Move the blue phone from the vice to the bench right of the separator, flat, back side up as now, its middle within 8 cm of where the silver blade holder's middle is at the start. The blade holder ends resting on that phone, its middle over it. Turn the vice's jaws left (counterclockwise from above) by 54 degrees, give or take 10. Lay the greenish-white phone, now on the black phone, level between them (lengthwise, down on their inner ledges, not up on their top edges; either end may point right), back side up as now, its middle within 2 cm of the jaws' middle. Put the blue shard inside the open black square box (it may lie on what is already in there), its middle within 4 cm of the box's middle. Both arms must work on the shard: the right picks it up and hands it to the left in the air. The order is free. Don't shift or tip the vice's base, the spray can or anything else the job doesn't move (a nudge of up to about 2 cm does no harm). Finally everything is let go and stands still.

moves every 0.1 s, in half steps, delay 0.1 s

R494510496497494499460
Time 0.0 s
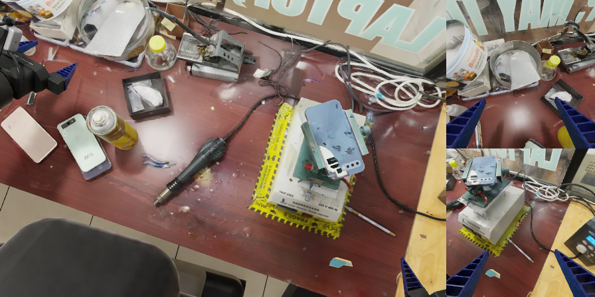C579 R599698239482559579598501522104e564618155 L409700343539560570587499452104e371685238

R488522492495488498460
R478544483490476496460
R471562475486466493461
R467576472483458490473
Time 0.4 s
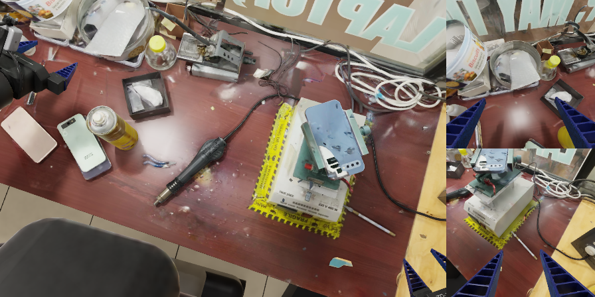C579 R595705236473563572594499535051e566620158 L409700343539560570587499452104e371685238

R464582469482452488489
R467582472483450485500
R469580478483450485500
R472578483484450483500
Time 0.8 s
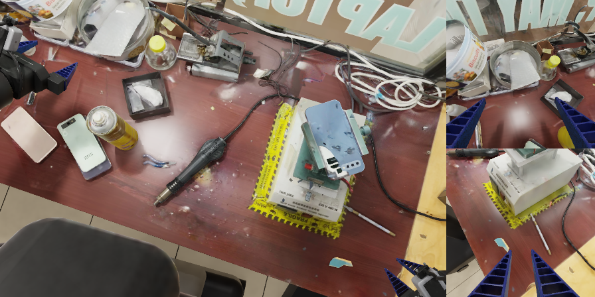C579 R588722230458575551575497566032e572624167 L409700343539560570587499452104e371685238

R472576485486448482500
R470578490488448481500
R471578497487450479500
R466570501489454483500
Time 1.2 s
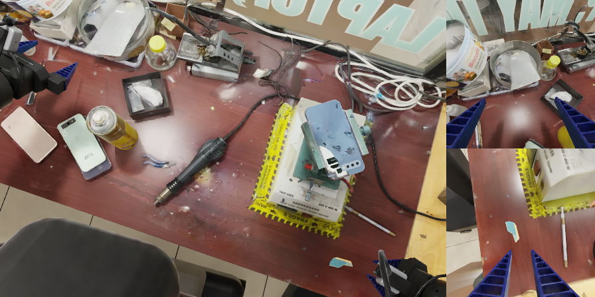C579 R583738226456586525544497590032e576630175 L409700343539560570587499452104e371685238

R467562505490460485500
R475544503494472490500
R481528506498482494500
R492514501499492496500
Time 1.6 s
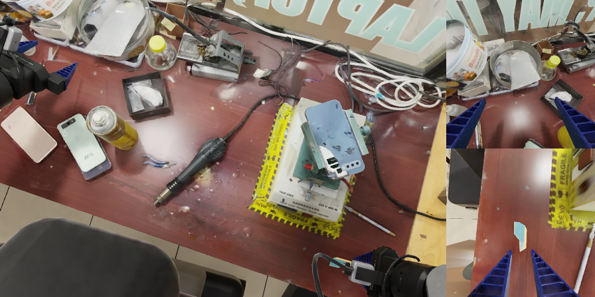C579 R578750226460591508520500598032e577636180 L409700343539560570587499452104e371685238

R493504503
hold
hold
hold
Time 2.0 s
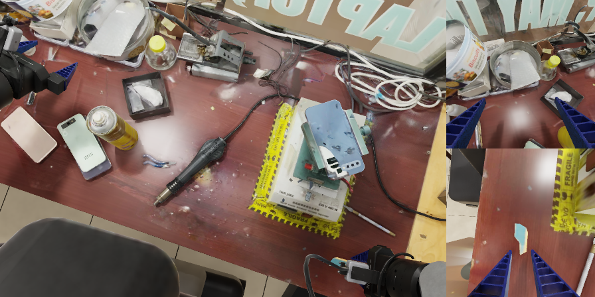C579 R577751226461592507518500598032e577638181 L409700343539560570587499452104e371685238

R501514502
R503530501
R500534500
R500530500
R500518500
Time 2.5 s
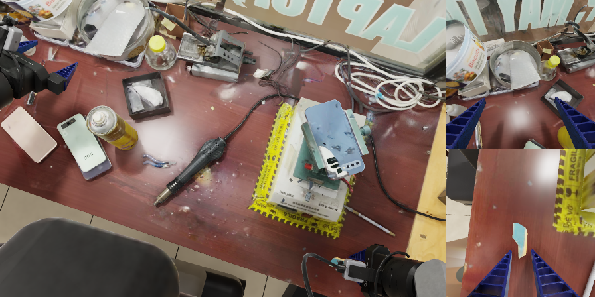C579 R577756227461592507518500598032e576642182 L409700343539560570587499452104e371685238

R501508497
R501506497
R499508498
R499508498
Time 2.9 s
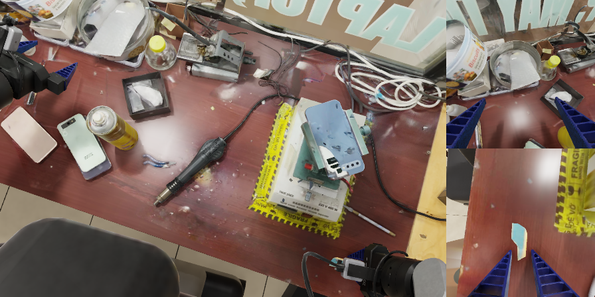C579 R577757227461592507518500598032e576644182 L409700343539560570587499452104e371685238

R499508496
R500506496
R499504496
R499506496
R500506496
R499506496
R499506496
R499506496
R499506496
R499506496
R499506496
R499506496
R499504496
R499502496
R500502496
R500502496
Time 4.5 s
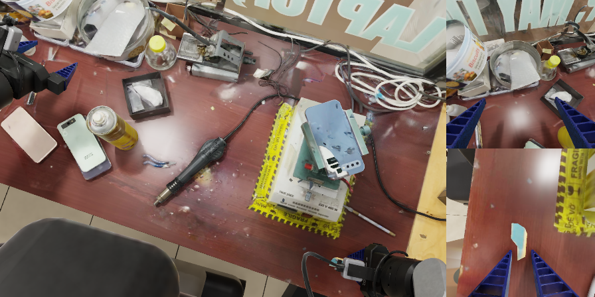C579 R577757227461592507518500598031e576644182 L409700343539560570587499452104e371685238

R499502496
R499502496
R500502496
R500502496
R499502496
R499502496
R500502496
R500502496
R499502496
R499502496
R500502496
R500500496500500500481
R499500496500500500481
R500500500500500500489
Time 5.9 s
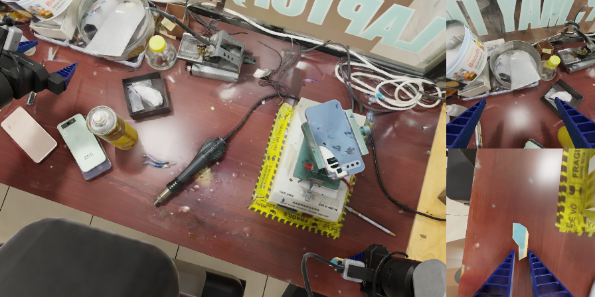C579 R577757226461592507518500598020e575644182 L409700343539560570587499452104e371685238

hold
R500500500503500512500
R499500498503500525500
R507500501504504526507
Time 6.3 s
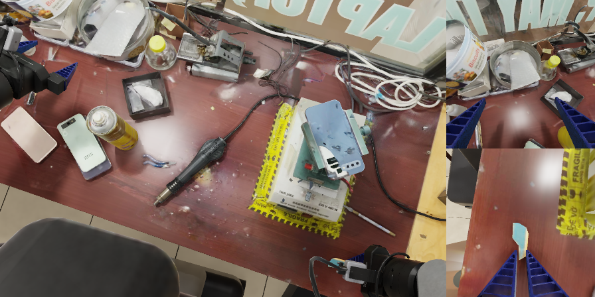C579 R576757226455589508516500599016e575646183 L409700343539560570587499452104e371685238

R508500503504504526500
R507494501502504514500
R505486502
R500474500
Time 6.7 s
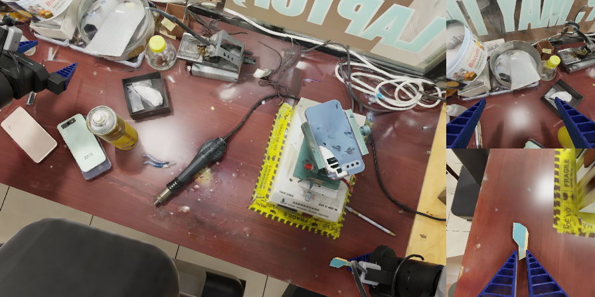C579 R577756226443582510518500598016e573654189 L409700343539560570587499452104e371685238

R501468502
R500472500
R500478500
R498490501
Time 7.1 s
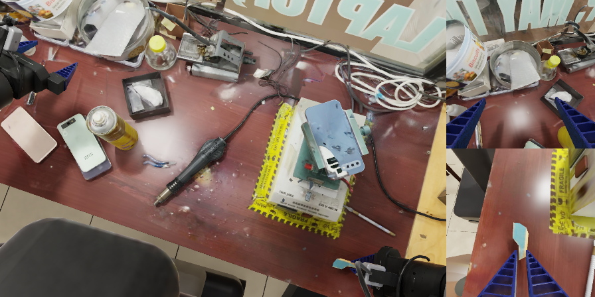C579 R577751226443582510518501598016e575649186 L409700343539560570587499452104e371685238

Re505488502
Re503490503
hold
hold
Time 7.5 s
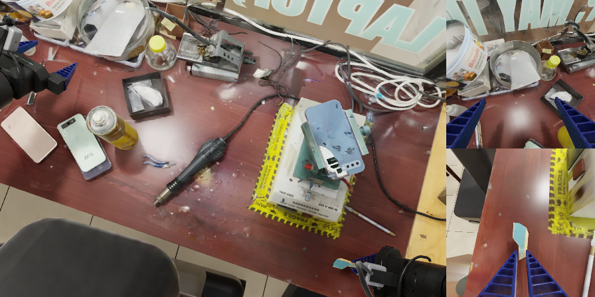C579 R577750226443582510519500598016e575647186 L409700343539560570587499452104e371685238

hold
hold
R491488506 L511494496500506500460
R483478511500498500500 L522490491502510499460
R465454521496496501500 L545478482503522497460
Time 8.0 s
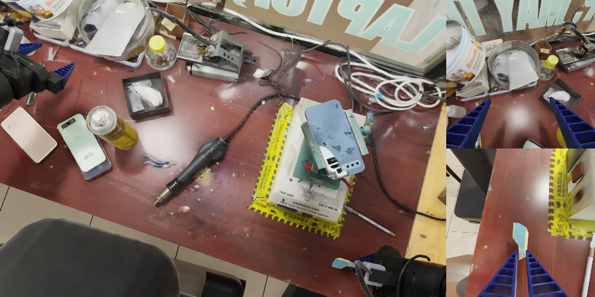C579 R576748227443582510518501598016e576645186 L410699342541560569586499450080e370684239

R448434532494494500500 L565470474502532495475
R433422542496492500500 L581464465501540497487
R421422545498494501500 L594464456502546499500
R414424548 L598470450502548499500
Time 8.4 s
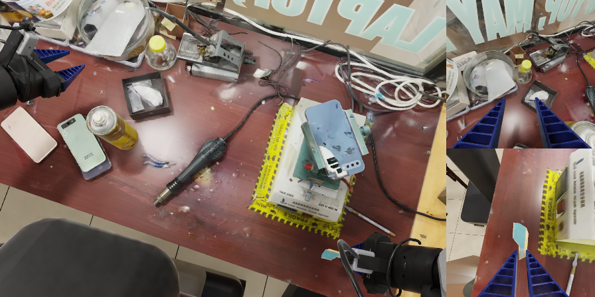C579 R565735234443582505516505599016e579633185 L425693336559558557571497430045e369682243

R412428548498498501500 L599476445500546500500
R411432551498500501500 L598484443499546503500
R413436557501502502500 L596490440500546504500
R410440560504504505500 L597498435500546504500
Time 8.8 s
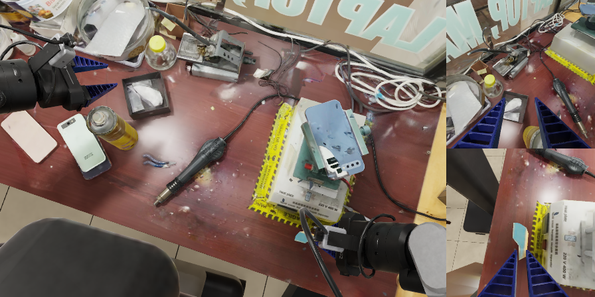C579 R547721245443582505517507598016e580622188 L446688324574558533543497410045e370680253

R411444564505506507500 L597502431500546504500
R412446566506508509500 L596506427500546504500
R411450568509512511500 L596508427500546504500
R414452571511514517500 L596510427500544504500
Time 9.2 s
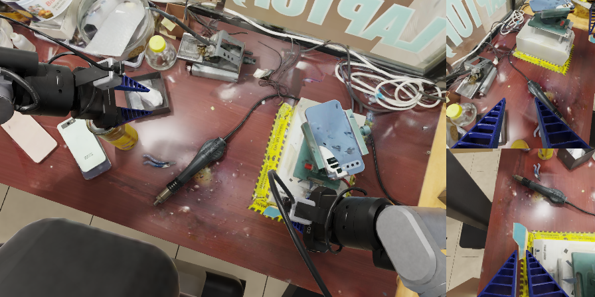C579 R529709258439579511524505597016e580624192 L466689309579561507511498401045e377679262

R417454572513516523500 L595510425501544504500
R431460569514518524500 L594510423501546504500
R442466560512518525500e495552504 L593508426501544502500
R461476544509512518500e494542500 L583506434498538501500
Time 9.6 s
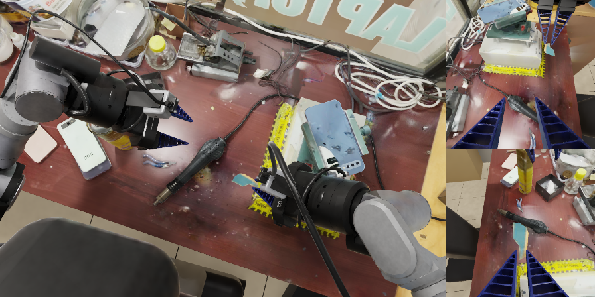C579 R513700273430566526536501593016e580631195 L486691294576563483478499402045e390678271

R477484529507508512500 L572506443498534501500e557480535
R491492515505504507500 L549506461501524502500e537480528
R498498505 L532504477501516502500
L514502488500508500500
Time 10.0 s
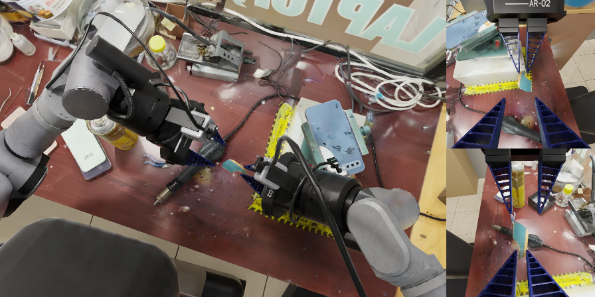C579 R508698278426559532540500592016e579637195 L498692284570563467458499409045e400675277

L505502496
hold
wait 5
L506506493
L513514488
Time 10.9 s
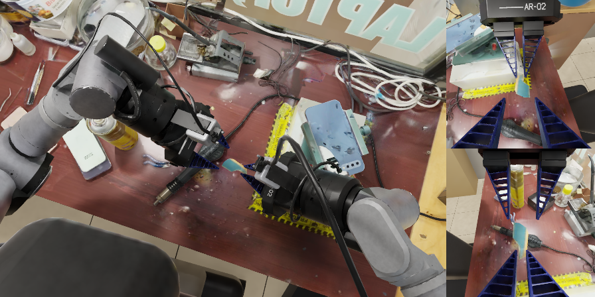C579 R508698278426559533540499591016e579637195 L500692283570563465456499410045e402675278

L517518484498498501500
L520518485
L518516486
L515516490
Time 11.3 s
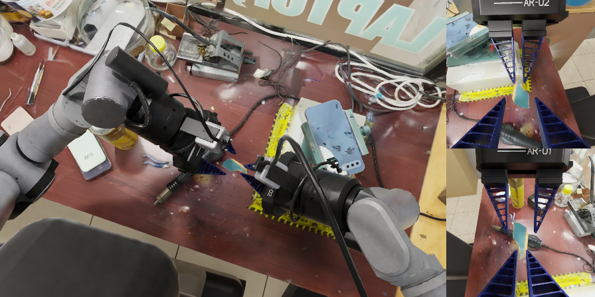C579 R508698278426559533540499591016e579637195 L504696280570563466457499410045e404676276

L507510495
Le496494506
Le494494507
hold
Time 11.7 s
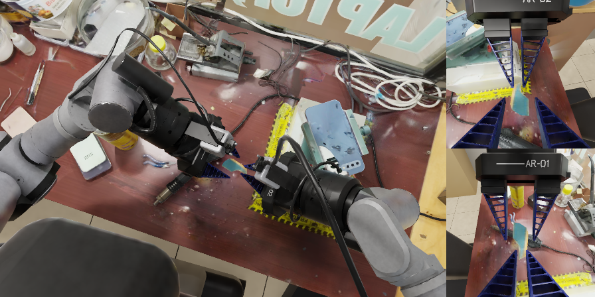C579 R508698278426559533540499591016e579637195 L505697279570563466457499410045e404677276

hold
L500498500501500502471
L500498500501500502471
L500500500500500500484
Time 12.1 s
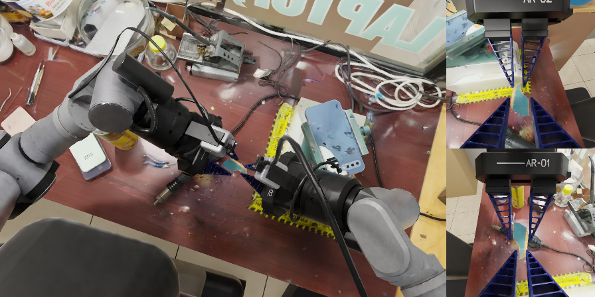C579 R508698278426559533540500591016e579637195 L505697279570563466457498410027e404676276

L500500500500500500494
L500500500500500500494
L500500500500500500494
L500500500500500500504
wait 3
R500500500500500500540
R500500500500500500540
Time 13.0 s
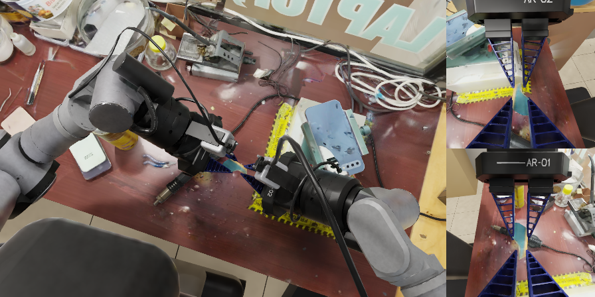C579 R508698278426559533540500592022e579637195 L505697279570563466457498410023e404676276

R500500500500500500540
R500500500500500500540
R500500500500500500540
R500500500500500500526
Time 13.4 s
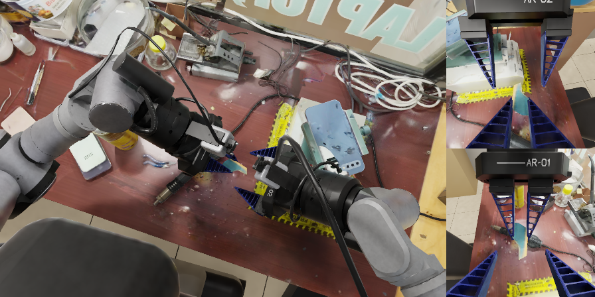C579 R508698278426559533540500591084e579637195 L505697279570563466457498410023e404676276

R500500500500500500510
hold
hold
hold
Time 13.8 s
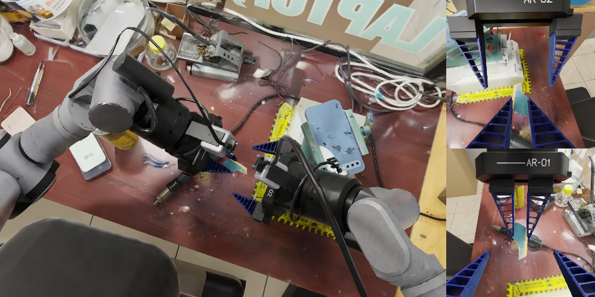C579 R508698278426559533540500591101e579636194 L505697279570563466457498410023e404676276

hold
R511492496
R522484489
R537474485497502499500 L487490505
R545468484497504499500 L477480512
R556466501498516501500 L461482542501494502500
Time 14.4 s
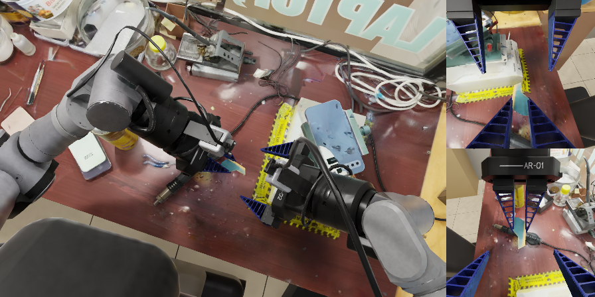C579 R514693276426559533541500591101e580631191 L503696279569563465457498410023e403676277

R559468513495528504500 L448488564501488504500
R565472517494532500500 L440514593499478509500
R569476515494532496500 L440538608496472512500
R571480515493530492500 L438552613494468517500
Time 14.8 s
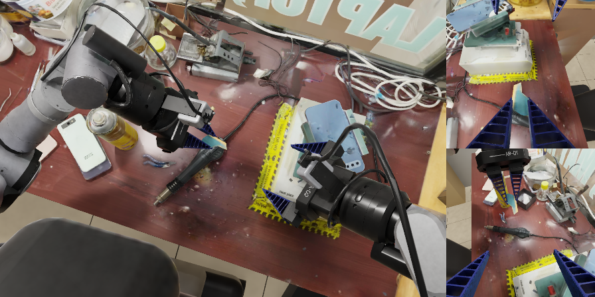C579 R527686279433559545558503581101e579621185 L493697294570566473467496406023e397673279

R569484511489530489500 L437552612493468520500
R568490507488528487500 L432554605491470521500
R565492502486526486500 L429556602487470522500
R563502496483526485500 L423562593485470521500
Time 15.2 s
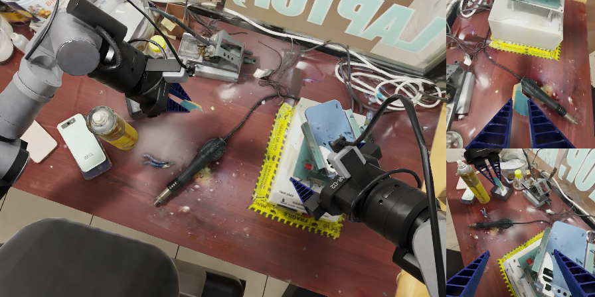C579 R541684281450568553575504566101e578615182 L479708316564575483490487401023e394669282

R563508496485526484500 L421564588485470521500
R556520488483526485500 L413572572483466517500
R552526484481526486500 L410574560484466513490
R545536478484526487500 L411576531489468504490
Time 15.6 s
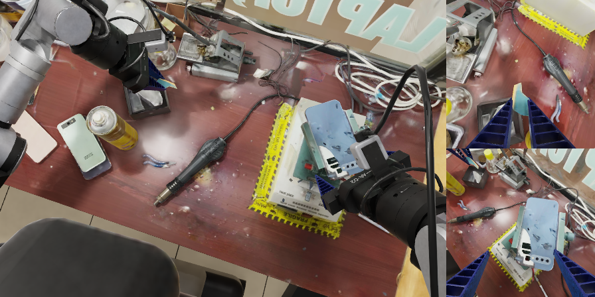C579 R555686280469579553588502548101e577612181 L463723332557582488514475404023e394665284

R540542477485526489500 L420568511495470498504
R524536480490518496500 L441550493497478497500
R514526486494512496500 L465528493500486496500
R504516490497506499500 L487508499502494495500
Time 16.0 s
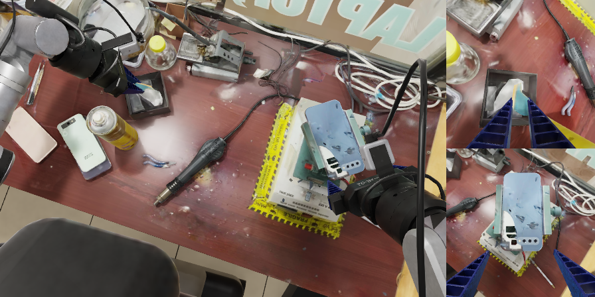C579 R563693276483585550595500532101e577611181 L449735334558581495532471410023e387669280

R498506494 L494502500
R499502496 L501496504
hold
hold
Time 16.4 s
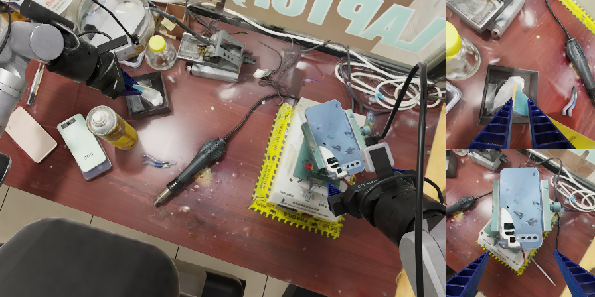C579 R563694275484585550595500531101e577610182 L448736334560580496533471410023e385670278

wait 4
R496510506 L499504503504502499500
R493520514 L500510504507502497500
R495526519497500499500 L502522506511504496500
R495528519 L505530507517508493500
R495524515 L501538504511506496500
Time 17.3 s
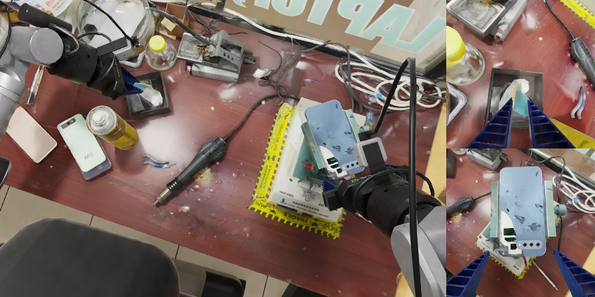C579 R562698278484586549595500531101e577607187 L448738336562578501529478407023e385672276

R498522512 L500542500505502496500
R500512506 L502532499
R503504501 L499524498
L499514498
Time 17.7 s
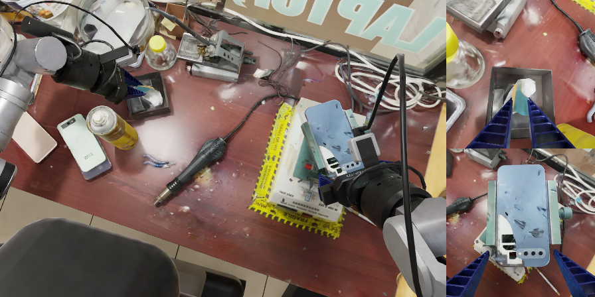C579 R561702280484586548595500531101e577603193 L448745337564577503526482405023e386674275

L502504499
hold
hold
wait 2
R500500500500500500460 L501502497500500500514
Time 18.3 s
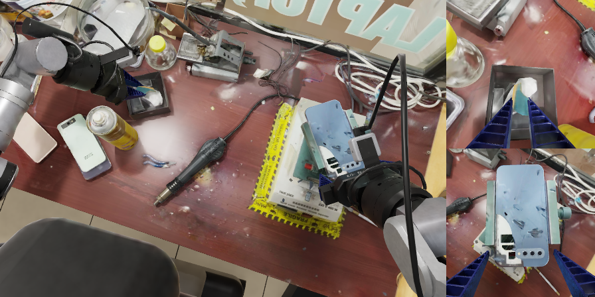C579 R561702280484586548595500531101e577603193 L448746337564577503527481405023e387674275

R500500500500500500460 L501502497500500500512
R500500500500500500473 L500502500500500500507
R500500500500500500484 L500500500
R500500500500500500484
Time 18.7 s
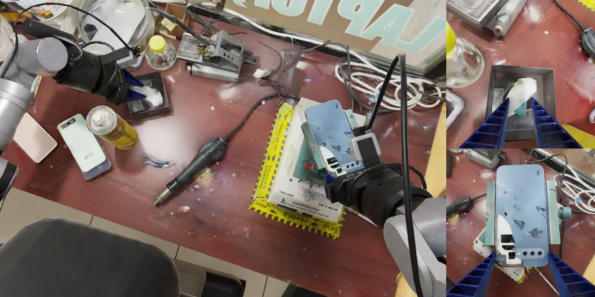C579 R561702280484586548595500531077e577603193 L448746336564577503527481405034e387674275

R500500500500500500484
L500486500
L500474500
L498454501
L497438499
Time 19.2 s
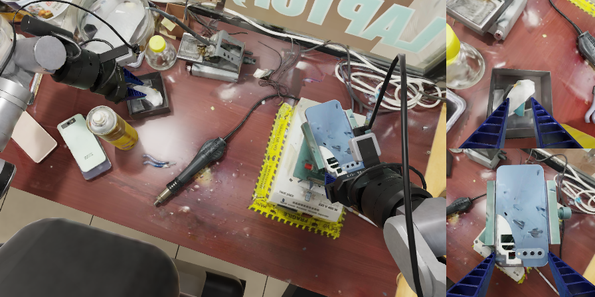C579 R561702280484586548595500531077e577603193 L448742336564577503527481406034e385673275

L498446501
L500462500
L499482498
L498494501
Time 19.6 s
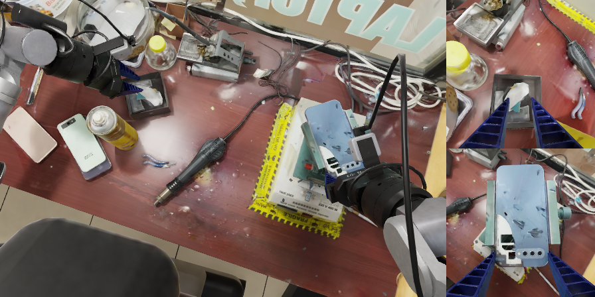C579 R561702280484586548595500531077e577603193 L449733336564577503527481405034e382672275

hold
hold
R501500502500496500490 L514492507498500501540
R503500501500494500490 L528482517498500501540
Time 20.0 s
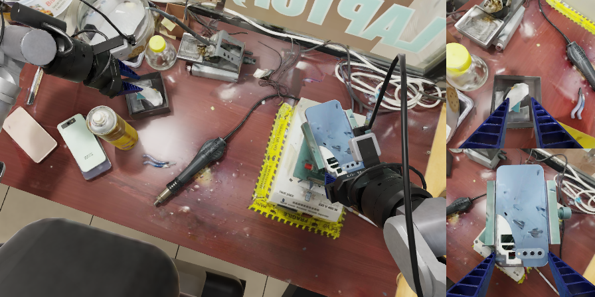C579 R561702280484586548595500531077e577603194 L449732337564577503527481406041e383671275

R508500503500486500490 L562466514500502500540
R510500504500478500490 L580458507498504501529
R514500507500472500490 L603446493500506500517
R517500510500466500490 L611444488500504500506
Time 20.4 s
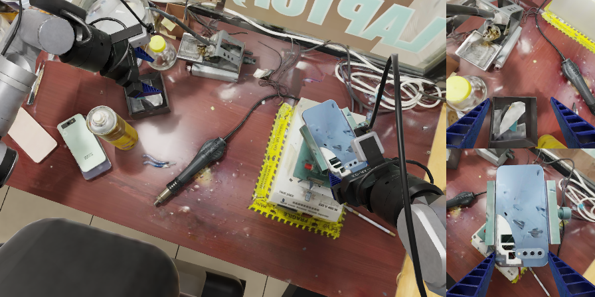C579 R563702281478586546590500544077e577602196 L462724339564577501526480406093e390669281

R516500513500462500490 L618442478501508497500
R516500513500460500490 L618442478501508497500
R514500514498462501490 L615442475503506497500
R515500516498462501490 L615444475503506497500
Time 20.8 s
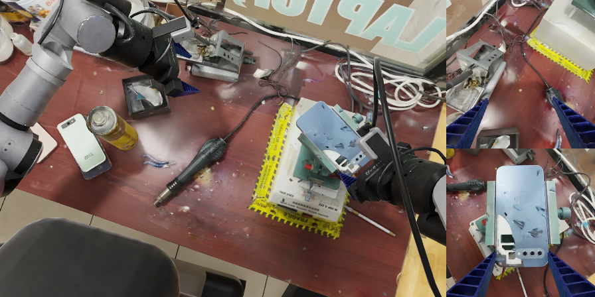C579 R566702284465586538574500568077e576601206 L486712335566575499522479405096e403665285

R513500516500460500490 L618446472505508496500
R511500517500460500490 L618446472505508496500
R509502518498462501490 L616448466506508493500
R509502518498464501490 L618448466507508491500
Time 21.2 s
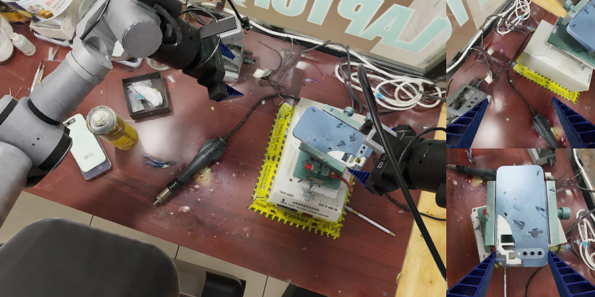C579 R569702287456586526550500586077e575603218 L511701329568573498517481403096e418660287

R506500515500470500490 L617456457509508490500
R505500513499474498490 L615458454510510487500
R502500510500482500490 L611466443513512484500
R500500506500490500490 L606470436515510483500e538490487
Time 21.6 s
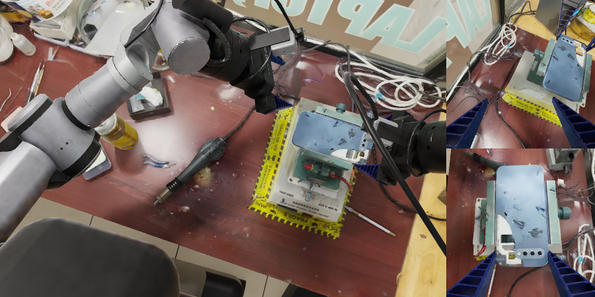C579 R570702290451586516530500595077e573608229 L536691320575566498509487401096e432656285

L601486418515512479500e524506484
Re500506504 L555498450510510487500e510506492
Re501504502 L511508480e497498503
Re501504502 L498502505e492488512
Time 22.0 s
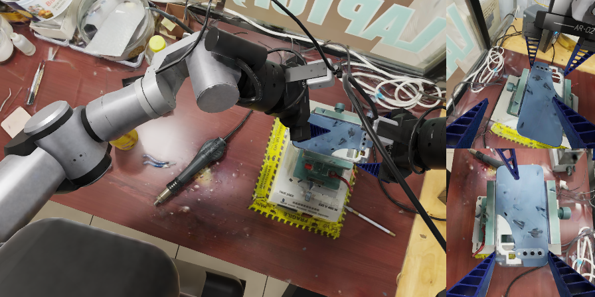C579 R570702291451586514527500596077e572609230 L551688308582558497501493400096e437656283

L537502464509506490500
L559516433512508482500
Re499502503 L538520444504506490500e503514490
Re499502503 L506512487e492490512
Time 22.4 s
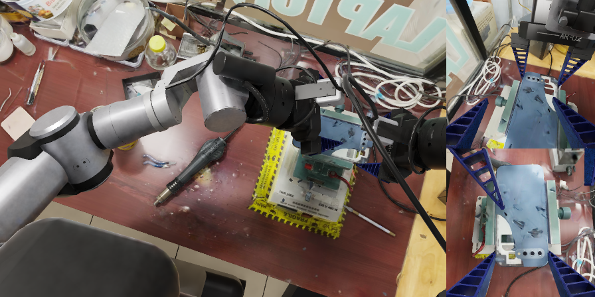C579 R570702291451586514527500596077e572609230 L558689301586551497498498400096e438658281

L519514477506502493500
L529526460505502491500
L520532459500502496500
L507514486e500494504
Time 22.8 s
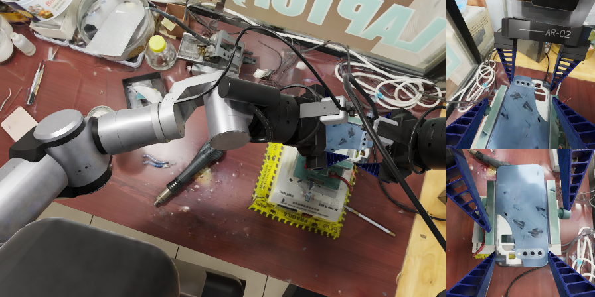C579 R570702291451586514528500596077e572609230 L562692295588547497497500400096e438659280

L502508495e497486510
L500504504
hold
hold
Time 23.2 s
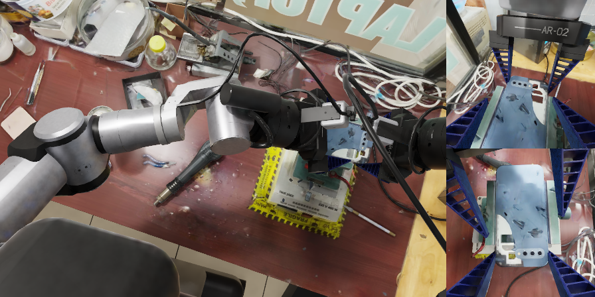C579 R570702291451586514528500596077e572609230 L563694294588547497497500400096e438659281

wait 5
L495510498
L488522498
L485526500
L487522501e486496512
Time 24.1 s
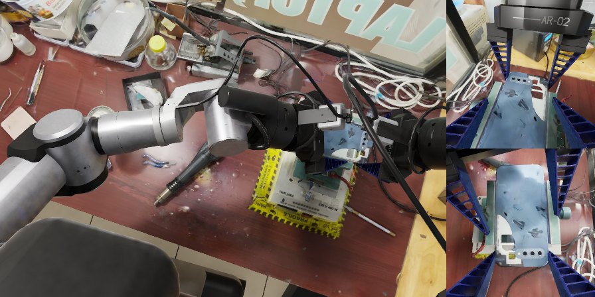C579 R570702291451586514528500596077e572609230 L562696294588547497497500400096e437660281

L491516499e486488514
L489518500
R498498501 L491516499
R497494503 L491516499
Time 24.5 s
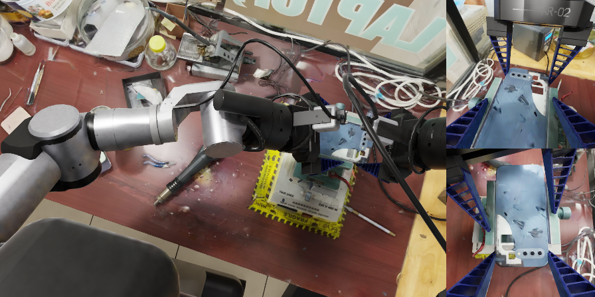C579 R570702291451586514527500596077e572609230 L561698294589545497497500400096e435659282

R497488503 L491516499
R495484504 L492516501e496484512
R495480504 L492516501e496482512
R497476503 L492518501
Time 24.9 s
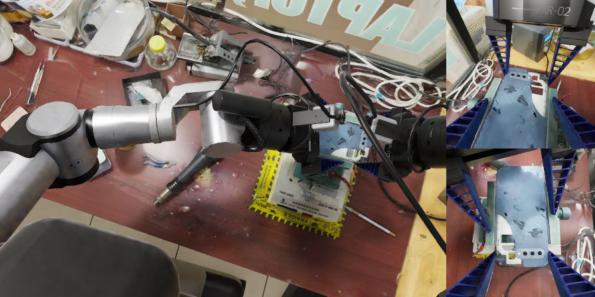C579 R570701291452587514527500596077e572608230 L561697294589545497497500400096e434658283

R499474503 L492518501
R499472503 L491520499
R500470504 L489524500
R500470504 L488524503502502506500e497486508
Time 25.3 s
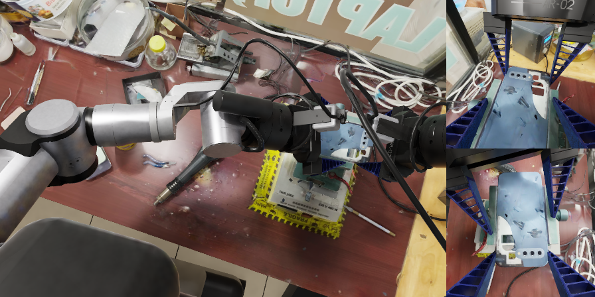C579 R570698291452587513527501596077e572607230 L561696294590544497497499400097e434656284

R500470504 L488526503502500506500e497484510
R499476503 L490522506502500506500
R499484503 L491518504
R499492503 L491516504
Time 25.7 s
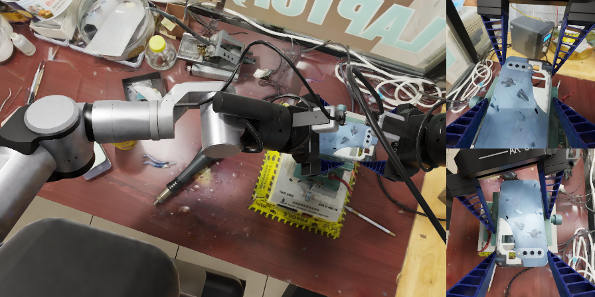C579 R570694291451586514527500596077e572605228 L561698293590544497496500400097e434654285

R499494503 L491516504
R499494503 L491516504
R499496503 L491516504
L491516504
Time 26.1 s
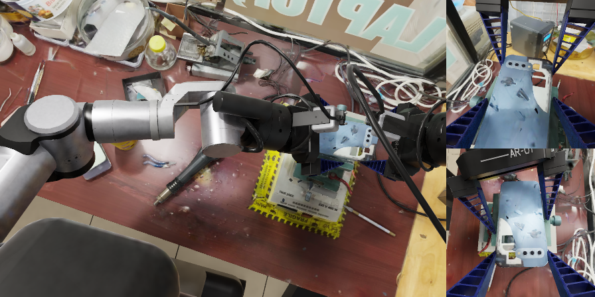C579 R570693291451586514527500596077e572605228 L561698293589545497496500400097e434654285

L491516504
R504498499 L491516504
R504498499 L491516504
R504500499 L491516504
R504500499 L491516504
R504500499 L491516504
R504500499 L491516504
R506498500 L493500503
R506498500 L495486504
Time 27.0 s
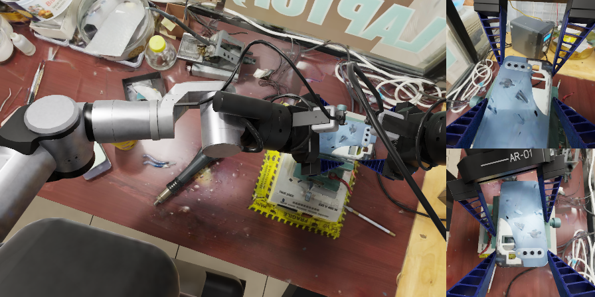C579 R569693291451586514527500596077e572605228 L561698294589545497496500400097e434654286

R504500499 L479460506
L461438511502498499500
R504498499500500504490 L443444551501486491500
R506494500501500508490 L431460580500480485500
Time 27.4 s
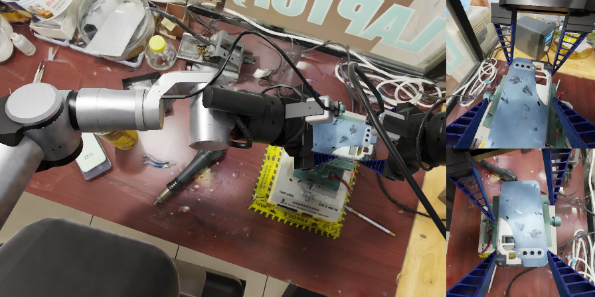C579 R569693291450585514527500596077e572605228 L555690297589546500500500400097e427651289

R509492501505500513490 L417476594501474487500
R509490501507502517490 L414476593501470487500
R512490497505504517490 L407480585499470487500
R513490495505504517490 L399484582500468489500
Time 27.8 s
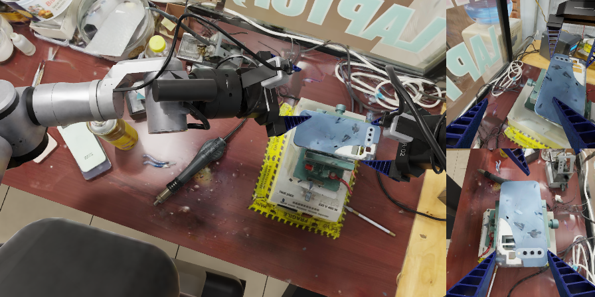C579 R570691291441579517527500596077e573609229 L538684317591537518519500402097e410656291

R522490480508512514490 L394488573501466493500
R530488468510518509490 L391490566500464494500
R531488455510522504490 L384494560500464496500e434554449
R528490452510526503490 L382496554501464497500e441552444
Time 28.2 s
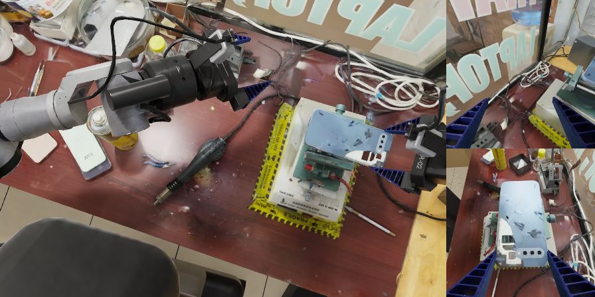C579 R574688286436572528536496593077e576611222 L515682332585532541544500410097e393665284

R530490447510526503490 L377502547499462498500
R531492444509524501490 L376504541497460499500
R533494442508524499490 L373508534496460501500
R532494440508524499490 L374508529497460503500
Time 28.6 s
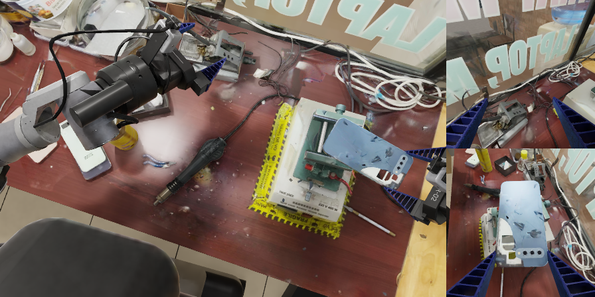C579 R581686275443569544553490584077e578606202 L490684342570533563567499426097e382673273

R533498437505522496490 L372512524497460503500
R533502437504520494490 L373514517494462502500
R531504438504518494490 L371518511493460503500e476524441
R531508433500516494490 L372518508493460505500e485526441
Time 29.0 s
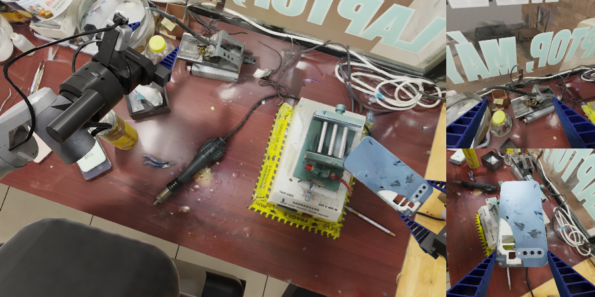C579 R588686262453569555565485574077e576605184 L463687347548537579586499448097e374677263

R531516433496512491490 L373522501493460503500
R532520435494510491490 L372522498492458501500
R528528435490506491490 L375528490488458503500
R527536433487504490490 L376530487488460503500
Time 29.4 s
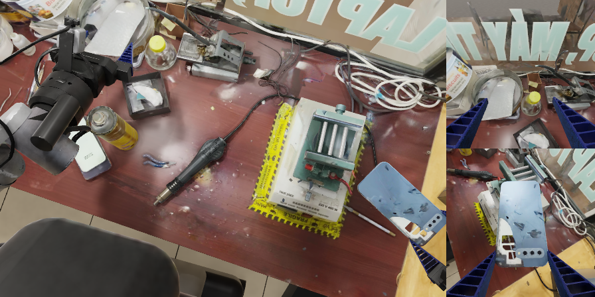C579 R595689249462573557570483569077e573605174 L436692347521544587597500476097e371681252

R524544441485500491490 L379532482487460501500
R523550443483496490490 L378534476487458501500
R519558451483494490490 L384538469487458499500e503514454
R517562457481492490490 L386542462486458497500e505514453
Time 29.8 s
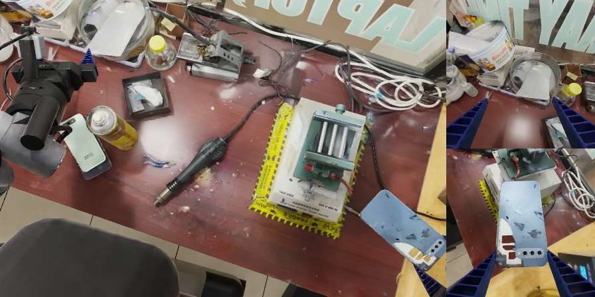C579 R599699237466581548567485572077e573605174 L411700343495552585600500506097e369682244

R513566462482490492490 L391548453486458497500
R513568467482490492490 L396550445483460496500
R510572472482490492490 L410560433483460494500
R509574479484488493490 L419564423484460493500
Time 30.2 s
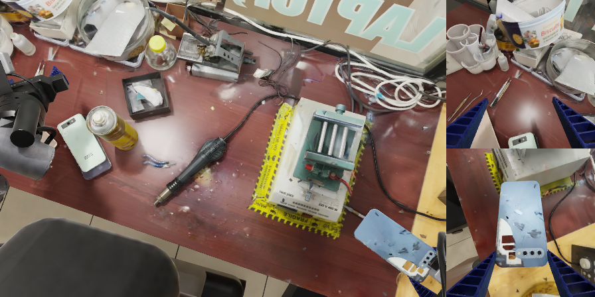C579 R601713231468588535561491579077e576606183 L390710333473562574594499535097e371685234

R508574482484490493490 L452576407484466493500
R509576484483490494490 L474578398484470493500e538516422
R506572489485492495490 L523578396487482494500e547514419
R509568490488492496490 L551570397491490495500
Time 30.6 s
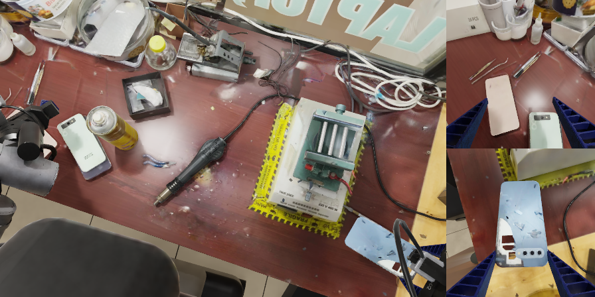C579 R602728230469592524554496584077e579611198 L382725314460570559583500556097e376687220

R509550490492494497490 L583562406494500496500
R507532497495496498490 L594554417495504498500
R507514497 L595546431497508497500
R504504499 L586538440498508501500e514500488
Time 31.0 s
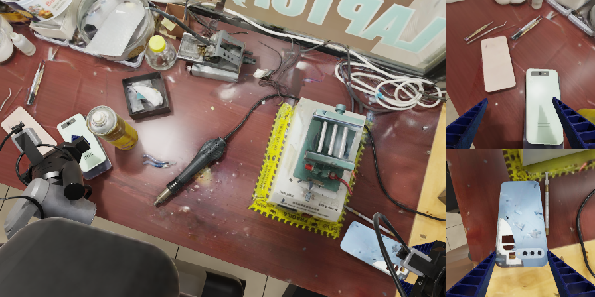C579 R602737229470594518551500586077e580617206 L398737296462573557583500556097e384688208

R503500497 L558526457e502502506
L538516476498506501500
L515506490
L505502496
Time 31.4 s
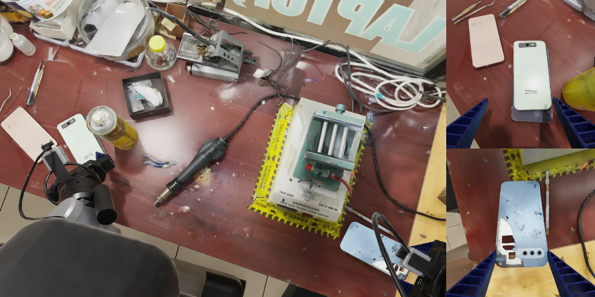C579 R603737229470594517550500586077e580618207 L410742289464574557585500553097e387688206

hold
hold
R503512501 L500502504502498499485
R503524501 L504504509502498499485
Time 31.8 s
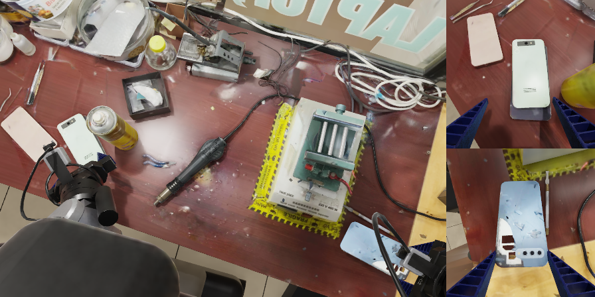C579 R603738229470594518551500586077e580619207 L410742288464574557585500553094e387688207

R500540500501500502490 L510508520501500502492
R504550499 L512512530e504514542
R502554495 L508520520e494510539
R500552496 L503528512
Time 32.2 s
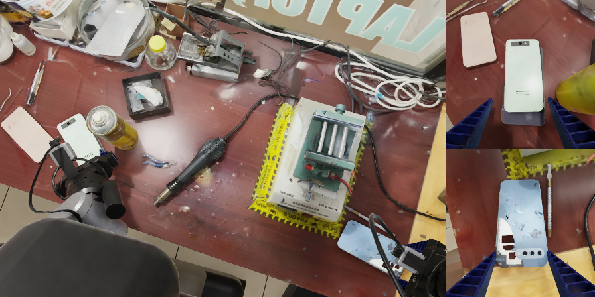C579 R603746230469593519551500586077e580627210 L412744292463573557584500554083e388690211

R499544496 L501532504
R501538497 L498530501
R501528497 L498522501e486500519
R501520497 L498514501e485500521
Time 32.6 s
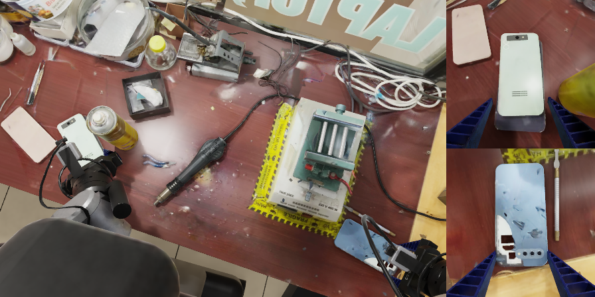C579 R603755229469593518551500586077e579636212 L413751293464573557585500553083e388690213

R499510498 L499506503
R499504498e497510508
Re497508508
R499502496
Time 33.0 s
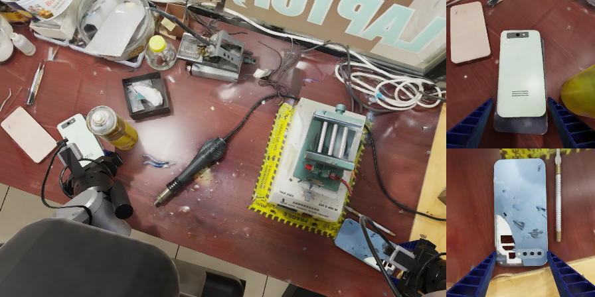C579 R603756229470593519551499586077e578638212 L412752293463573557585501553083e386690216

hold
hold
hold
R499502498501500502514 L500500500500500500475
R499500498501500502512 L500500500500500500475
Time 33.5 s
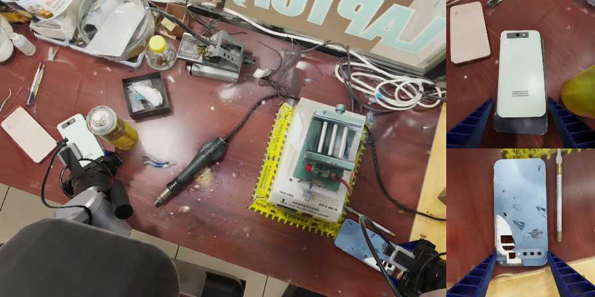C579 R603756229469593518551500586078e578638213 L412752293463573558585500553077e386690216

R500500500500500500508 L500500500500500500486
L500500500500500500488
L500500500500500500488
L500500500500500500488
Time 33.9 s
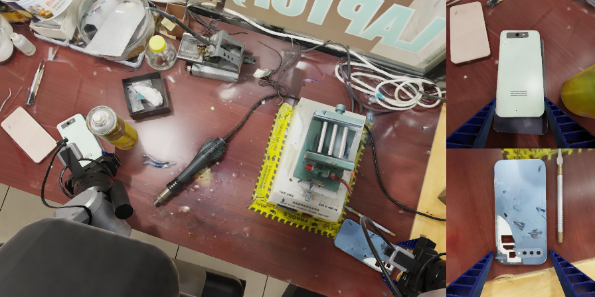C579 R603757229469593519551500586088e578638213 L412752293463573558585500553071e386690216

R504486499
R506472498
R499462513
R489458532
R477476561 Le490500513
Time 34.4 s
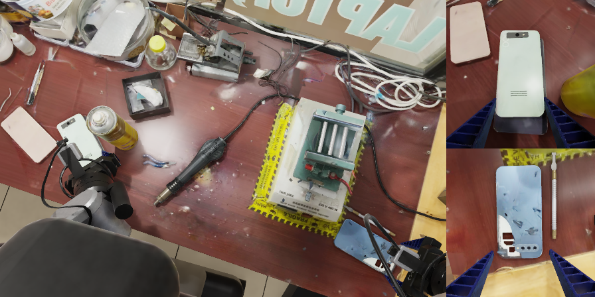C579 R603751231469593518551500586088e579633213 L412752293463573558585500553071e386690216

R468496575 Le490500513
R461504580501500504500
R468504575
R479504556
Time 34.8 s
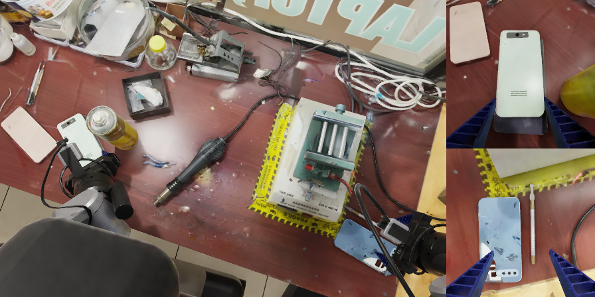C579 R597749246468593519551500586088e578629219 L413752293463573558585500553071e385690217

R487502538
R495500515
R500500504
hold
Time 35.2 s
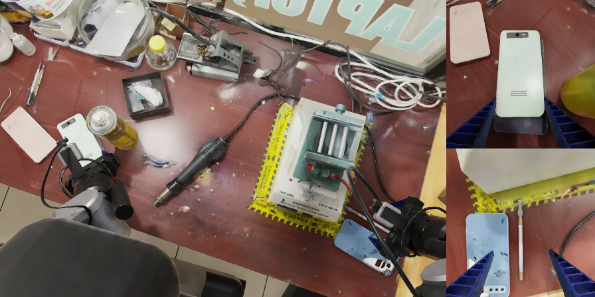C579 R595749253468593519551500586088e577630223 L413752293463573558585500553071e385690217

hold
hold
hold
R497504499500502500460 L500486500
R498506501500502500460 L500474500
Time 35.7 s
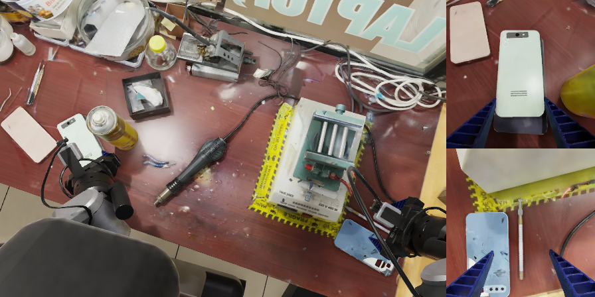C579 R595750252468593519551500586081e577630223 L412752293463573557585501553071e385690217

R496512501501500502460 L501464504
R497516503501500502464 L501462502
R499520503500500500476 L501464502
R499522503500500500491 L499466503
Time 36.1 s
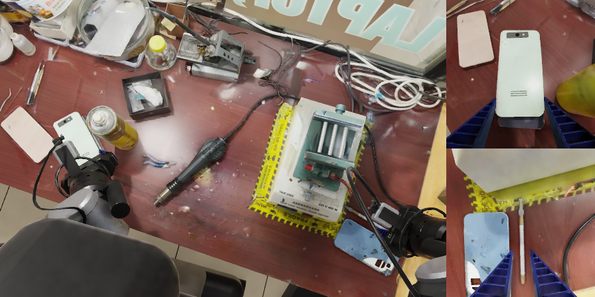C579 R594752252468593519552500586024e576633224 L413745293463573557585501553071e385690217

R499520503 L499480503
R499516503 L500492504e509500485
R499510503 L499496503e511500485
R499508503
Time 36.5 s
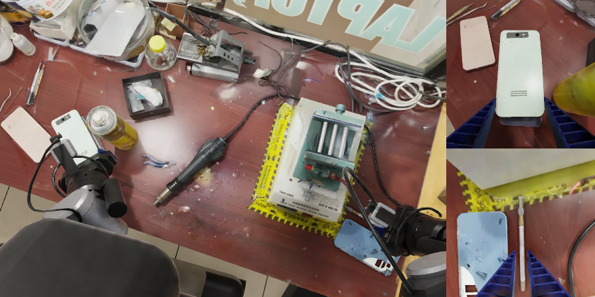C579 R594756252468593519552501586019e575637224 L413742293464573557585501553071e385690216

R501506502 L497496503
R499506503 L500496504
R499502503 L500496504
L499496503
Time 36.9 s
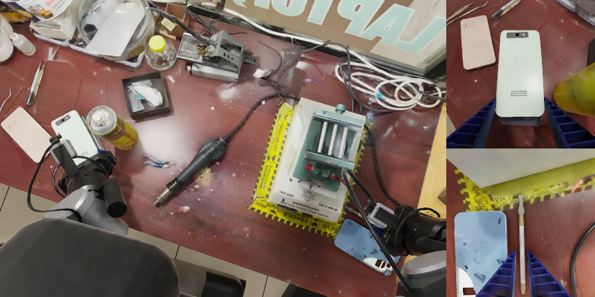C579 R594758252468593519552501586019e575638224 L413742293463573557585501553071e386690216

L497496503
L497496503
L499498503
L499498503
L497498503
L497498503
L497498503
L497498503
L499498503
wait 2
R501502502500500500481 L489496509503504501490
R500502500500500500481 L479492517504510500490
R500502500500500500494 L458484534508522503490
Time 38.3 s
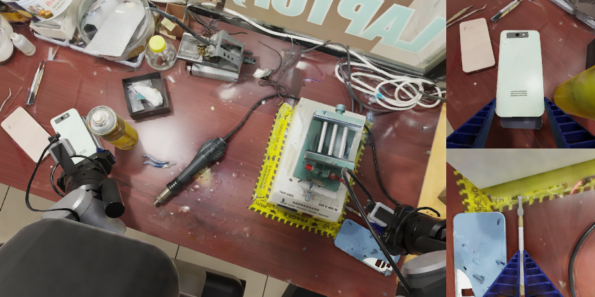C579 R594757253468593519552500586007e575639224 L411742294465573559586500551071e382689216

R499502498500500500495 L442478549511530506490
R499502498500500500495 L428468563514538507490
L428460572516544507490
R499492498 L438446577519546505490e388398517
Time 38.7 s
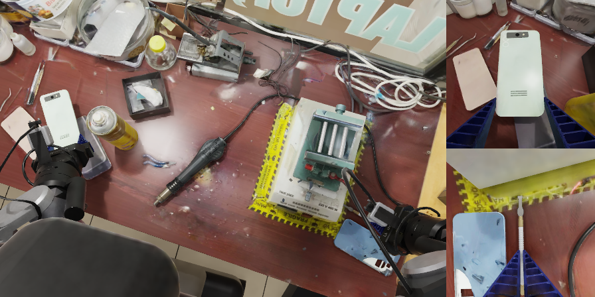C579 R594757253468593520552500586007e575638224 L400737305479566572596500528071e363678218

R499482498 L455440576519548503490e406390523
R501474497 L481430577516550502490
R501472497 L498422576513548501490
R500472494 L528416571512546497490
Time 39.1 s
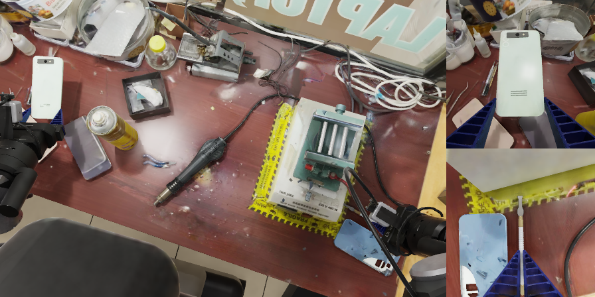C579 R594754253467592520552500586007e576634224 L394724321507557582600500492071e344656226

R500472489 L548414565510544498490
R497480475 L574414554506542498490
R495486467 L587414549504538499490
R494494457 L604418538504536499490e511444580
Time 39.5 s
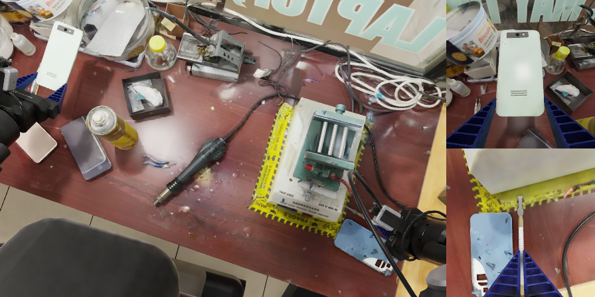C579 R594749250468592520552500586007e577628221 L405707333534553578592499461071e338637241

R493498455 L613426528501534497490e518454577
R491500452 L617432518499532498490
R493500451 L614436515500530500490
R494502459 L615444508498530501490
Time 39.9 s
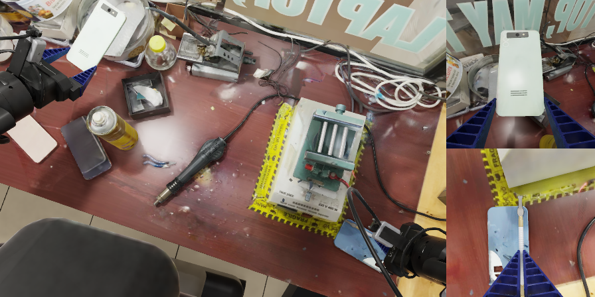C579 R592748241468592520552500586007e579624216 L428693338552553567580497440071e342627258

R495502467 L616448505498528501490
R498500484 L622452498498528501490
R500500496 L627456494497530503490
L629462489497530503490
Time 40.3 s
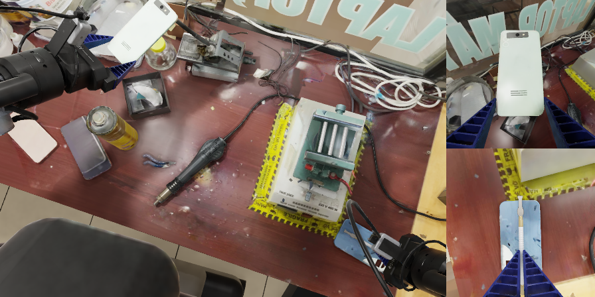C579 R592748236467593520552500585007e580623213 L453684337564556553565497424071e352628272

L630464484497530503490e579538572
L630474476496530506490e590540567
L631476473497530503490
L627486466498532505490
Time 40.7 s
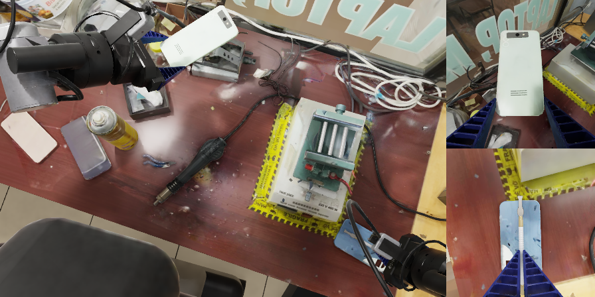C579 R592748236467593520552500586007e580623213 L480679332572560535547496412071e369635287

L622496461497534508490
L621504458499534509490
L618510455499534509490
L612522446499536509490e619522512
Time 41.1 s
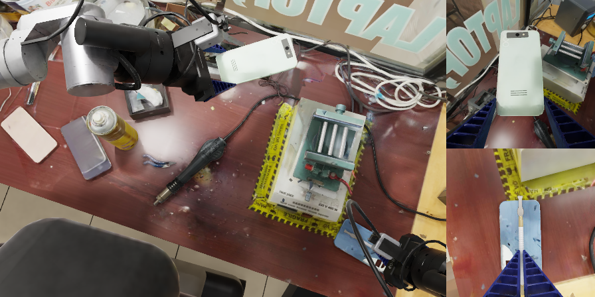C579 R592748236468593519552500586007e580623213 L506679323575564515522497403071e392637296

L607526444502536510490e621522501
L602536437501538508490
L598538437503538507490
L577546441502534510490
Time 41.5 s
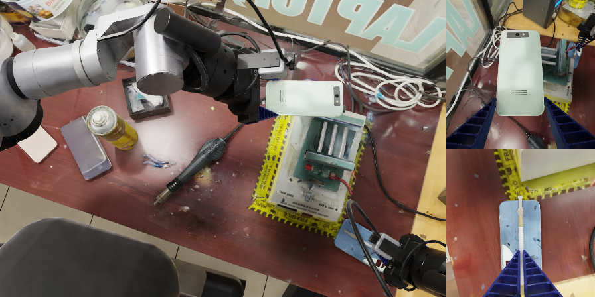C579 R592748236468593519552500586007e580623213 L528685310572569495493500400071e416640296

L567540447501530508490
L547530466502520506490
L528520478501512504490
L512508493
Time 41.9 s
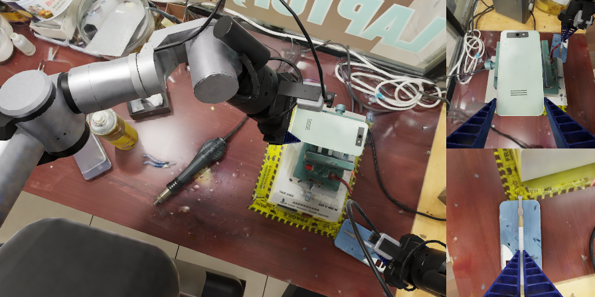C579 R592748236468593519552500586007e580623213 L541693300566573483474501404071e434641290

L505500496
hold
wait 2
R499510498 L504504494500496500490
R501518497 L508512488499492498490
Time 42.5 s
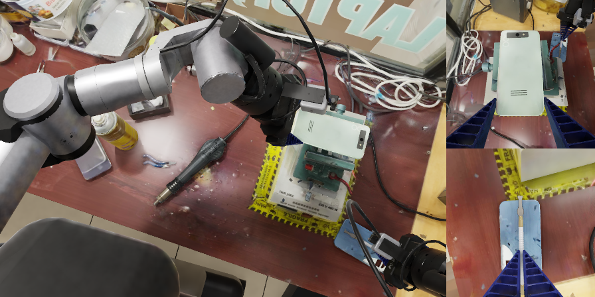C579 R592748236468593519552500586007e579624213 L542694299566573482473501404071e436641289

R501526497 L504518490
R502530499 L500520494
R502524499 L500518500
R502516499 L501516497
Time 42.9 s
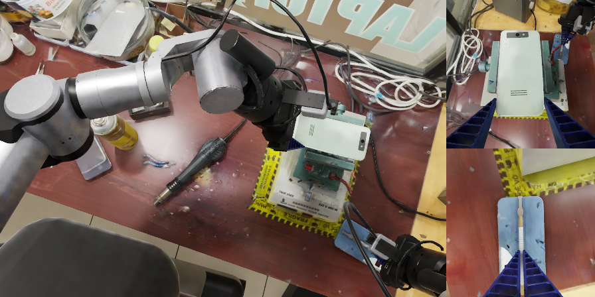C579 R592754236467593519552500586006e579628215 L542696298567573484476501403071e435643289

R502508499 L500514500
L500512500e501494502
L500508500e501490502
L500504504
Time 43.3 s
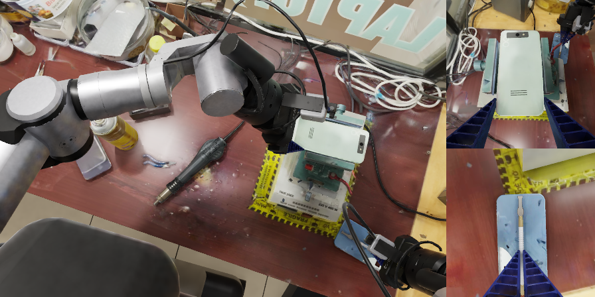C579 R592755235468593519552500586006e579630215 L543699297567573483476500403071e435643289

hold
hold
hold
hold
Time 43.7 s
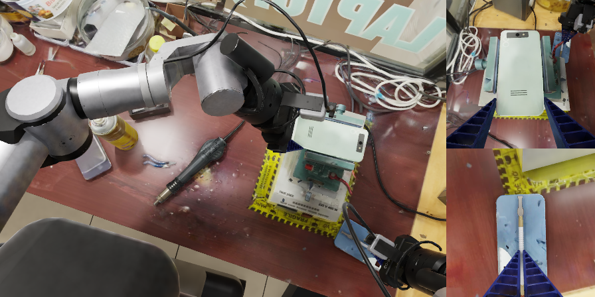C579 R592755236468593519552500586006e579630215 L543699298567573484476500403071e435643289

R500500500500500500521 L500500500500500500514
R500500500500500500521 L500500500500500500514
R500500500500500500514 L500500500500500500510
hold
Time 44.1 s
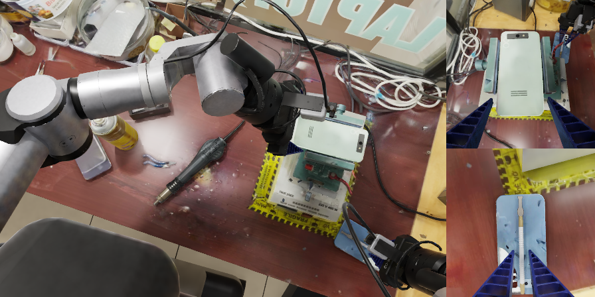C579 R592755236468593519552500586025e579630215 L543699298567573484476501403083e435643289

hold
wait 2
R500488500
R500478500
R500460500 L492494501
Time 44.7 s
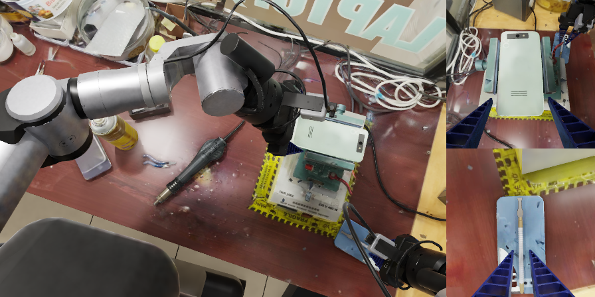C579 R592754236467592520552500586025e579628214 L543699298567573484476501403083e435642290

R499448498 L484486504
R500442500 L473476507
R500442500 L468466506
R500456500 L466462507
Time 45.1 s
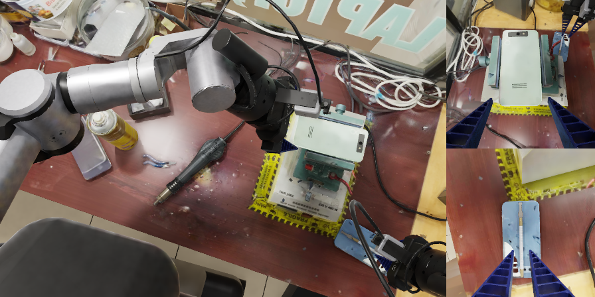C579 R592743236468593519552500586025e580619212 L539696299566573484476501403083e431641292

R498470501 L466462507
R497486499 L472468505
R497496499 L482476503
R499500496 L492488501
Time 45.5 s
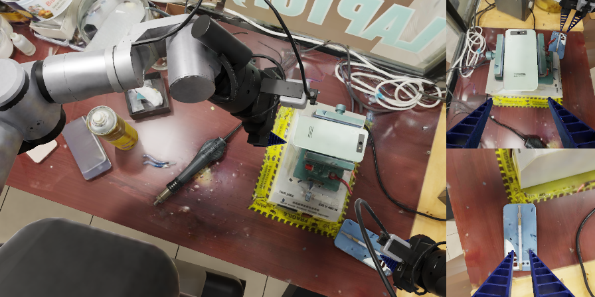C579 R592738236468593520552500586025e579614209 L532689300567573484476501403083e424638294

L498494501
hold
hold
hold
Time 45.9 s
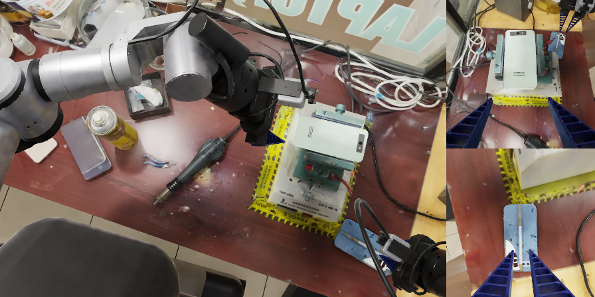C579 R592738236467593520552500586025e579614209 L532688301567573484476501403083e424638295

hold
hold
hold
hold
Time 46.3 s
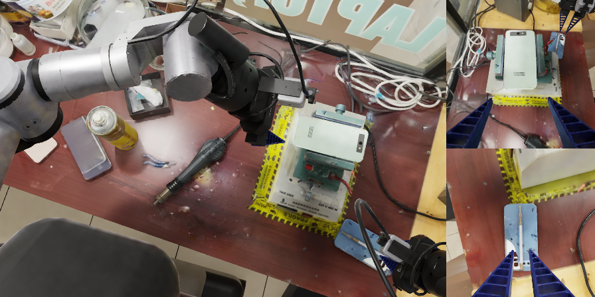C579 R592738236468593519552500586025e579614209 L532688301567573484476501403083e423638295

hold
hold
hold
hold
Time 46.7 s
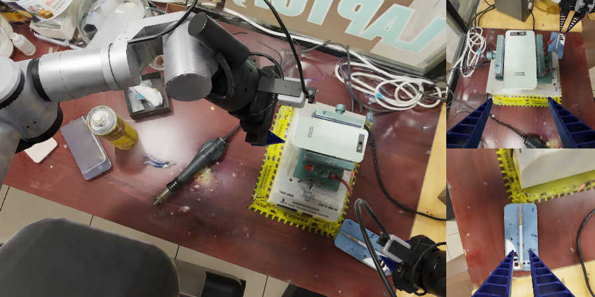C579 R592738236468593519552500586025e579614209 L532688301567573484476501403083e423638295

hold
hold
hold
hold
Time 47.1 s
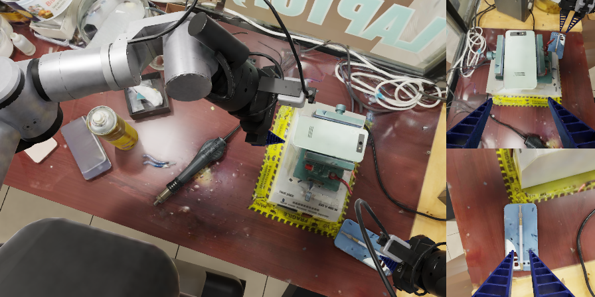C579 R592738236468593519552500586025e579614209 L532688301567573484476501403083e423638295

done
